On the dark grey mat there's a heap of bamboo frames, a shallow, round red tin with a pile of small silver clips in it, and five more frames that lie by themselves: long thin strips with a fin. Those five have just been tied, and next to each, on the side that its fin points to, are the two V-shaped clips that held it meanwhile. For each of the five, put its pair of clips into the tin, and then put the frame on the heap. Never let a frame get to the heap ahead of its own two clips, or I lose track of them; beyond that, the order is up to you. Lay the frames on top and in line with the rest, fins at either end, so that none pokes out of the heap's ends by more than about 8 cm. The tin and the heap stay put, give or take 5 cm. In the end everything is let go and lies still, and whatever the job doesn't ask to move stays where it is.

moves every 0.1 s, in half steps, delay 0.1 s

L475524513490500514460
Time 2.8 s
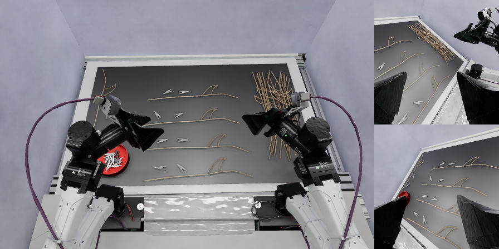C560 R551667352445507583573553543086 L476656339580500561555457428086

L448548526481502528460
L411582544466504548465
L395594543460512561492
L392606532456524568495
L392620523455530570500
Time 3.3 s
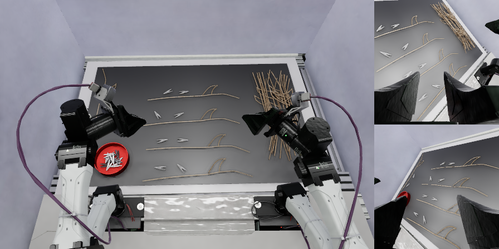C560 R551667352445507583573553543086 L460669352570531564570457443041

L388624516455532572500
L381616518458528577500
L368608528459524579500
L359608538458520583500
L352610545456516583500
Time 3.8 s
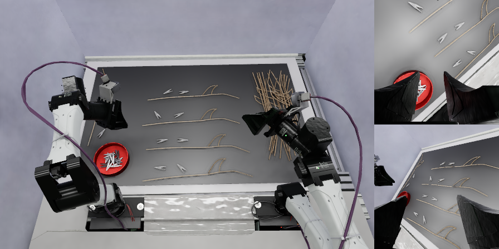C560 R551667352445507583573553543086 L439696361555575536579468447040

L347610547453514584500
L353606549456514583500
L356602548456512581500
L388574539470512564500
L412548536483510547500
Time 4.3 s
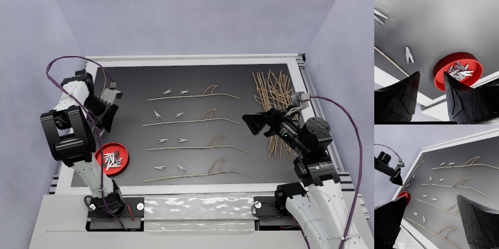C560 R551667352445507583573553543086 L414722370517599503585487449040

L444510527498506529500
L465486525505506518500
L478480523507504511500
L486482517506504506500
L489482515505504504500
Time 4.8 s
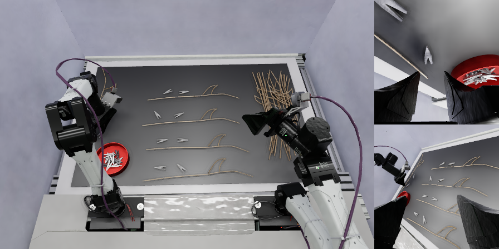C560 R551667352445507583573553543086 L406727372502600496585496447040

L491482514505502504500
L494484513
L496490505
L499494498
L501496498
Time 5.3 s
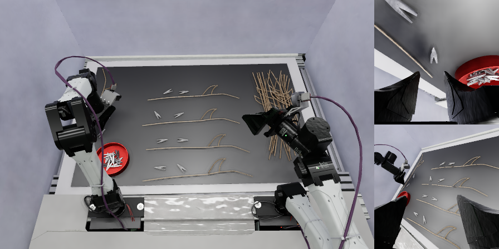C560 R551667352445507583573553543086 L405726374500600499584500446040

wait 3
L501500496
L501500496
L501500496
L501500496
hold
L500516492
L499534489
L500548487
L502560486
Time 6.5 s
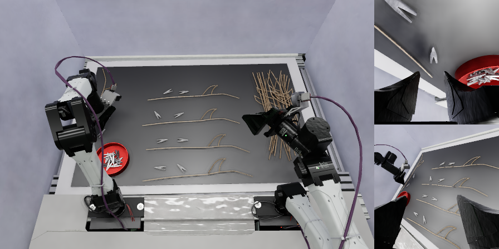C560 R551667352445507583573553543086 L405727373500600498584499446040

L500556494
L498552501
L497548503
L498548499
L499544496
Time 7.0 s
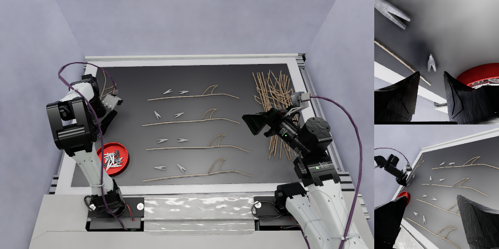C560 R551667352445507583573553543086 L405732373500600500584500446040

L500536492
L500530492
L500528492
L501526490
L501526490
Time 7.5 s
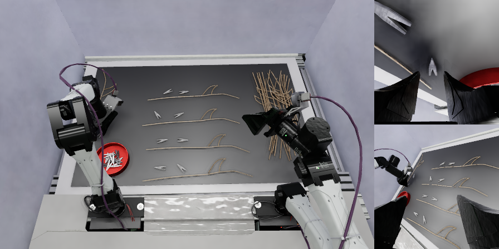C560 R551667352445507583573553543086 L405734373499600500584501446040

L501524490
L500516494
L498506499
L500506500
L500506500
L500506500
L500504500
L500506500
L500506500
L500504500
L500504500
L500504500
L500502500500502500460
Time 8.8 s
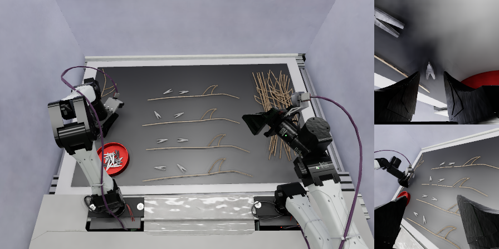C560 R551667352445507583573553543086 L405736372500600499584499446040

L500500500500506500460
L500500500500502500474
L500500500500500500488
L500500500500498500488
L500500500500498500488
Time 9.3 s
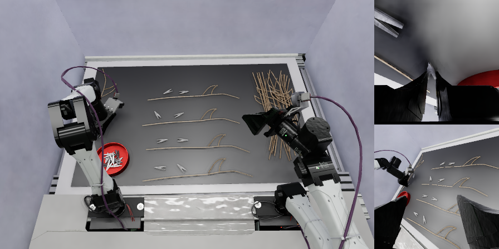C560 R551667352445507583573553543086 L405736372500600498584499445013

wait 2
L500468500
L500438500
L509390484500478500490
L515344473502460501490
L535346427506440502490
L554364385506428502490
L571414344502422501490
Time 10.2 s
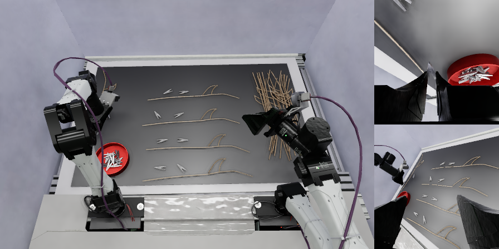C560 R551667352445507583573553543086 L407722368500600500591500459013

L581460324495418496490
L573518351493420496490
L561556383497420497490
L542568438500440500490
L524566482506458502490
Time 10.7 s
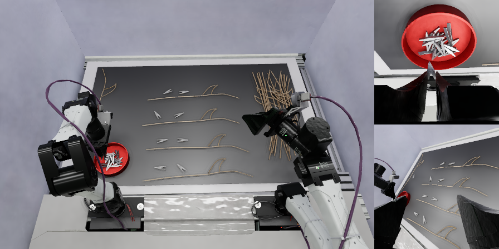C560 R551667352445507583573553543086 L418721337501600494600499501013

L509544519513476504490
L502534528513486504490
L502520521510492503490
L504510516506494502490
L505502512506496502490
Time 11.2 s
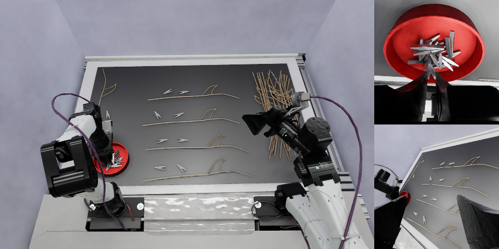C560 R551667352445507583573553543086 L420730336500600497599500514013

L504498507
L505498504
L506496502
L506496502
L504496501
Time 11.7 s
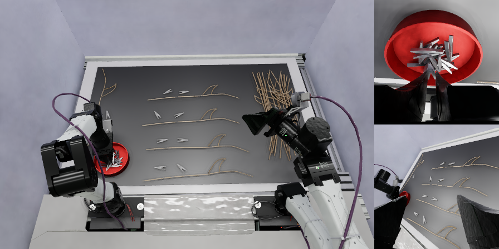C560 R551667352445507583573553543086 L420730337500600498599500515013

hold
hold
hold
hold
L500498500501504498514
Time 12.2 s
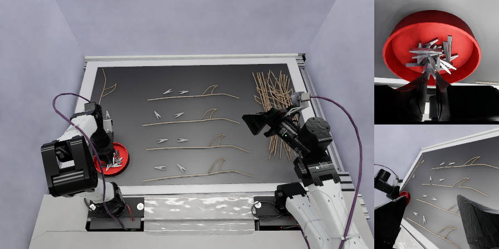C560 R551667352445507583573553543086 L421730337500600498599500516013

L500498500501506498512
L502462499500506500511
L502424499
L545396516500540500500
L583380536500572500500
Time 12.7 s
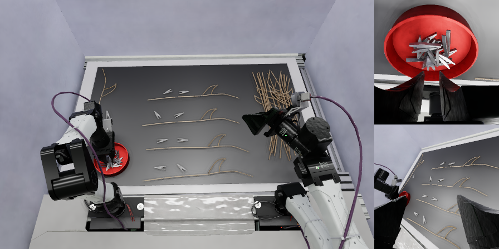C560 R551667352445507583573553543086 L421725337500600499599500514024

L633418543496600499513
L654460537491608501513
L660500537487608502510
L660520545489608503500
L661522560496608501500
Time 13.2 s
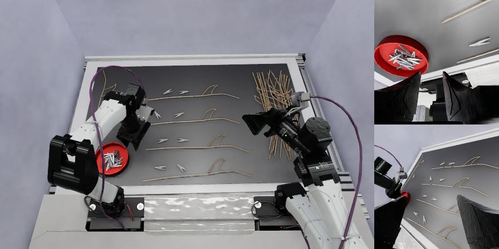C560 R551667352445507583573553543086 L450714346499600500588501452037

L665524569501610498500
L669528575503614497500
L671536578503616497500
L639552566501604496500
L606564556501590496500
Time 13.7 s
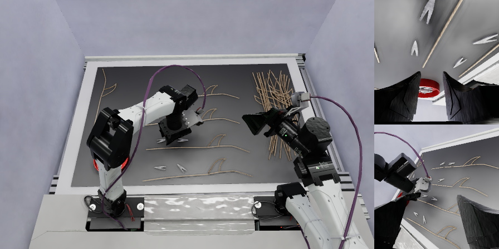C560 R551667352445507583573553543086 L482720355497600498536499407037

L560566537501568498500
L536562532501552496500
L525552529504532493500
L516550524504520495500
L509550513501512498500
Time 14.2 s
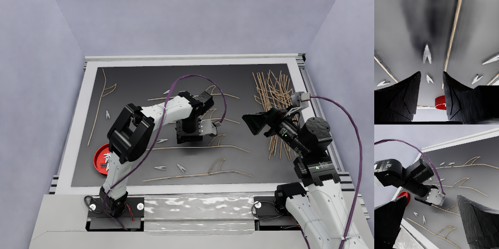C560 R551667352445507583573553543086 L492730360498600499502499400037

L506548508498508499500
L505538506498506501500
L503530505498506501500
L503524505
L501522502
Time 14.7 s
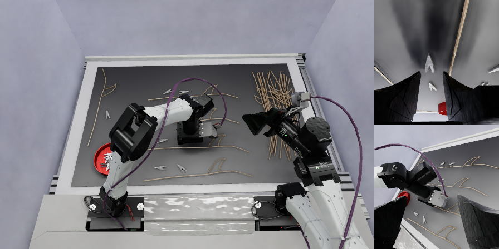C560 R551667352445507583573553543086 L493734361499600500500500400037

L499520502
L500520500
L498518499
L500512500
L500504500
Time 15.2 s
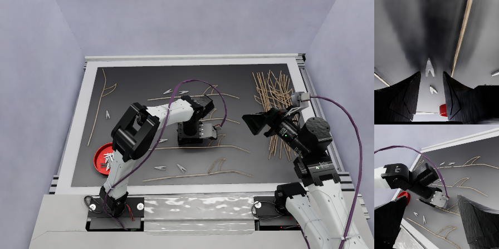C560 R551667352445507583573553543086 L493736361498600499498499400037

hold
hold
L500500500500504500463
L500498500500506500463
L500498500500502500476
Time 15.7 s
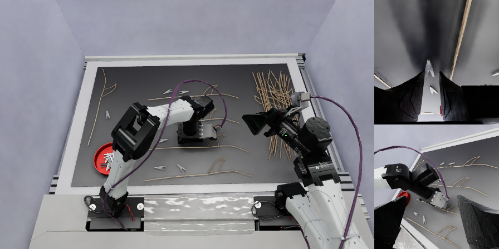C560 R551667352445507583573553543086 L493737361498600499497499400019

L500498500500498500487
L500498500500496500487
L500498500500496500487
L498462499
L494424498500494500490
L452390485500462500490
L411360477503430497490
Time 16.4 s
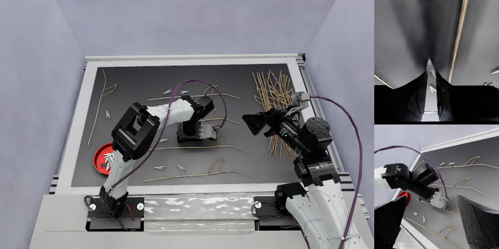C560 R551667352445507583573553543086 L492735360497600498496498400014

L362368460505402497490
L324392448503386497490
L310430431498380501490
L314454426495382503490
L323464429496382501490
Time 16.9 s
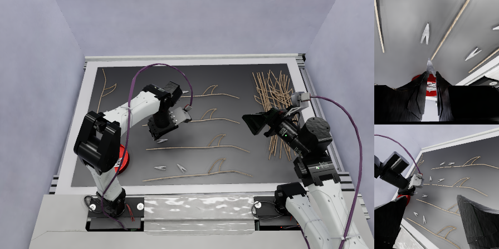C560 R551667352445507583573553543086 L465718355499600500550500413014

L324466431500384500490
L326470434500386500490
L328478433500388500490
L344512435498392499490
L359544440498396499490
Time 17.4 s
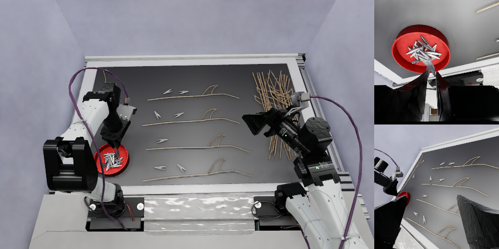C560 R551667352445507583573553543086 L427714345500600500595500470014

L414568459500422500490
L457576489506446502490
L488564511508472502490
L497550518508484502490
L496526520510488503490
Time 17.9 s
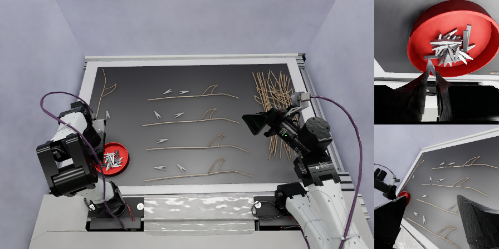C560 R551667352445507583573553543086 L413727335502600495600499509014

L497510518508490502490
L498500512506490502490
L500498506504490501490
L501498504502492501490
L501496502502492501490
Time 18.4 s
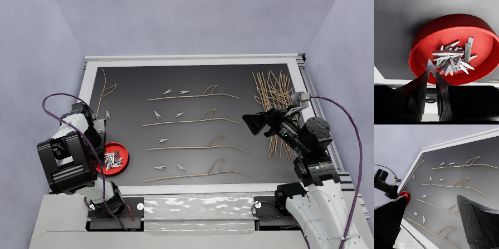C560 R551667352445507583573553543086 L412730337500600498599500511014

L501496502500492500490
hold
hold
hold
hold
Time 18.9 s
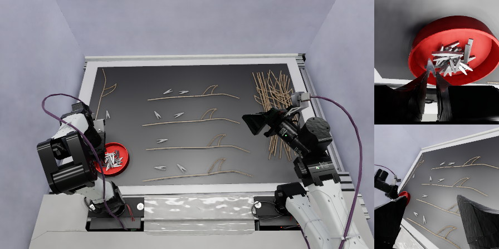C560 R551667352445507583573553543086 L412730338500600498599500515014

hold
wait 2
L497498503502504501514
L497498503502508501512
L499464504502504501510
L501432504502502501500
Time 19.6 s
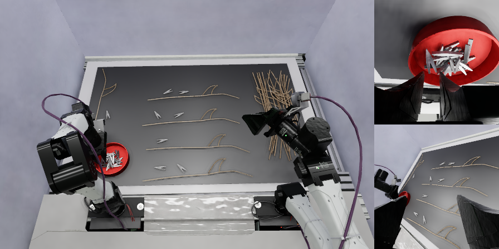C560 R551667352445507583573553543086 L412730338500600498599500515025

L535402517502532501500
L570386524502564501500
L618416530498592499512
L641450531494602500512
L647488531492604500509
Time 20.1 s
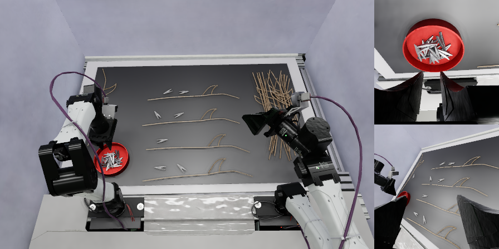C560 R551667352445507583573553543086 L424714346499600503599501484032

L647508539491602501500
L644524550493602502500
L643530559498602501500
L636544561500602500500
L631554563503602497500
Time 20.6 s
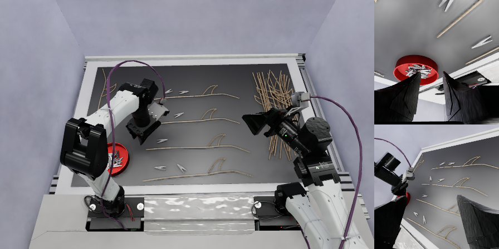C560 R551667352445507583573553543086 L455716354498600497568499426036

L598564555506588495500
L570568545506576495500
L538562533506556494500
L522558524506542495500
L510554514503528497500
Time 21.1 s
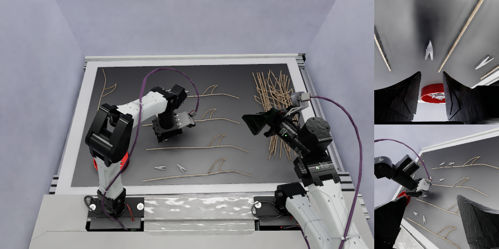C560 R551667352445507583573553543086 L471727361498600498528499404036

L503554503501518498500
L501548496500512500500
L500542494500510500500
L500530494500508500500
L500524494500508500500
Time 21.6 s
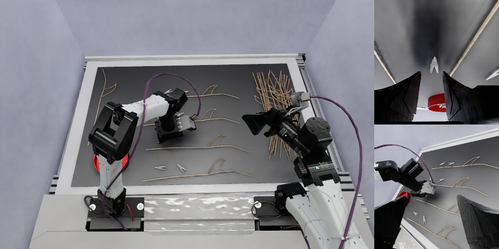C560 R551667352445507583573553543086 L472734363499600499521500402036

L500518494498508499500
L499518491498508501500
L497516489498506501500
L497516489498506501500
L497514489498506501500
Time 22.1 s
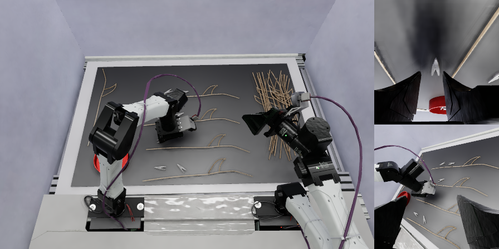C560 R551667352445507583573553543086 L472735363499600500520500402036

L498508493
L501504498
hold
hold
hold
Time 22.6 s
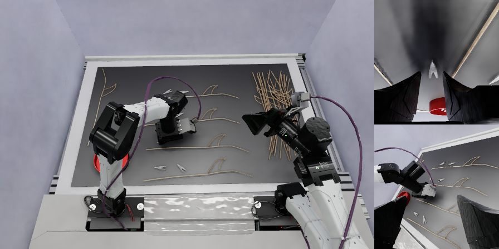C560 R551667352445507583573553543086 L472736362499600500518500402036

hold
L499498498500502500463
L500498500500506500463
L500496500500502500476
L500496500500498500487
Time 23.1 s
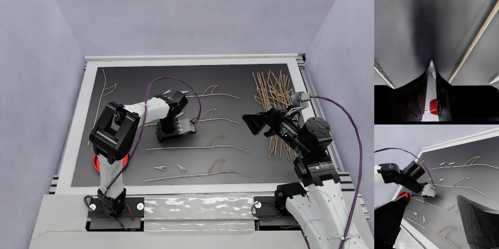C560 R551667352445507583573553543086 L472737362499600499517500401013

R483520501497486482460 L500496500500496500487
R468542501492474466460 L500496500500496500487
R445572502487456441465 L498460499
R426588494484438424492 L496424499
R418594489487426412495 L469392491500462500490
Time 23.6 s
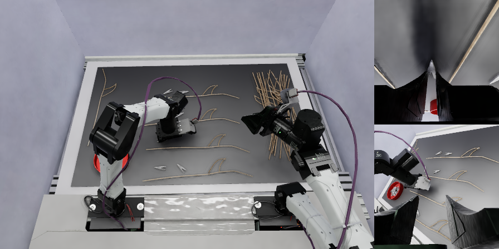C560 R547675354439523576576544547043 L471736362498600499516499401013

R423600487489424407500 L446364484505428497490
R427602486489422407500 L411370469507396498490
R437604487490424405500 L382388455505380497490
R444600491491426405500 L369418443502374501490
R449602490490426403500 L364446427496374501490
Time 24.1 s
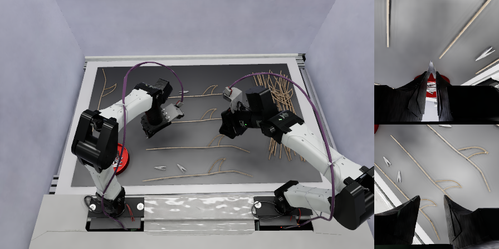C560 R528696354436567537561515578040 L459719359500600501556501417013

R453602490488426402500 L365464421493376502490
R457600489488426402500 L370472427496376501490
R466596489486428404500 L389508439500378500490
R472590487485428405500 L411544448500382500490
R490566486487446427500 L451566468500410500490
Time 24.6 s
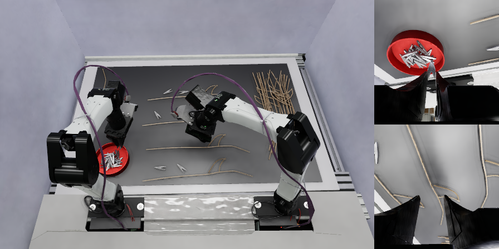C560 R512718355473596508523498597040 L432716346500600497598500479013

R505546485490462445500 L478570495506434502490
R524512482494480467500 L496552520512462502490
R524488489496488480500 L499544525512476502490
R520484489498492487500 L497526522510484501490
R516484488497494491500 L498512520510488503490
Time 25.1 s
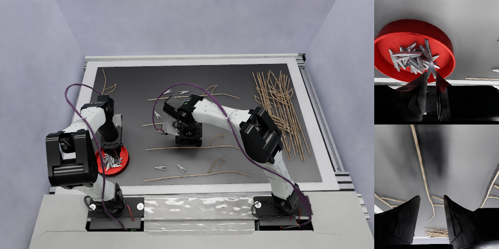C560 R509727354497600501504499600040 L428728342501600495600500509013

R514486488499496491500 L497502516508490502490
R512488487498496493500 L496500511506492502490
R509488490498496493500 L494498505504492501490
R505490491 L495498503502492501490
R501492496 L497498503502494501490
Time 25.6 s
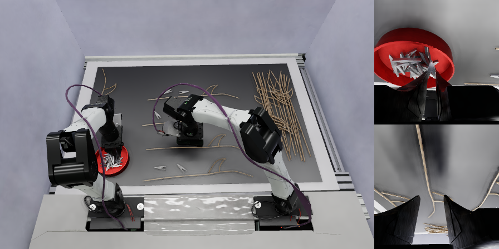C560 R510726353500600500502500600040 L428729344501600498599500511013

L497498503
L497498503
L498498501
hold
hold
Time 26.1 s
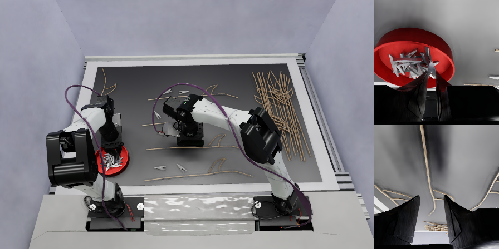C560 R511725353501600499501501600040 L428729344501600498599500514013

hold
R499518496 L499498502500502500514
R501534490499496502500 L499498502500506500512
R502550486 L499460502500502500511
R504558487 L501424502500498500500
R498550493 L526394544502488501500
R494544498 L551380578504478501500
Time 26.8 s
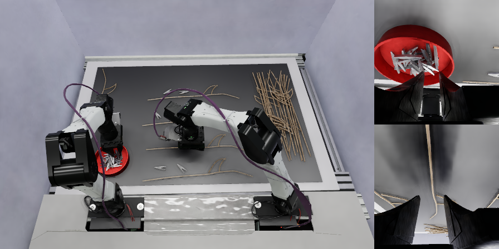C560 R512731351503600498500502600040 L428725345501600498599500514025

R494540500 L583420611498470501515
R496540499 L603474620490466499515
R499536496 L609520621484460499511
R504532495 L607534627485456500500
R504528493 L609530636491456501500
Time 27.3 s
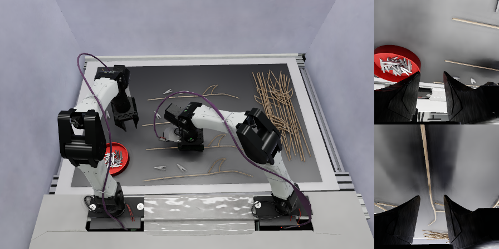C560 R511734352500600500499500600040 L443716369501600501596499528039

R504526493 L609528642498456501500
R507524492 L590544609496460501500
R507524492 L569560576493466502500
R506522494 L538564533491474501500
R501514496 L523560515493480502500
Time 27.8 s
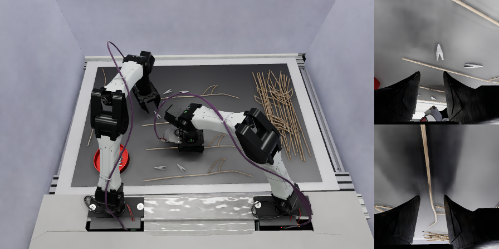C560 R511736351501600500499500600040 L460725394501600501588499548039

R501508498 L515548507498488501500
R501508498 L513546506499494502500
R501508498 L511548499
R501508498 L509548497
R501508498 L510540495
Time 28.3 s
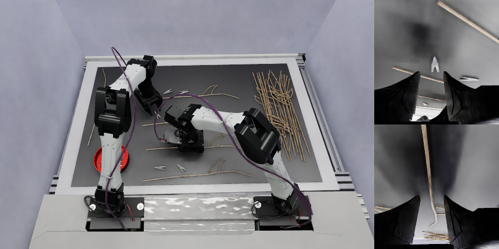C560 R511736351501600500499500600040 L461732396500600500584500554039

R501508498 L512530495
R501508498 L510522495
R501508498 L510520495
R501508498 L509520492
R501508498 L509520492
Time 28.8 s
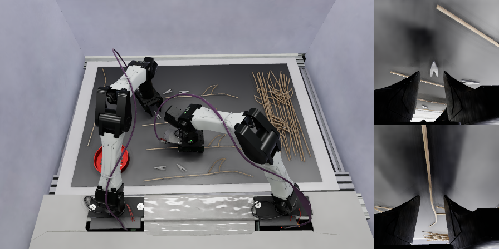C560 R511736351501600500499500600040 L462734396501600500584499554039

R501508498 L509518492
R501508498 L506512494
R501508498 L501504498
R501508498
R501508498
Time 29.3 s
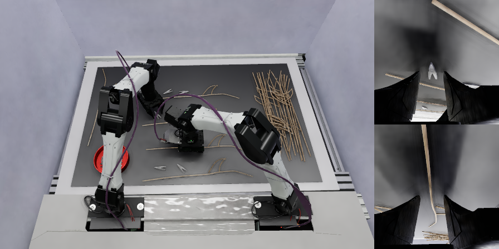C560 R511736351501600500499500600040 L463736395500600498584501554039

R501508498
R501508498
R501508498
R501508498
R500504500500502500460 L498498499500502500461
R500500500500506500460 L500498500500506500461
R501498498498502499474 L502498501500504500474
R500498494496500501500 L500498500500500500488
R501498496 L500498500500500500488
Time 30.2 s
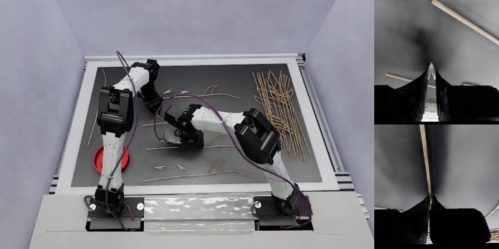C560 R511736352501600502499498600004 L463736395500600498584501554013

R499498496 L500498500500500500488
R502470494 L498462499
R502442494 L497426497
R501400496 L468392469
R497360497 L439366441
R496362499 L401374399
R507378492 L372388377
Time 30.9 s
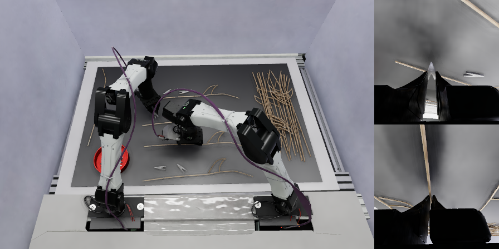C560 R510728353501600501499499600004 L460728390500600496584502554013

R517412484 L363416368504504499490
R517432484 L368442372504508499490
R512442489 L372462377506510500490
R504444493502500507497 L374472380508512500490
R501444496502502507497 L382506393511514499490
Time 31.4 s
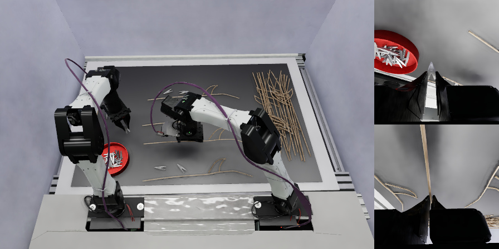C560 R511722352504600499499501600004 L433715363501600494581503559013

R501444496504500507497 L395540407510514501490
R499448498504500507497 L433568446508516500490
R499462498502500507497 L464578483510518503490
R498482499 L483560514513516504490
L490548524513514504490
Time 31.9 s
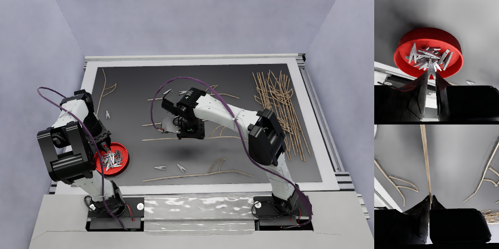C560 R511714352500600501499499600004 L418724346502600494581502559013

R502512501 L492528520510510503490
R501512502 L493516515508508502490
R499512502 L495506511506508502490
R499512502 L498504506504506501490
R499512502 L499502502502506501490
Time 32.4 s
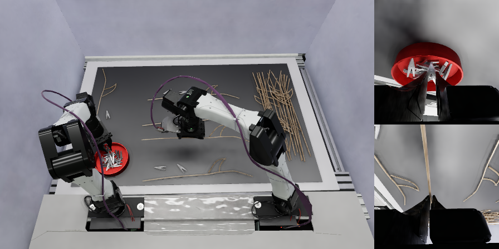C560 R511713351500600501499499600004 L417729349501600498582500557013

R499512502 L499502502500506500490
R499512502
R501510502
R501506502
hold
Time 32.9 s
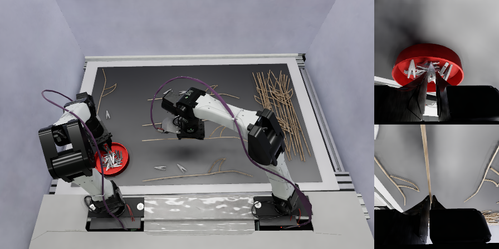C560 R511715351501600500498500600004 L417729349501600498584500555013

hold
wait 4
R528500513500514500497 L499498502502502501514
R556500528500528500497 L499498502502506501512
R608500552500554500497 L499464502502504501511
R645490574503576503497 L501428502502500501500
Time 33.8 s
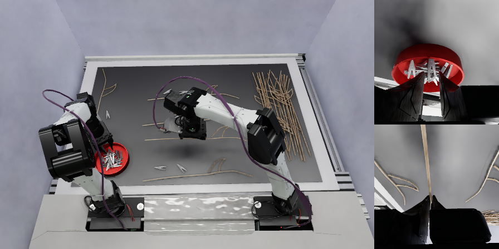C560 R515717353504600497503502600004 L417729349501600498585500553024

R660474585508588507497 L536396526504528501500
R660468587512592508497 L571376547506556502500
R653474581511590505497 L617406563506582502514
R652484576507588504497 L637444565502592501514
R653488574506588502497 L642488562498592501510
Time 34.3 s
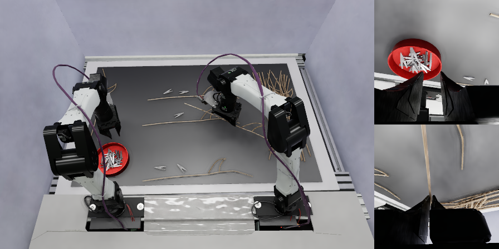C560 R548716370503600497555501583004 L430714360500600505597499526032

R655488575506588502497 L638512569495592503500
R653488581506588502497 L637514580499592502500
R653494581502590501497 L638510590504592499500
R651504574499588502497 L639508593505594497500
R646510568498588501497 L638510588505596497500
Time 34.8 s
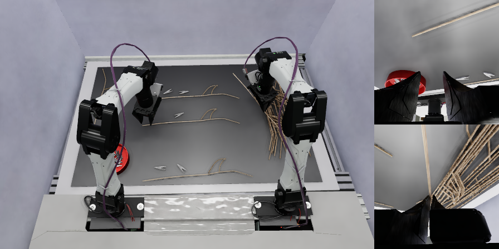C560 R581715387501600501591499541004 L460717376501600504594500465037

R604530542496564501497 L635514585503598497500
R566546524496544501497 L632518580501598496500
R521546500493522502497 L599532558497586497500
R498536501498510501497 L569546536495572496500
R494524500500508500497 L529550507492552498500
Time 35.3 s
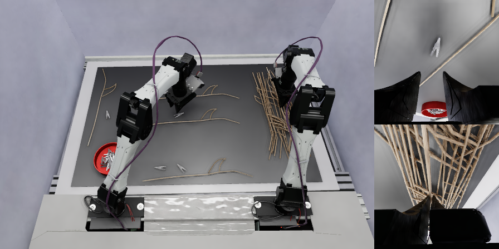C560 R600722394500600498600500508004 L488724395506600508559503419037

R495516503500506500497 L511544499493538496500
R495510503 L506534502497524495500
R494506505 L506536502498514493500
R495506503 L504534501498506493500
R495506503 L506530502498502493500
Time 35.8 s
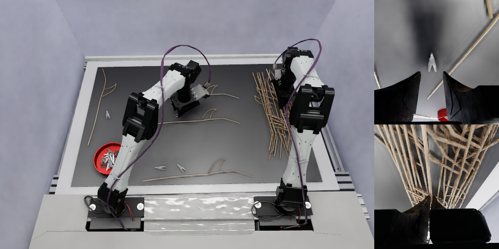C560 R600724394500600498600500507004 L490733394505600503542501409037

R496506501 L504520501498502493500
R496506501 L504514501498500493500
R496504499 L502510499497500495500
R496504499 L501508496497500495500
L501508496497500495500
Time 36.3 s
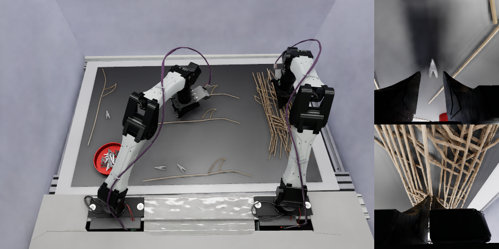C560 R600725395500600499600500505004 L490735395506600504541502409037

L501508496495500494500
hold
L504498499
L507498498
L507498498
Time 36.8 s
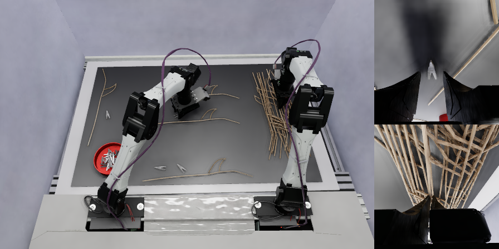C560 R599725395500600498600500505004 L490736394506600503540501408037

L507498498
L507498498
L505498497
L504498499
L504498499
R501498498500502500514 L502498499501502498462
R502498499500506500512 L500498500500506500462
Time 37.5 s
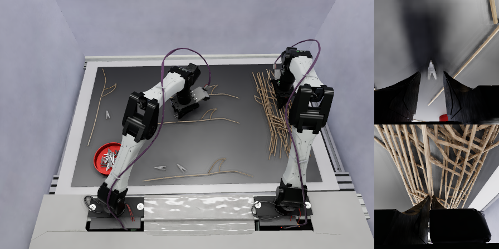C560 R599725395500600498600500505004 L490736394507600503540500408031

R501498498500502500510 L497498503501502502476
R502498501500500500500 L494498505501498502488
R502464501 L495498503501498502488
R500430500502498501500 L495498503501498502488
R467392498506474500500 L494460500
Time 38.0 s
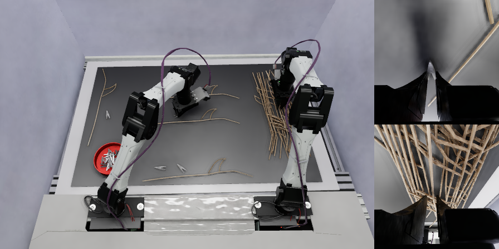C560 R599724395500600498600500505015 L491736394508600502539499408013

R431368492510452501500 L492422500501496502490
R378396475510430503525 L456390468501472504490
R340418470513418504525 L422370434500450506490
R323444469519416508518 L377392391498428508490
R325468476520418510500 L353402378500416508490
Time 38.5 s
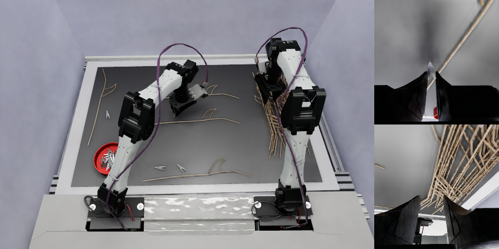C560 R581711393499600501593501536039 L486728388507600500548497412013

R332492488523420513500 L348424380506410508490
R335506498523422515500 L355446393508410507490
R333508499524422518500 L359464394508410509490
R325502503525420520500 L359468394508412509490
R324506502523420522500 L358472389505412510490
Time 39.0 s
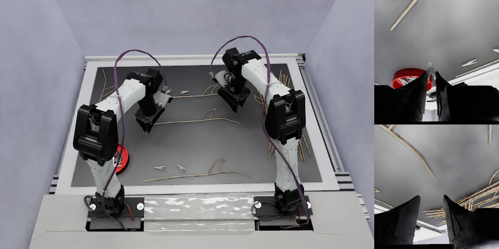C560 R547715387492600503564503577040 L457716362505600497585495447013

R322512500518420522500 L357474387505414510490
R325526503514420523500 L364508391501414511490
R327536505512422522500 L372540392497418510490
R366544507508432521500 L415570424495438511490
R399548509509442519500 L451582462497458510490
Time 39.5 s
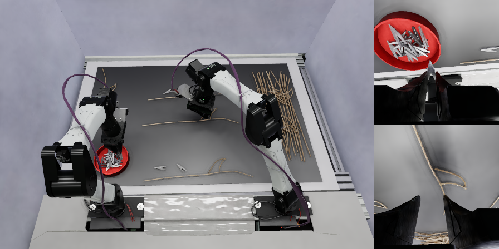C560 R515722383480598501520503598040 L431717339505600498600495499013

R444544512507458517500 L481566500503478509490
R465536519508470515500 L487552515508488509490
R480534519507480512500 L487532515505492510490
R485534514505488510500 L488516511503492509490
R490530514504492507500 L488508507501494509490
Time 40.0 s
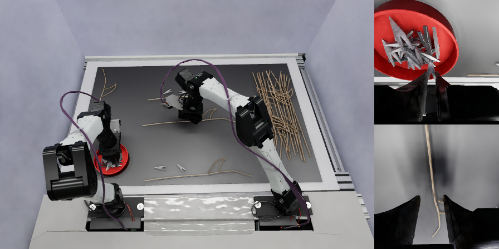C560 R506731383475597498499502600040 L428728336504600498599496510013

R490526512504496507500 L489504501500494508490
R489512515504496507500 L489504496498494508490
R492506512502496507500 L489504495498494508490
R492500512502496507500 L490502493496494507490
R492500512502496507500 L492502493496496505490
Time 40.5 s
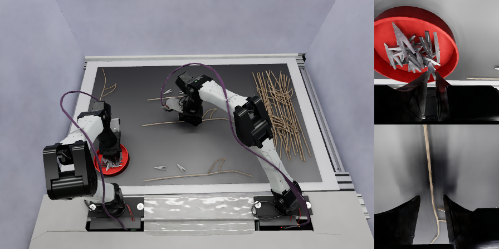C560 R506735383475597498497502600040 L428729337503600500599497512013

R492500512502496507500 L495502496
R492500512502496507500 L497500497
R491500510502496507500
R489500509502498507500
R489500509502498507500
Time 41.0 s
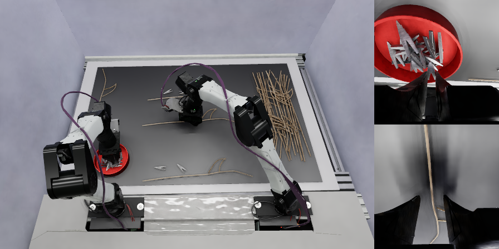C560 R506735383475597498497501600040 L427729337500600499599500513013

R489500507502498507500
R493500508
R499500504
R506500502
R506500500
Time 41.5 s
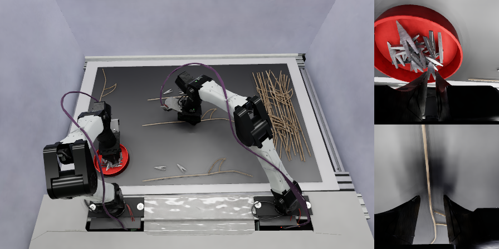C560 R503735384471596498495500600040 L427729337500600499599500513013

R506500500
R506502500
R506502500
R506502500
R506500500
R506502500
R506500500
R502500501498504499460 L500500500502504501514
R500498500498506499460 L500500500502508501512
R498498499500502500475 L502464501500506500511
R497498495500498500500 L504430499
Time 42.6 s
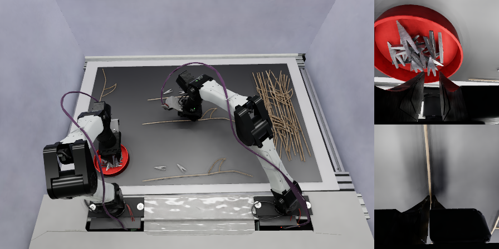C560 R504735385470596499496500600004 L427729337500600498599500513024

R497498495 L525402499502536501500
R497498495 L548388500506570500500
R497470495 L582418485502600499516
R497442495 L601450472498612501516
R497400495 L608486468495614503511
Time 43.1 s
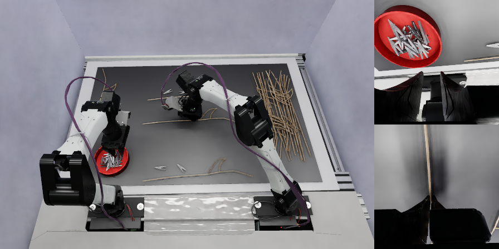C560 R504735385471596498496501600004 L435715338500600501598500480034

R494362498 L610500477498612501500
R497374495 L609512487500610500500
R507410483495498496497 L609522492501610498500
R517462472488498490497 L611534499503610497500
R519492472486498490497 L615540506506612494500
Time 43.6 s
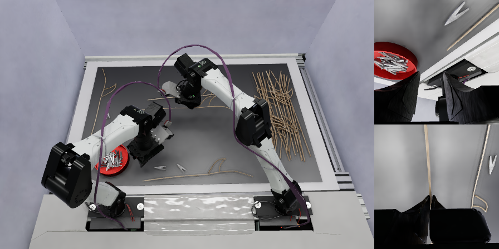C560 R501714388467594503496495600004 L456717330496600495559498420040

R514498475490498491497 L603554513507606490500
R509490484495498496497 L590564515507602490500
R503482490 L563564519507580490500
R500482494 L540566514507564492500
R499482496 L522560511504542493500
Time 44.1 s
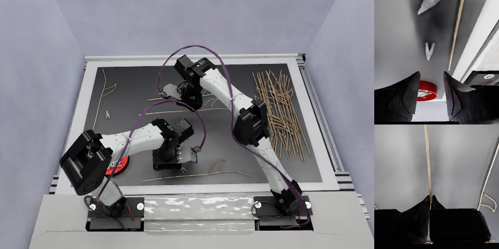C560 R504716385471596497495501600004 L471727329496600497504497400040

R497484497 L516552509504526493500
R497490497 L516542509504516495500
R496490499 L515536507504510495500
R496490499 L511524504503508497500
R496492501 L510516501503506497500
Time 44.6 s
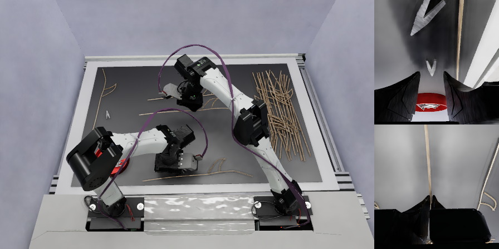C560 R504714385471596497495501600004 L473735330497600498492498400040

R496496499 L508510500503506497500
R498496499 L506510500502506499500
R498496499 L503508497
L503508497
L501508496
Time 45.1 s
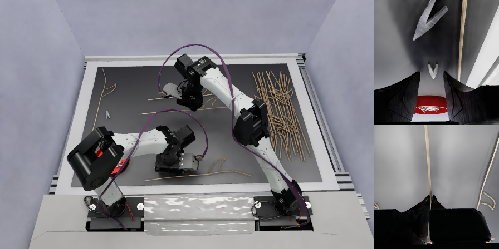C560 R504714385471596498495501600004 L474736331499600499491499400040

L501504498
L500502500
hold
hold
hold
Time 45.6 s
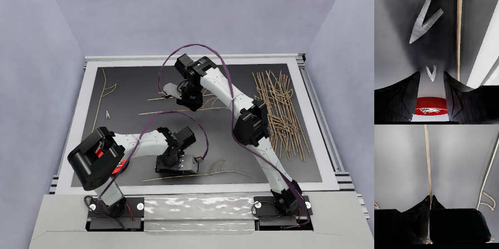C560 R504714385471596497495501600004 L474736330499600499489499401040

hold
R529496502502516501497 L500500500500502500460
R560496508502530501497 L500498500500506500460
R613494514502554501497 L500498500500504500475
R645484538510578503497 L499498502500498500488
R668488552512592502497 L500498500500496500488
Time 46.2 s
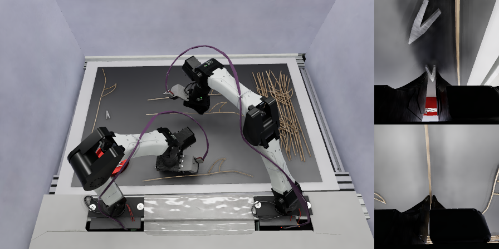C560 R514714382473596497507505600004 L474736330499600499488499401013

R673494555513598500497 L500498500500496500488
R673504551509598497497 L498462501
R673510543506598495497 L496428501
R678510540504598495497 L473394506501462498490
R681510537504598495497 L452368514503428497490
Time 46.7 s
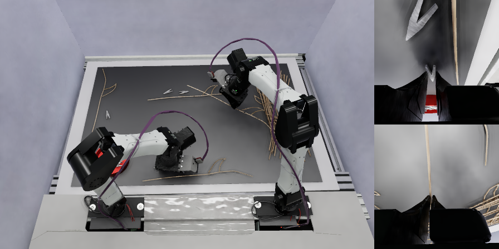C560 R549712388475596515560503580004 L473734330497600498488498401013

R684508534504598495497 L411380517503398497490
R685508530502598494497 L378404509499384502490
R680516526500596494497 L360434499495380503490
R677524523500594494497 L359448496495382503490
R635548518498572493497 L360460499496382501490
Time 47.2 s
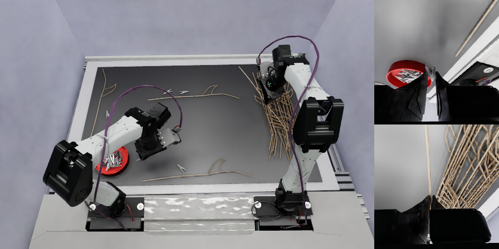C560 R584711393488596527595503532004 L455717336500600501546501411013

R593572516498550493497 L363468498496384501490
R548582513495526494497 L364482500496386499490
R521586506491514495497 L367490503498388499490
R515566507494510494497 L387518507500390500490
R512548508495508494497 L404546512502392501490
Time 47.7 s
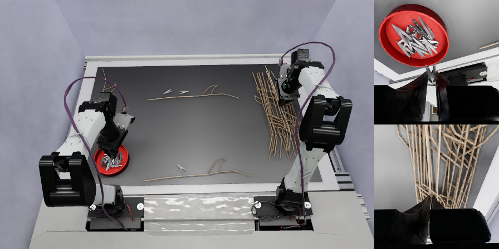C560 R598717394495595530600502509004 L426715336500600498594499467013

R513540506495508494497 L444562518504418501490
R513536504495508494497 L471572518506442502490
R512536502494508494497 L491560516508466502490
R513538500494508494497 L497546518510480503490
R511534499493506496497 L497524518510486503490
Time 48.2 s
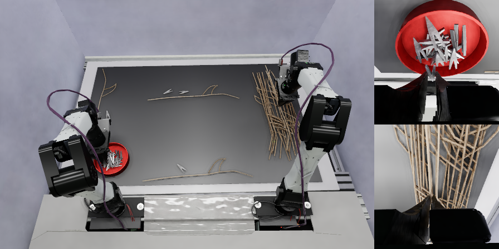C560 R598718395496595531600502508004 L417727336501600495600499507013

R509526497493504496497 L497512518508490502490
R504510499 L496504513506490500490
L498502508504490499490
R499494502 L499500504502492499490
R499496502 L499500502500492500490
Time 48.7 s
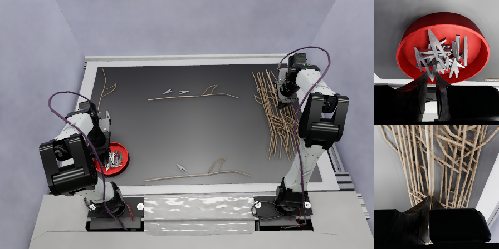C560 R599723394499596527600500505004 L417729338500600498600500509013

R499494502 L499500502500492500490
R499494502
R499496502
R499496502
R499496502
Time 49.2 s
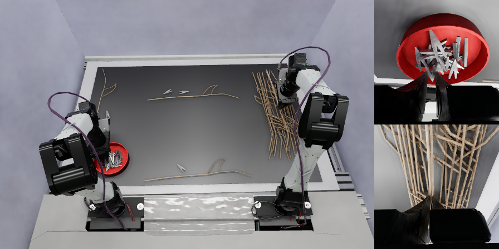C560 R599723394499596527600500505004 L417729338500600498599500512013

R499496502
R499496502
R499496502
R499496502502502501514 L499498502502504501514
R499496502501506502512 L498498501502508501512
R499462502502502501510 L499462502502506501511
R499428502502498501500 L499426502502502501500
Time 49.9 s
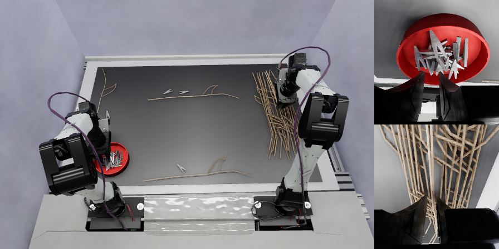C560 R599723394499596527600500505015 L417729338500600498599500512024

R469388486498488499500 L525390535516522501500
R440368463494478498500 L551368564531542501500
R394398423488470498525 L590400595538560499510
R356428397484464499525 L617440611539570495510
R339460384482462499518 L626480622537570488507
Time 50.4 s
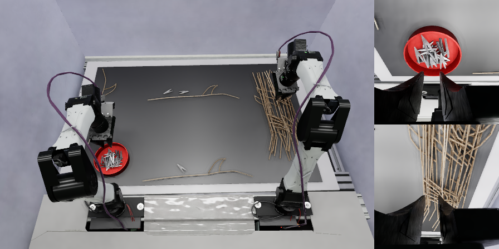C560 R590705394497595530599499514030 L424713349499599513600502494030

R340486380480466496500 L624496641540570485500
R355500386478472495500 L625500660546570481500
R367502394481478494500 L631496672551572476500
R404500416487488494500 L636492678555574471500
R435500432489496495500 L642490678554576466500
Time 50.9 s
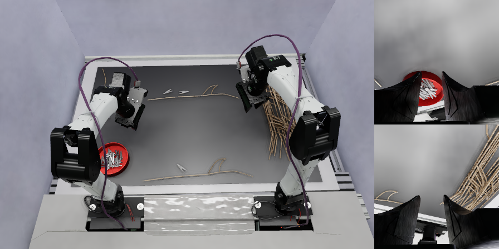C560 R558701377490597521592501540040 L446716371515595526589498455033

R477498453494504494500 L646486679554576462500
R499498468494506494500 L649482676552578460500
R511498476495506494500 L655480671549580456500
R511498478495504496500 L656476665546582453500
R511498478495504496500 L657478657541582450500
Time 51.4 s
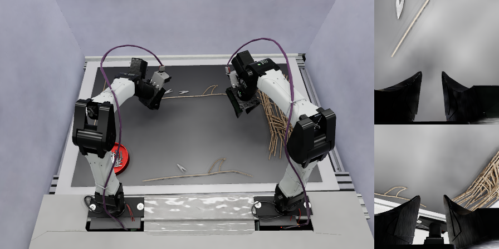C560 R551701372491598519591501541040 L468720401545583533565495424033

R510498480495504496500 L657482644537582449500
R508500481 L631502605529574452500
R507500485 L607520560519566458500
R502502492 L574532512510552467500
R501502496 L554528494508542473500
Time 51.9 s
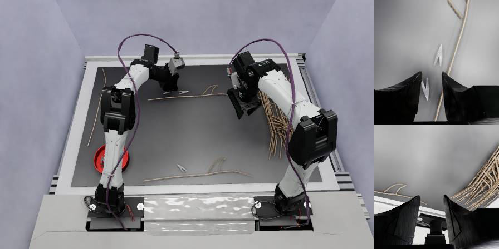C560 R552701370493598517592500539040 L489727428574564523531498405033

L538514486506530479500
L530502492509522484500
L526494497510516486500
L521500498508512488500
L521500500507510490500
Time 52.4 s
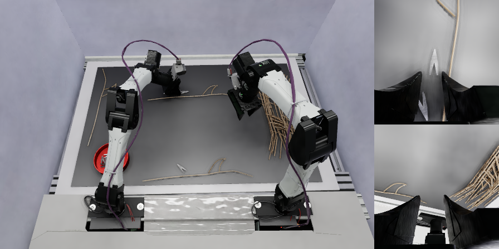C560 R552701369493598517592500539040 L492733427579559515521496402033

L520500498505510489500
L519500493505510491500
L517500493505510491500
L517500493502510492500
L517500493502510492500
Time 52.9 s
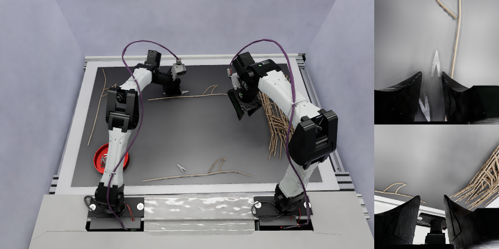C560 R552701369493598517592500539040 L493733428580558515520498402033

L515500492502508492500
L510500495501506496500
L507500496
L505500497
L505500497
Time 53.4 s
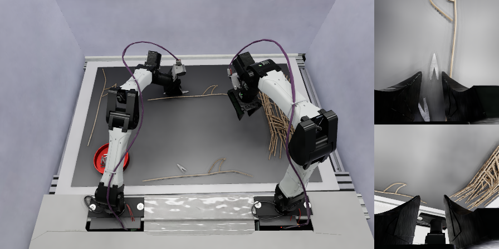C560 R552701369493598517592500539040 L494733427583555513516499401033

hold
hold
hold
hold
hold
hold
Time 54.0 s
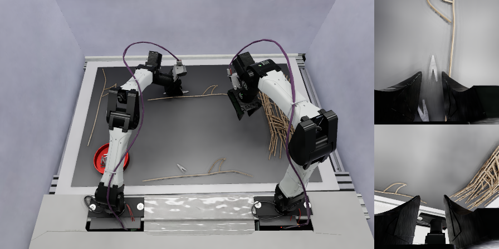C560 R552701369493598517592500539040 L495733427583555512515499401033

L496500501
L496500501
L495498503502500501466
L495498503506502500466
L495498503504500501479
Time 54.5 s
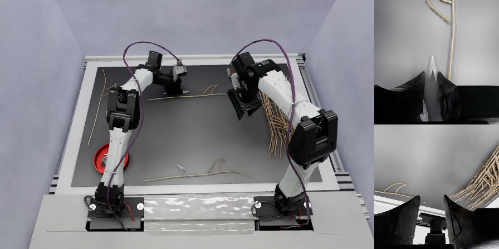C560 R552701369493598517592500539040 L495733427583555512515499401017

L495498503500498500487
L495498503500498500487
L495498503500498500487
L495464503
L494432500
L467400471498478514490
L439376446498456527490
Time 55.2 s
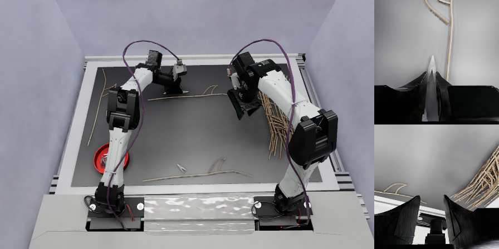C560 R552701370493598517592500539040 L495732426582556511516497401014

L405384408493436537490
L392378408504428543490
L384404414505422544490
L375444409497418543490
L370474399485416541490
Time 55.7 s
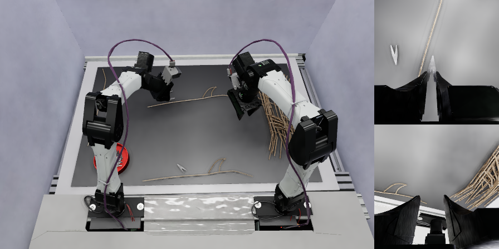C560 R552701370493598517592500539040 L478717403560575527547494412014

L366484392479414542490
L362478384474414538490
L359476373470412537490
L356478364463412531490
L352484354460412529490
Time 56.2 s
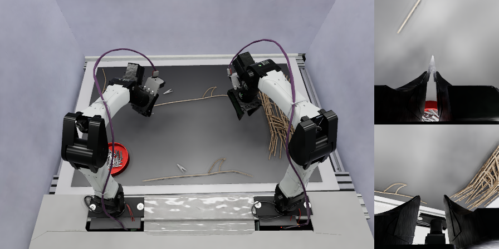C560 R552701370493598517592500539040 L457715382527591532582496442014

L355490347455412524490
L361494340452414521490
L377522349450418514490
L392548360451422510490
L431568399462444507490
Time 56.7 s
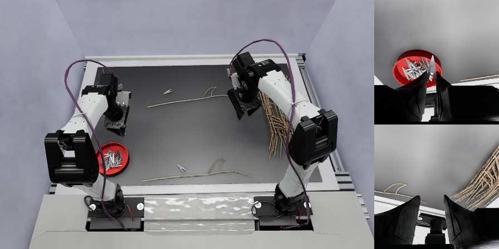C560 R552701370493598517592500539040 L432714358505599512599496491014

L463572436475462507490
L485560473488480507490
L492554491496490505490
L491534501502492507490
L491522501506494506490
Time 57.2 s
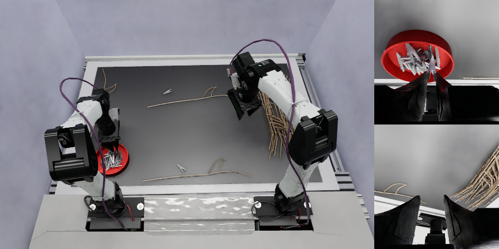C560 R552701370493598517592500539040 L426725347503600496599497510014

L489512501505494506490
L490510497502496507490
L491508495502496507490
L491508495502496507490
L491506495503496505490
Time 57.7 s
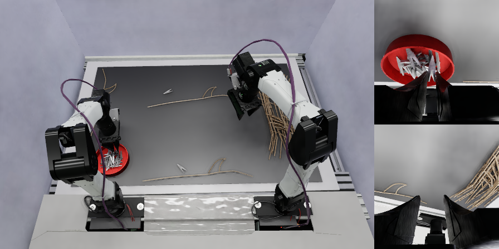C560 R552701370493598517592500539040 L426727348503600498599498512014

L492502498
L494498500
L496498499
L496496499
L494496498
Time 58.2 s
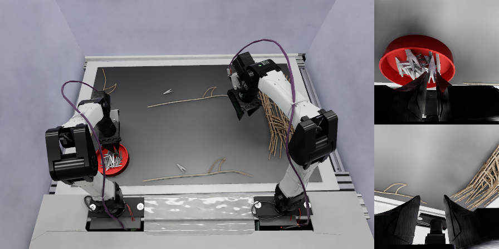C560 R552701370493598517592500539040 L426728347502600498599498513014

L494498500
L496498499
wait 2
L498500499499504502514
L498500499498508501512
L500462500499506502511
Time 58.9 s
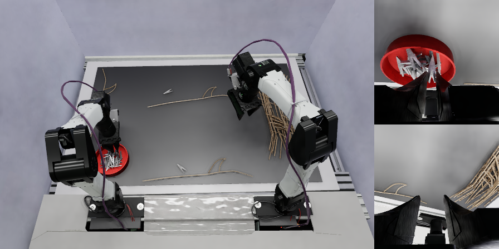C560 R552701370493598517592500539040 L425727347500600499599500513019

L505424504501504496500
L534398546514522496500
L560386590527542494500
L593426627532560491513
L609466642531566489513
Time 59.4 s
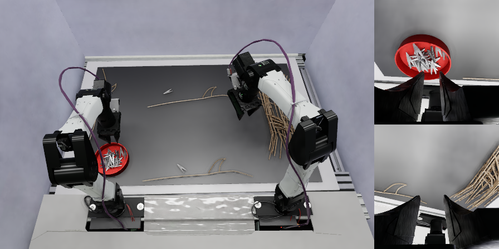C560 R552701370493598517592500539040 L428714355497600508600503502027

L614506654527568485509
L617524670531568482500
L623520684539572476500
L631510695542574471500
L636506699544576465500
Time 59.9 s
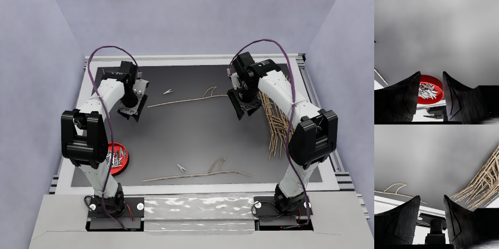C560 R552701370493598517592500539040 L446715381505597522593503464037

L638506697543578463500
L640510692540578460500
L644510684536580459500
L631526653531576459500
L616542619525570460500
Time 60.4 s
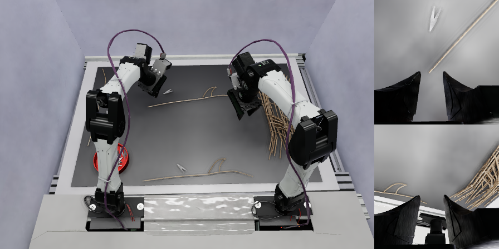C560 R552701370493598517592500539040 L465719417530589535573502431037

L586556562515558465500
L568552538514546469500
L550540520510532474500
L543530517511524478500
L538534512508518481500
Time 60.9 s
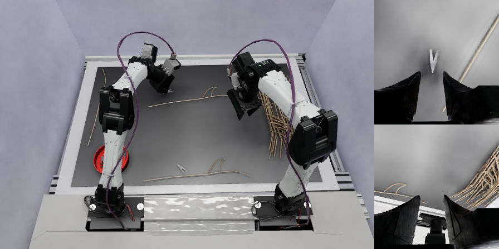C560 R552701370493598517592500539040 L475729427547582531554501416037

L532544504503516482500
L531538501501514484500
L529528502501512484500
L530518505501512484500
L530516503501512484500
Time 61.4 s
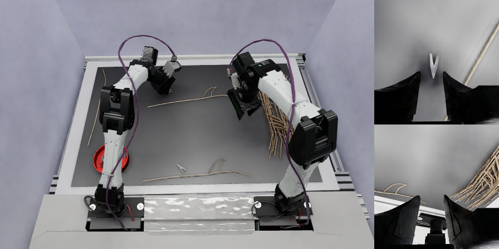C560 R552701370493598517592500539040 L475732428549581532552502415037

L529516501500512485500
L529516501500512485500
L525514499498510485500
L521508498500508487500
L515500498499506491500
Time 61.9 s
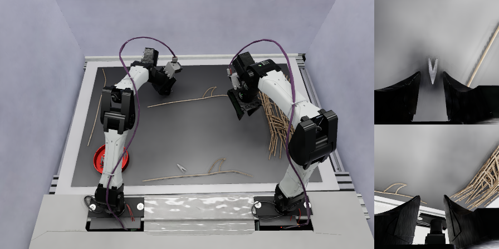C560 R552701370493598517592500539040 L477734428553579531550501413037

L511498499500504494500
L505498497
hold
hold
hold
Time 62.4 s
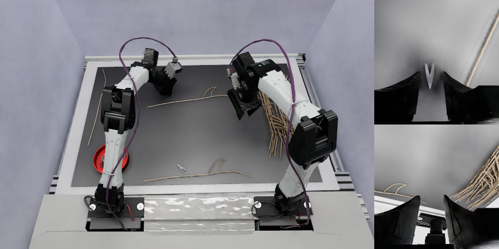C560 R552701370493598517592500539040 L479734428557577529547499412037

hold
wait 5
L498498499501502502462
L500498500504504501462
L500498500502502501476
L500498500500500500488
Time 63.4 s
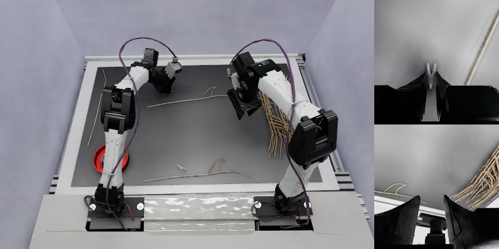C560 R552701370493598517592500539040 L479734428557577529547499412013

L500498500498500499488
L500498500500500500488
R478510523507482498484 L498464499
R456518547511464497484 L499432498
R420534584520436496489 L473400466494482506490
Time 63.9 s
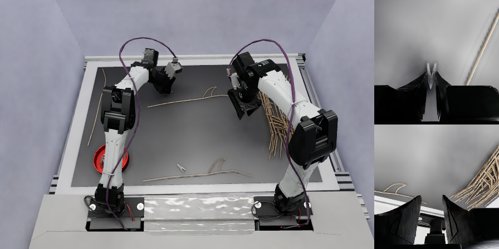C560 R551701370492598517591500542030 L479734427557577529547498412013

R395544618528416496500 L447374440491466516490
R382544639535402500500 L413388396485450523490
R378540647541396504500 L390402374484440526490
R376534650543394511500 L375432363481434528490
R371532649541390515500 L368460365479430529490
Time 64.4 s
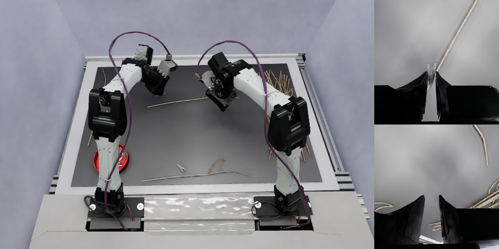C560 R533712388485596523560490579024 L469719412544584531562497421013

R371540640538390520500 L365480367475430528490
R372548630535390523500 L367486361471430527490
R398556594528404523500 L370480358470430524490
R423558566523420522500 L371476354470430522490
R453548536518442518500 L373478348467432519490
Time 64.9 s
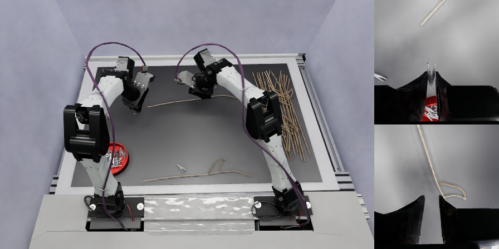C560 R514724410463590523508478597024 L446716388520594528587497450013

R465538527516458517500 L373482340465432519490
R478532523512474514500 L377488337462434515490
R488536517507484511500 L380492331459436512490
R495532517503490509500 L395522344457438510490
R497530516501494509500 L410550357458440508490
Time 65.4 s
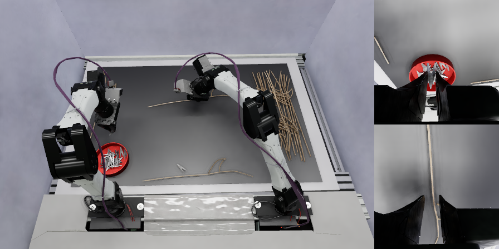C560 R509731413454587520488472595024 L423713362505599515599497488013

R498528512500496508500 L446570396465458506490
R501524509498498506500 L472570435475472505490
R501518509498498506500 L487556473488486505490
R501514509498498506500 L492550491494492506490
R502514507498498506500 L493532496496494505490
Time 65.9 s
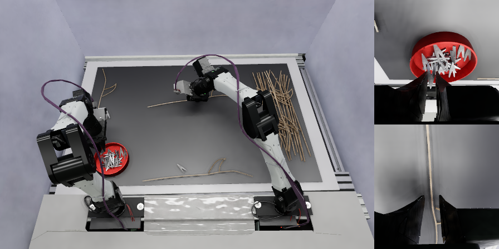C560 R508733413453586520487471595024 L414724347503600500599497510013

R502514507498498506500 L494520494496494505490
R504514507 L494510492496494505490
R503510503 L495508488494494505490
R502508501 L496508484494494505490
R501508498 L496508484493494504490
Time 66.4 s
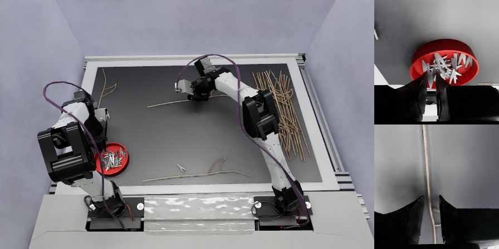C560 R508734415450584520488470595024 L414727348503600502599497510013

R501508496 L496506484493496504490
R501508496 L497502491494498505490
R501508496 L498502493
R501508496 L500502494
R501508496 L500502494
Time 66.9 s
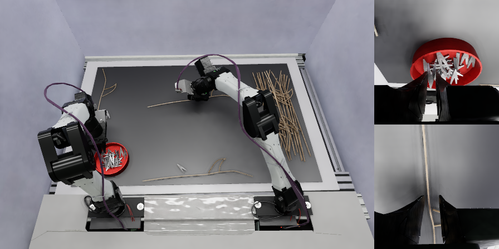C560 R508734415450584520488470595024 L413727347501600500599499513013

R501508496 L502500494
R501508496 L501498496
R501508496
R501508496
R501508498498502499476 L500498500501502498514
R499508502498504501476 L500498500501506498512
R499506502500502500485 L502466499501504498511
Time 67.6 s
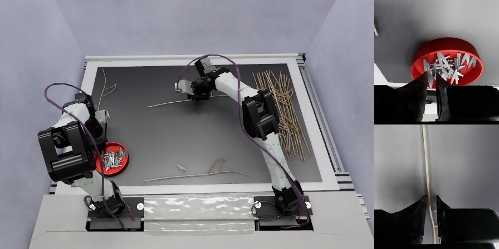C560 R508734415450584520487471595009 L413728347500600499599500513018

R499502502502500501500 L506432500500502500500
L533408495502532501500
L559392499508564500500
R500468500 L596414488509594499513
R501436498 L614440476504606499513
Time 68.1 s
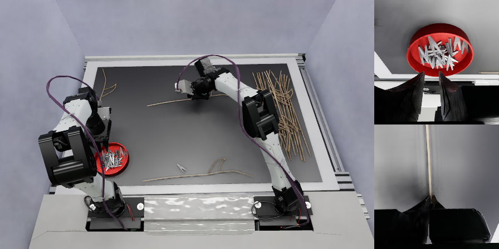C560 R508734415449584520487470594004 L419718346500600497600500496026

R501394498 L618468471502608499509
R502354499 L619484467501608498500
R499348502 L618496463500608500500
R502368499 L617500465501606498500
R508420488 L618506471502606499500
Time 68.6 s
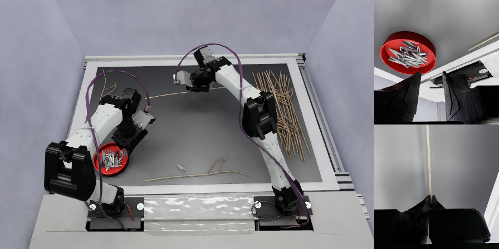C560 R507720417449584521487469594004 L444713340499600498573500432036

R511458485 L617510473503604497500
R510470486 L618518478503606497500
R506462495 L623524481501606496500
R502452501506500502498 L629526489502606494500
R501448504507500504498 L636520494505608491500
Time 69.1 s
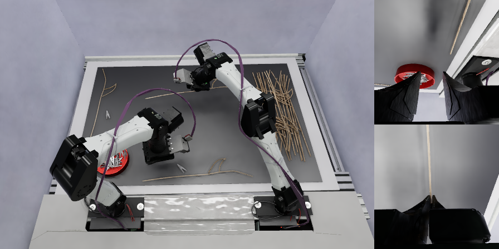C560 R508719414451586517487474596003 L466717331495600496513497401036

R498450506509500505498 L644518500506608487500
R501466504505500504498 L651522500505610483500
R502476501 L627536503505600485500
R502476501 L603550506502592486500
R501480504 L574550512502570486500
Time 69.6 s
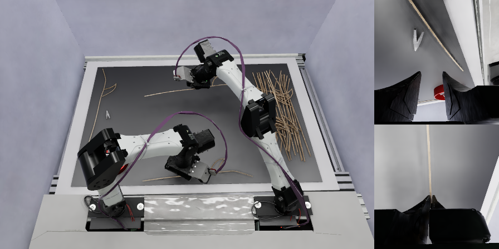C560 R508715415451585518487472595003 L487725326493600498451495413036

R501484502 L553548512502554486500
R499484502 L535544509502534488500
R498484501 L525542506503522490500
R498484501 L524534505502514492500
R496486501 L522530503502510492500
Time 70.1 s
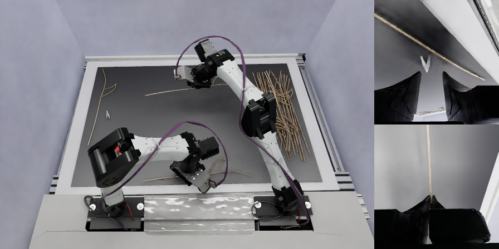C560 R509714415451585518487472595003 L492733327495600499431496428036

R496490501 L520518502502508492500
R496496501 L518512501502506492500
L516506503500506494500
L514504502500506494500
L511504499499506496500
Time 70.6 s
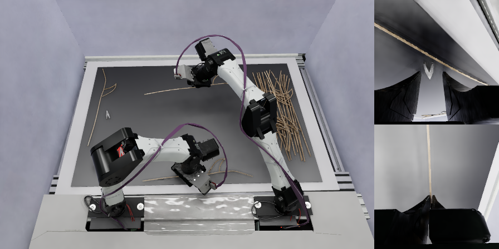C560 R508713415450584519487471595003 L493736328497600500430498429036

L511504499499504496500
L509504499
L507502498
L503502497
L501502496
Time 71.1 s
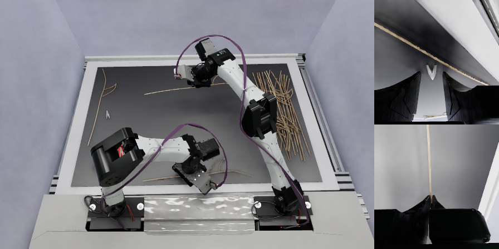C560 R508713415450584519487471595003 L494736328498600501429499430036

L501502496
L501500496
hold
hold
hold
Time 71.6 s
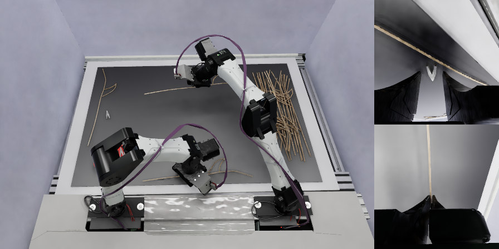C560 R508713415450584519487471595003 L494736328499600500428499430036

hold
hold
R525500495498514499498 L499498502502502501464
R549500490496526499498 L499496504502506501464
R596498479490550499498 L499498504502502501477
R634486485492572500498 L499498504502498501488
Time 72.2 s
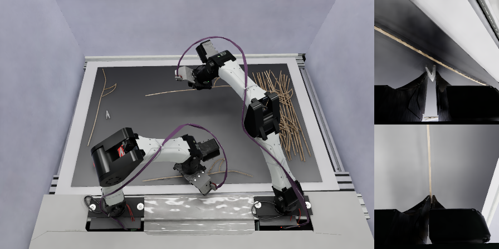C560 R511714412451585518491474596003 L494736328499600500428499431013

R662484491492588500498 L499498504502498499488
R669490493492594500498 L499498504502498499488
R666500490489596501498 L497460503502496501490
R664510483487596502498 L493424504502494501490
R664516477484596504498 L469396507502460499490
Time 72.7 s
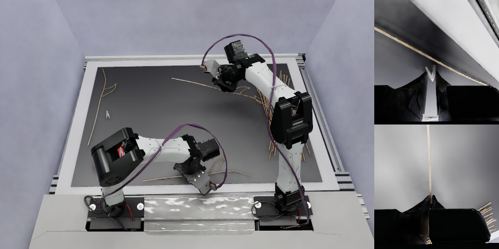C560 R539709407461586534537481591003 L494736328498600499427498431013

R667514474484598505498 L448374513504424495490
R668512472486598506498 L412390515503396497490
R667512468485596508498 L381416514502378501490
R666514463487596509498 L365444509499374502490
R665516461486594510498 L360460501499372504490
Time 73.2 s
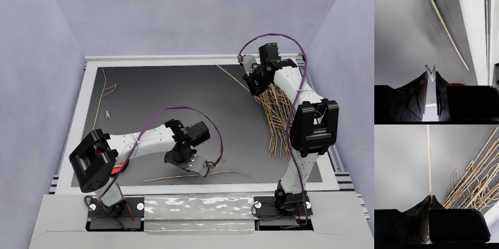C560 R569707402478587545580491559003 L483720331501600501464501407013

R657528460488592511498 L356470498496374505490
R650538462488590511498 L361472497497374503490
R610560469489566507498 L365476498497376503490
R574576477493544504498 L365478496497376503490
R536574486494522498498 L368482495498378501490
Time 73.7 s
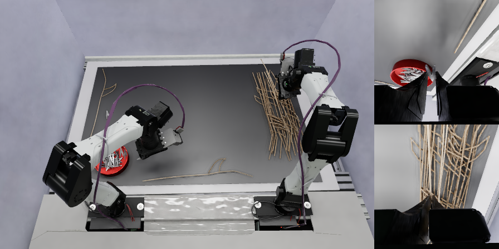C560 R597710396493587548599500513003 L457715335500600500541500409013

R519564493495512496498 L370486495498380501490
R515542500497510495498 L372492494498382501490
R513534498497508495498 L378498496498384501490
R511536491493508496498 L394528497499386502490
R510536486490508497498 L411554498499388502490
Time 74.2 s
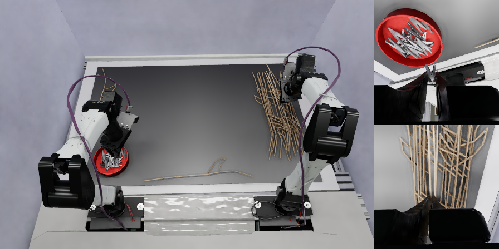C560 R599714397495586550600501509003 L430713337500600499593499464013

R512534487490508497498 L446576500498414501490
R510534486490508497498 L472580510501436502490
R508532488490506497498 L488564517507464504490
R507526492492506498498 L494550521511478505490
R506520495494504498498 L494528521511486505490
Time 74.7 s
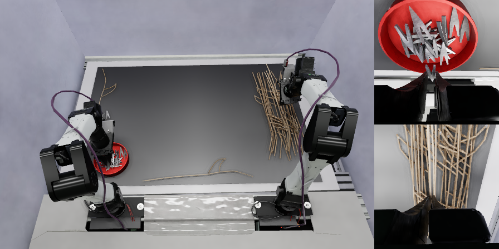C560 R599717395496587549600501507003 L421726334502600494600499507013

R503514497 L492516519509490505490
R501508498 L493506515505492504490
L493504508503492503490
L494504505503492503490
L494502505503494503490
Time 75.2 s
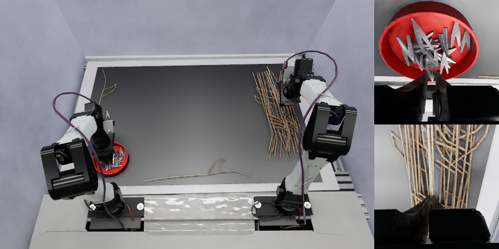C560 R600719395497588547600500505003 L421728336501600497600499510013

L495502503503494503490
L496500501
L496500501
L496498499
L496498499
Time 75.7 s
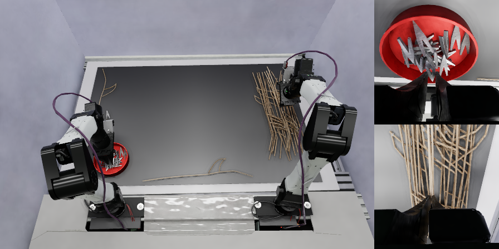C560 R600719395497588547600500505003 L421729336501600499599499512013

hold
hold
hold
hold
R500498500500502500514 L498498499500504500514
R500498500499504502512 L498498499500508500512
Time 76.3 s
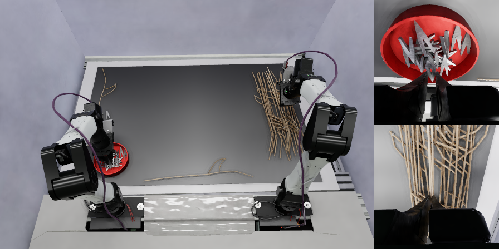C560 R600719395497588547600500505004 L421729336501600499599499513013

R498464499500500500510 L499462502500504500511
R497428497500496500500 L499426504498500499500
R459404469492476498500 L486400552500496500500
R424388441489456496500 L476386599500492500500
R382416399481438494525 L465424640496490499516
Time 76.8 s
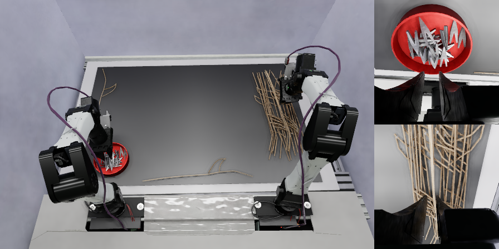C560 R599713395497589545600500507015 L420719341500600502599500513024

R353442373478426495525 L464470652489486496516
R344472362476422495519 L464512652487486496511
R348502353473424492500 L464526656489484496500
R357522353472426489500 L463534662494484498500
R364528358474428488500 L462540664496484499500
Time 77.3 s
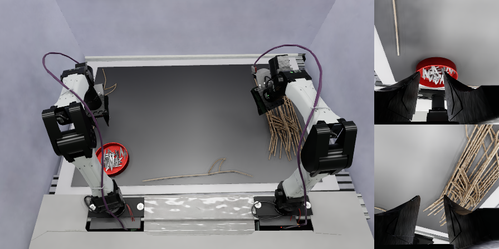C560 R571706376484594531587498549040 L412716374500600501598500520039

R372526364479430485500 L471556627494486498500
R377526368482432482500 L481568588492488498500
R380524373487432481500 L493570537490490497500
R382526374487434479500 L497562516492492498500
R385532377489436476500 L500550508496494499500
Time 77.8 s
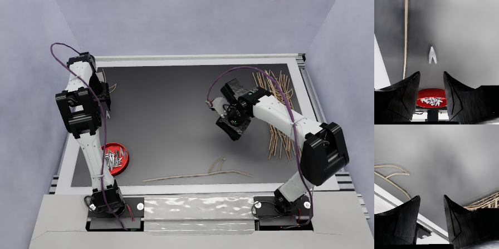C560 R541712352481597512554500584040 L407728396500600500596500526039

R389540378488438471500 L500546508
R388542386490440472500 L500548506
R386534396495442475500 L501552502
R411538422500452481500 L501544502
R442548444501460482500 L500534500
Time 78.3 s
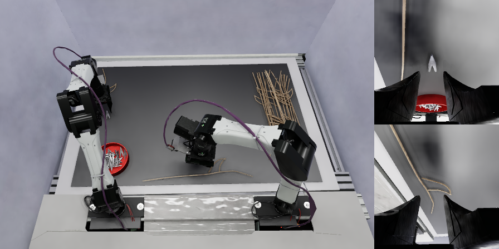C560 R515722328493600500511501599040 L406732397500600500596500528039

R479550473502474486500 L500528500
R487546494503480490500 L500524500
R492534506503486497500 L501522498
R496532501502488499500 L502522499
R503528497501490498500 L502520499
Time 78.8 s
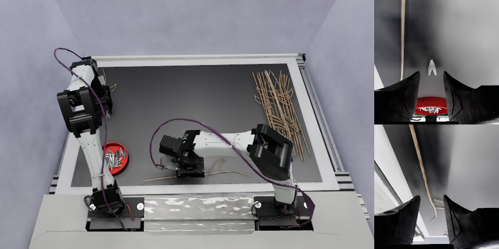C560 R509732324500600499498501600040 L406734397500600500596500528039

R506528494501492496500 L501516498
R508518494499492496500 L500506500
R506512494499494496500
R508504494499494496500
R511502493499494496500
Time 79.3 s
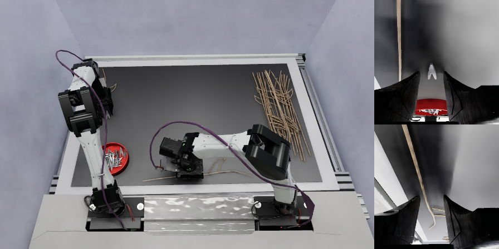C560 R509736324499600500497500600040 L407736397501600498596500529039

R513502491498494493500
R513502491498494493500
R513502491498494493500
R513502491498496493500
R512502493497498495500
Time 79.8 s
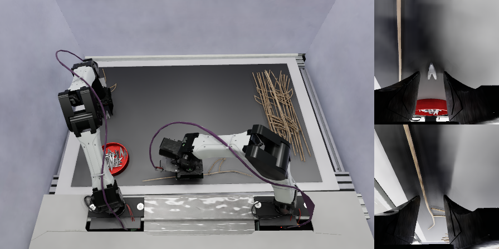C560 R508736324498600501495499600040 L407736397501600498596500529039

R510502495
R510502495
R510502495
R509502497
R509502497
R509502497
R507502496
R507502496
R507502498
R507502496
R507502498
R507502498
R507502498
R507502498
R507502498
R504500499501502498460 L500498500500504500460
R500500500500506500460 L500498500500506500460
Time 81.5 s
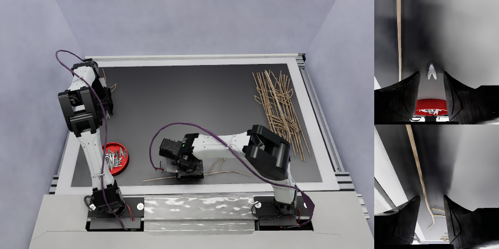C560 R509736324500600501494499600033 L407736397501600498596500529032

R496498501499502502474 L500498500500504500475
R500500500500500500500 L500500500500500500488
L500500500500500500488
L500500500500500500488
hold
R500468500 L501466498
R500436500 L501434496
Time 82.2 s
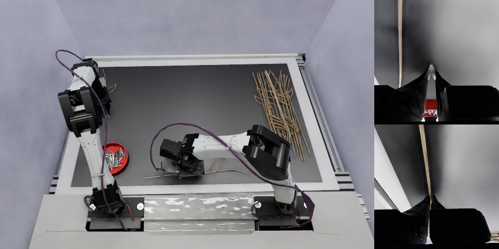C560 R510736324501600501494499600004 L406736397501600499596500529013

R505378506500508500497 L516396463
R497324516502516507497 L529366425
R525312549506536514497 L551372369
R568328577508556515497 L566380338
R623382605503572509497 L572406327
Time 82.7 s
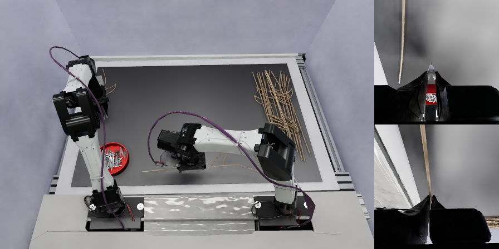C560 R514718325505600500499501600004 L409724387501600498596500530013

R640424616503578505497 L575434337
R636452617504576507497 L575464345
R635464613506572508497 L573480345
R632466614507570511497 L564516361
R631464620509570511497 L556548379504500501490
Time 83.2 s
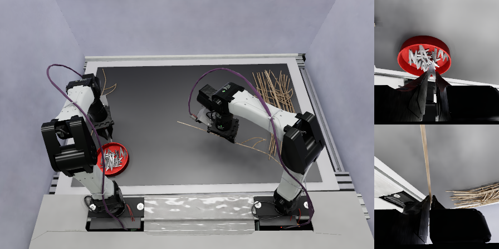C560 R543708347507600496547500588004 L422715353501600497596500529013

R629464623511568512497 L537568428
R625466632514566510497 L520574469
R623476636512564508497 L508556502
R628482634511564505497 L505546512506502500490
R630482634511564505497 L505528506
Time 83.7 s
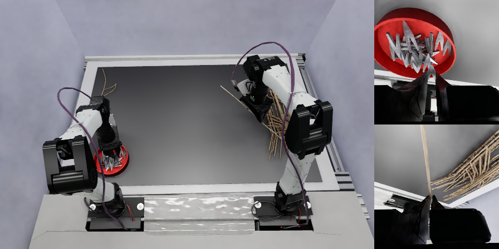C560 R571706369504600494582500557004 L428726341501600498596500530013

R635480632513568504497 L504516499
R625506618511570504497 L506506495
R614534604511570504497 L505502489
R572560564507554504497 L507502485
R535568542510538503497 L507502485
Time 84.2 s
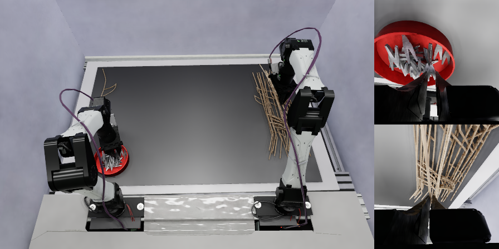C560 R598712391502600494598499519004 L427729343500600501596500530013

R508548530514522502497 L507502485
R497530537520514502497 L505500489
R499504546525508499497 L505498491
R500488546525508499497 L502498494
R501482544525506499497 L501498496
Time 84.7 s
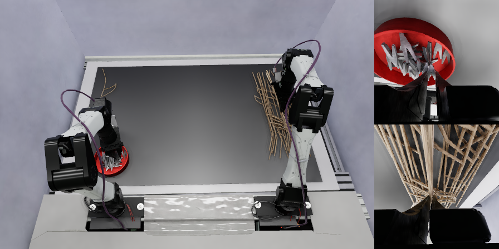C560 R601723389500599488600501508004 L428729342500600499596500529013

R501480544525506499497 L501498496
R499480544525506499497 L499498496
R501480544525506499497
R500482542523504499497
R500482534519502500497
R500482521513502500497
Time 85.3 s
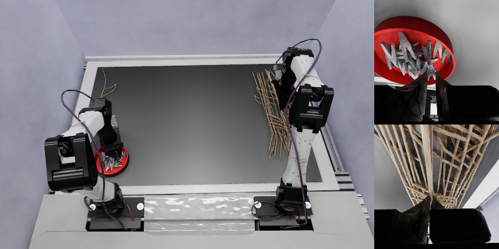C560 R601723393500600494600500506004 L428729341501600499596500529013

R500482508506500500497
R501484502
R501488498
R501492498
R501494496
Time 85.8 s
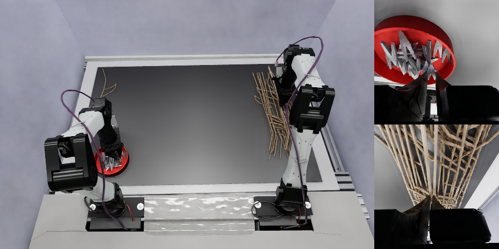C560 R601722396500600499600500505004 L428729341501600499596500529013

R502496494
R502500494
R500502492
R502502494
R501502496
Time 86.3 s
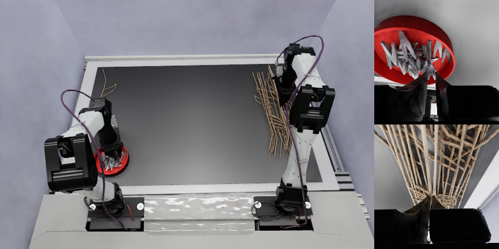C560 R601721396500600500600500505004 L428729341501600499596500528013

R501502496
hold
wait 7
R501502498500502500514 L502500501500502500514
R501502498500506500512 L500500500500504500512
R501470498500504500510 L499466502500502500511
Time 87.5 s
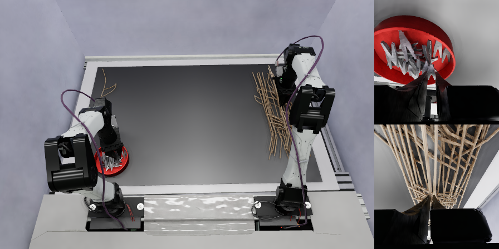C560 R600721395500600499600500505010 L428729341501600499596500528018

R499438498500500500500 L499434502500498500500
R479402473504492499500 L484400539508502502500
R461384444508484500500 L468376582517508505500
R435416392506478502525 L447408624523514507516
R411442368510472503525 L433452643519516506516
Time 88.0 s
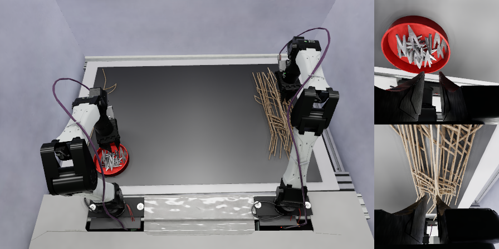C560 R599708391501600503600499508018 L426715348500600505597499525026

R397476364513470504518 L425502649513518506511
R397496385521470506500 L422520658515520505500
R401506400523472507500 L421518675525522506500
R400510402522474509500 L419514689534522506500
R402506405520478508500 L419514697536522505500
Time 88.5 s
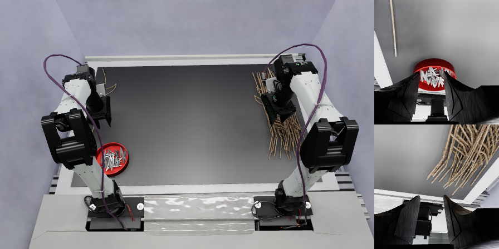C560 R580701359499600508596499529040 L413715373498599511599500516039

R403506405520482510500 L421520695537524503500
R425506431514492509500 L425528688535524502500
R445510456506500506500 L430534681534522500500
R468512488501508502500 L445544644531520501500
R480516504498508501500 L462554610527516500500
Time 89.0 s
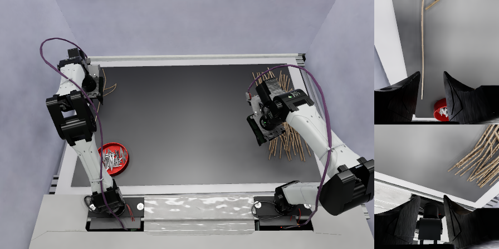C560 R566699341492598518590499543040 L399721405498596526600501505039

R489516509498508501500 L479556567521512498500
R492514512500506500500 L487550555520510498500
R492514512500506500500 L491548543517506499500
R492514512 L493554531513504498500
R492512512 L494550527509502499500
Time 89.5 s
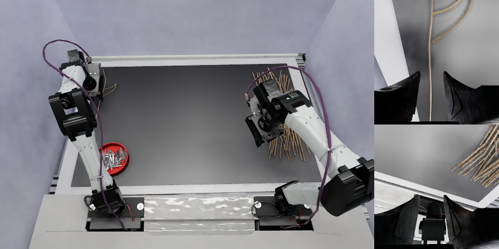C560 R565700340492598518591500541040 L396729413500594533600500499039

R495510509 L494544527509502499500
R498508506 L494534527509502499500
R501504502 L494526525509500499500
L495520522509500499500
L495520522507500498500
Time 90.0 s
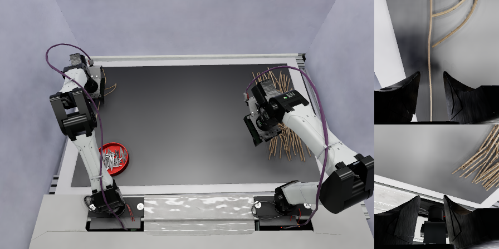C560 R564701342492598518592500539040 L396733414500594534600501498039

L496520520507500498500
L496516520507500498500
L497514518507500498500
L498510512
L498504508
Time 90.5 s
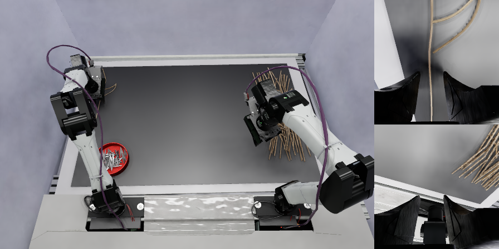C560 R564701342493598518592500539040 L395735415500593536600500498039

L499502504
hold
L501504496
L501502496
L501502496
L501502496
L501502496
L501502496
L501502496
L501502496
L502500499500502500461
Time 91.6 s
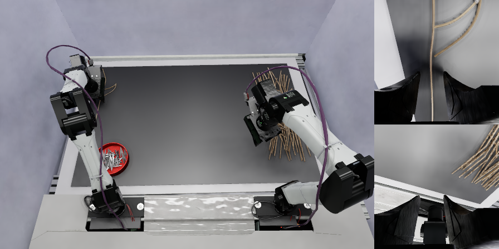C560 R564701342493598518592500539040 L395735417501592538600500498039

L502500501499506502461
L500500500499504502474
L500500500499500502500
hold
hold
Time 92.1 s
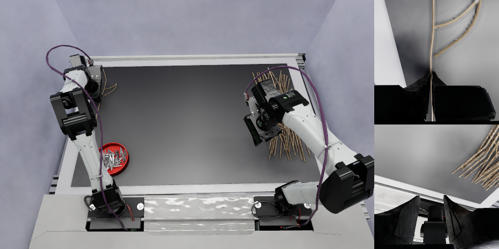C560 R564701342493598518592500539040 L395735417501592538600500497004

L500472500
L500444500
L498402499
L497362503
L496364507
L500388500
L505438485
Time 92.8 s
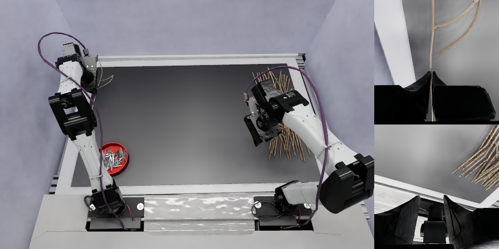C560 R564701342493598518592500539040 L395720419501592540600500497004

L505464483494498498497
L502474488
L499472498
L499472504
L498470508
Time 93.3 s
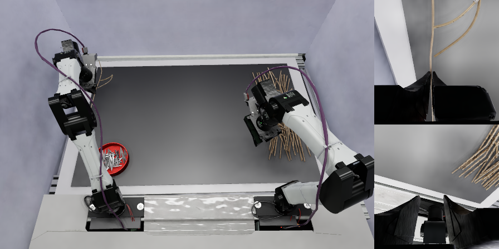C560 R564701342493598518592500539040 L396717416502593536600499497004

L498474508505500504497
L498480506
L500492500
L498494499
L498494499
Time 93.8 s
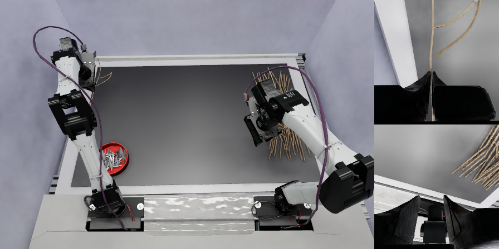C560 R564701342493598518592500539040 L395715417502593537600499497004

L498494501
L498496501
L498496501
L498496501
L499496502
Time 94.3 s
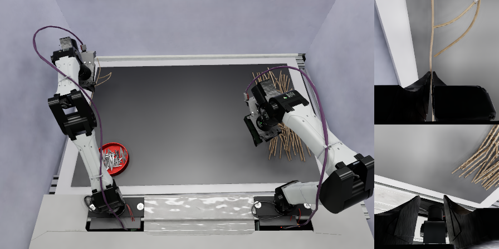C560 R564701342493598518592500539040 L395714417501593537600500498004

hold
L499496502
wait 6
L530498492
L559500485
L611504467
L657498460
L679492461508498500497
L683492464510496501497
L672500463508490500497
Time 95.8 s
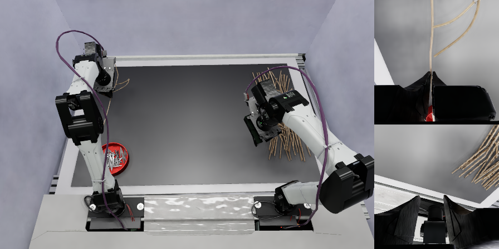C560 R564701342493598518592500539040 L420715408503594534600500493004

L663510458506488500497
L663518454504486499497
L664518450502486499497
L666514451502486501497
L664512450504484501497
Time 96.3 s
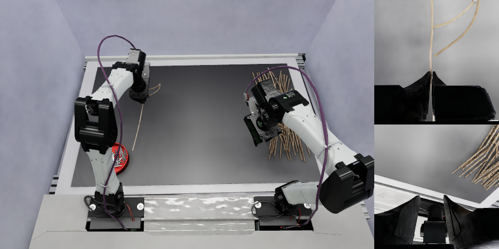C560 R564701342493598518592500539040 L455715399503593536600500491004

L661516447502484501497
L659518446502484501497
L655526451499484502497
L652536455497484503497
L617564461494484506497
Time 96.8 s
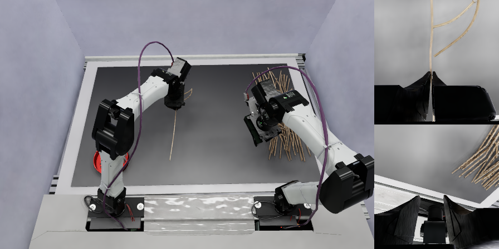C560 R564701342493598518592500539040 L491714390506591540600497491004

L581584462491484510497
L532590476493484510497
L507586492495486509497
L493572502500488506497
L491570501500492506497
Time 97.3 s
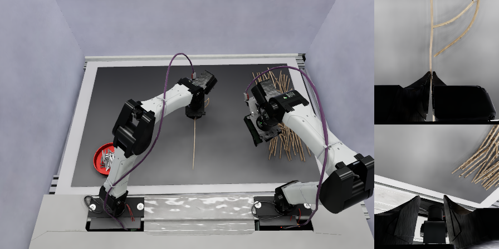C560 R564701342493598518592500539040 L507723384504593537600498494004

L486572498498494508497
L487572496497494510497
L485564495497496510497
L485556493497496510497
L481550492495496509497
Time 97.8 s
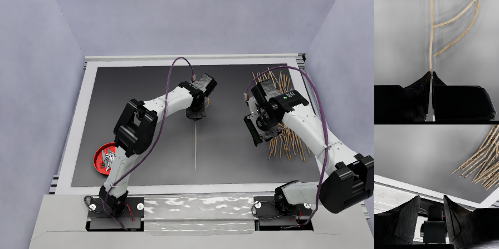C560 R564701342493598518592500539040 L508727385505592539600497496004

L481546492495496509497
L482546490495496511497
L483546488495496511497
L485542489495496509497
L486530491496498507497
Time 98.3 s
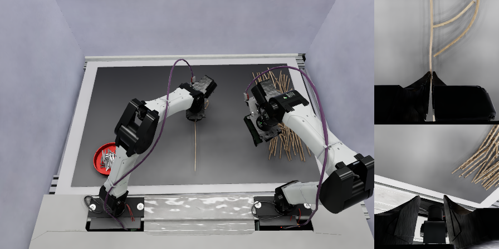C560 R564701342493598518592500539040 L507731385502592538600499497004

L494510498
L501496504
L503492505
L503494503
L503494503
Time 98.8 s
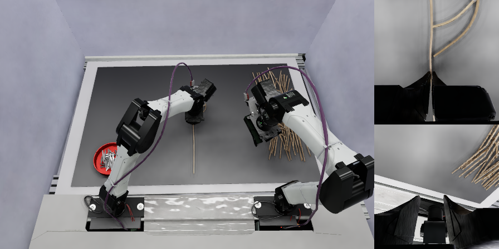C560 R564701342493598518592500539040 L505734384500593537600501498004

L503494503
L503494503
L504494501
L504494501
L503494503
L501494502
L501494502502502501514
L503494503502506501512
L499458502502502501510
L495422503501498498500
R471508520500506500500 L445394496496498499500
R443518541502510501500 L394380484489498501500
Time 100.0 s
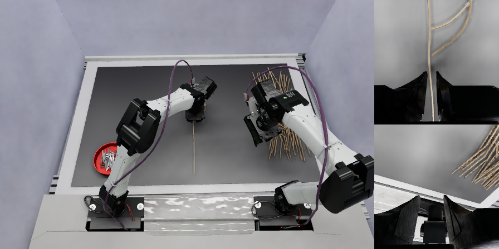C560 R564701342493598517592500539040 L506730385500593537600501498015

R399530576506520502500 L337390473485500502525
R369534606513530504500 L308410464481502500525
R352534626519538506500 L300440449476506503518
R349534631521542506500 L312462444472510504500
R349534631521544506500 L323468443470514501500
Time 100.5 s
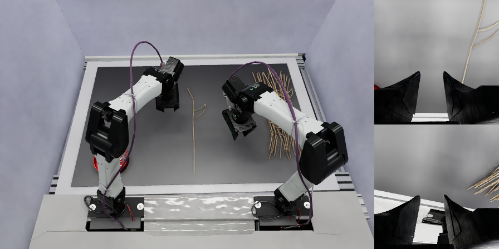C560 R544709354496599514594499533040 L476711386498594535600500506039

R349534629521544506500 L325466442471516499500
R353536624521542506500 L330464439471518498500
R357540619520542504500 L339460440474518496500
R387550595516538503500 L382468443478520495500
R419560571513536500500 L422472453483520495500
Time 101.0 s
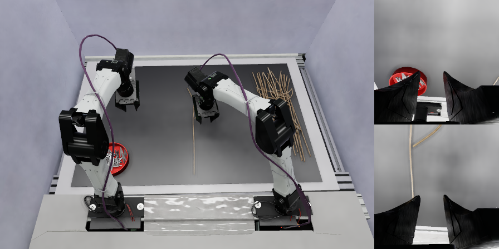C560 R514719377496597524599500514040 L439704382495597523600503508039

R464562535507528498500 L470474468492520493500
R484554524507524498500 L501476477496518493500
R492538519510516501500 L510480480499514491500
R493534517510512501500 L512482483499510491500
R496536511508508500500 L513482485500508492500
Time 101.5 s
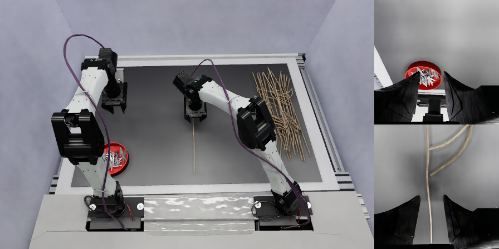C560 R507731383500597525600500502040 L431703379496598518600504503039

R496532511508506500500 L513482485500506492500
R496524511506506500500 L512484489500506494500
R497518510507504498500 L507488492
R497510510507504498500 L504496495
R500508508505504497500
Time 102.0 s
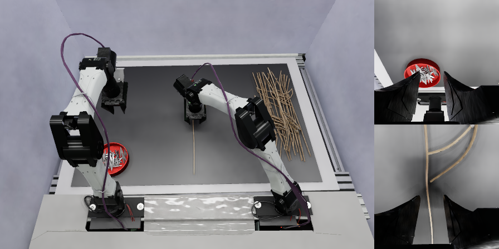C560 R506734384500597526600500501040 L432701378500598518600501499039

R500508506505504497500
R500508506505504497500
R500508506504504499500
R501506502
R502506501
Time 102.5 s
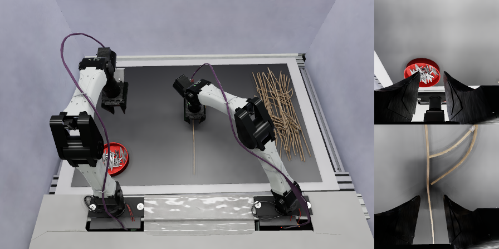C560 R506735384500596528600500500040 L432700378500598518600500499039

hold
hold
hold
R502502499500502500460
R500500500499506502460
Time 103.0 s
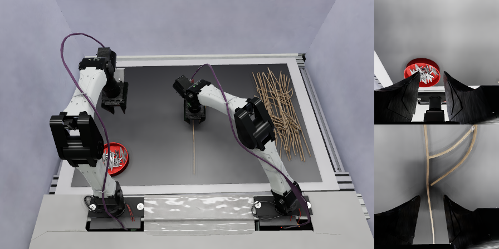C560 R506735385501596529600499499033 L432700378500598518600500499039

R498500499499502502474
R497500497498498501500
R497500497
R497500497
R497472497
R497444497
R497402497
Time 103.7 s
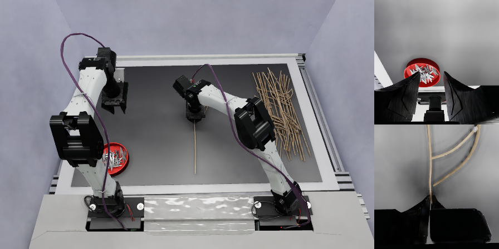C560 R507735385502596529600499498004 L432700378500598518600500499039

R494366498
R499374496
R509404484494498498497
R518456474489498495497
R518482474488498492497
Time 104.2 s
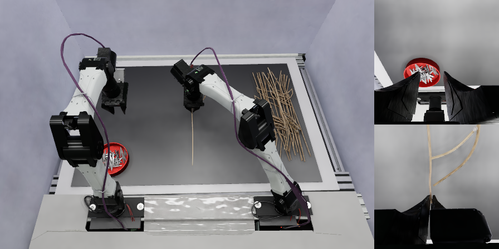C560 R504716388498594533600502498004 L432701377500598518600500499039

R512490481491498495497
R506488487494498498497
R502484492
R502484494
R501484496
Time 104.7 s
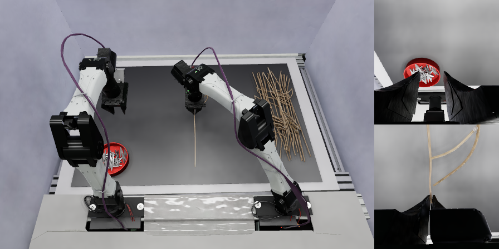C560 R506716385502595530600499498004 L432701377500598518600500499039

R499488498
R499492498
R499496498
hold
hold
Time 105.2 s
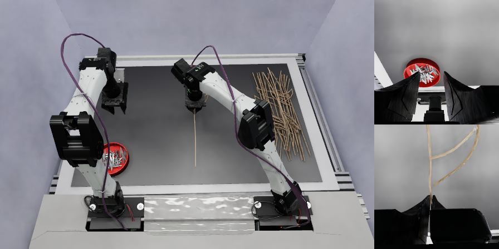C560 R506714385501596529600499498004 L432701378500598518600500499039

hold
hold
R531498507
R559496512
R612492522
R653470541505500504497
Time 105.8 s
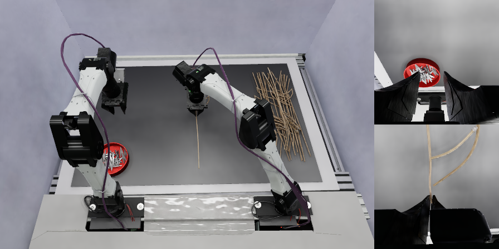C560 R510718383503597525600496500004 L432701378500598518600500499039

R673452557512500510497
R674450562515496511497
R668462554514492509497
R664474546511490505497
R665480542509488505497
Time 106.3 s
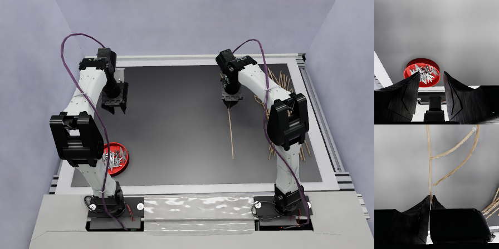C560 R545713391503597524600498495004 L432701378500598518600500499039

R667480541510488503497
R670478540510488503497
R670478538510488503497
R664486538508486502497
R659492542510486503497
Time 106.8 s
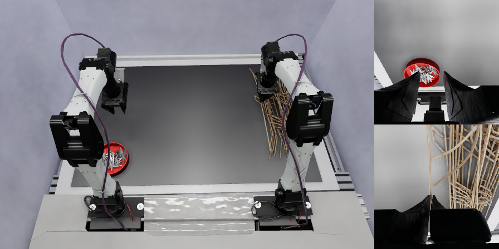C560 R581712397502597525600499495004 L432701378500598518600500499039

R615522535506486502497
R571556520501488502497
R526562510499488502497
R501556511503490503497
R496538511504494501497
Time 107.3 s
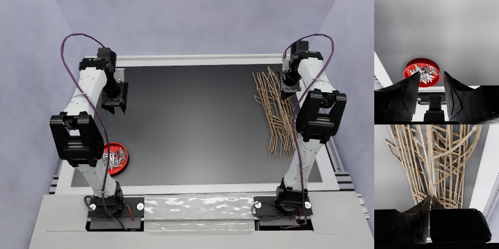C560 R601715401502596526600499498004 L432701378500598518600500499039

R498526512506496502497
R498516512
R497516510
R496514505
R496514505
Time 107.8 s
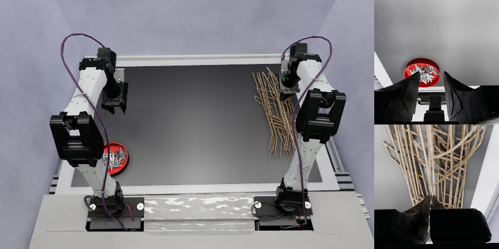C560 R601718402501596528600499500004 L432701378500598518600500499039

R497512503
R497508503
R499506502
R500506500
hold
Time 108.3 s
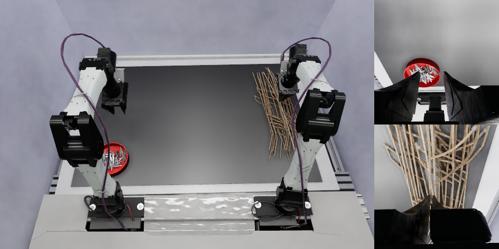C560 R601719402500596529600500501004 L432701378500598518600500499039

hold
R501500498498504501514
R501500498498506501512
R500460494498504501510
R499418491500500500500
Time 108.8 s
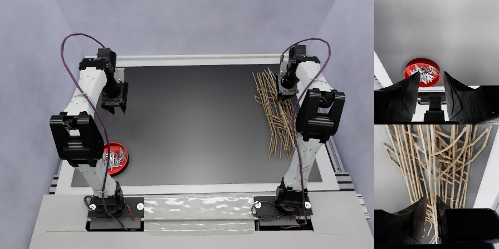C560 R601720402500596528600500501015 L432701378500598518600500499039

R492382443
R486366395
R479382337
R474392312
R479422343
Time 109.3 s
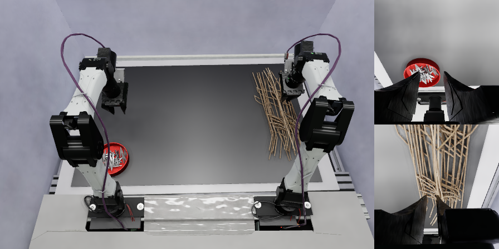C560 R598705389500596528600500501016 L432701378500598518600500499039

R488452383
R497478436
R501494463
R503494478
R503490482
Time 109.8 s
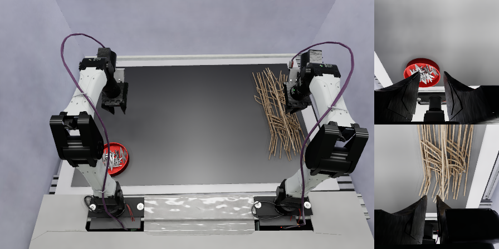C560 R595698372500596529600500502016 L432701378500598518600500499039

R503490484
R503488484
R502488486
R502488488
R502490494
R501494498
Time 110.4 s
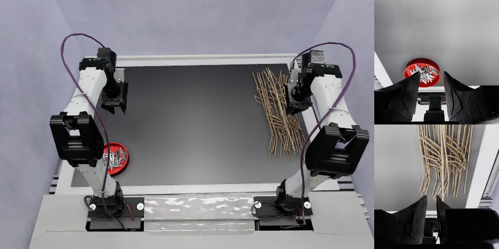C560 R596697370500596528600500501016 L432701378500598518600500499039

hold
hold
hold
hold
hold
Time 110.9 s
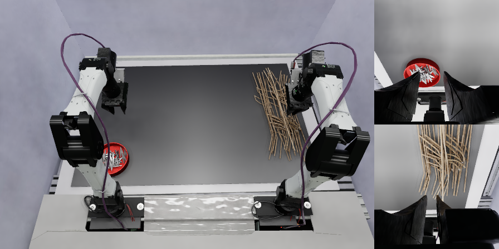C560 R596696370500596528600500501016 L432701378500598518600500499039

hold
hold
hold
hold
hold
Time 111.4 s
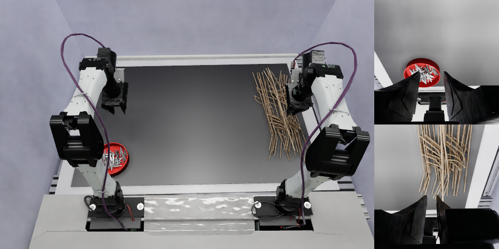C560 R596696370500596528600500501016 L432701378500598518600500499039

hold
hold
hold
hold
hold
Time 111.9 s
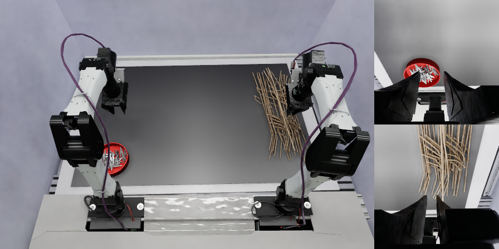C560 R596696370500596528600500501016 L432701378500598518600500499039

done
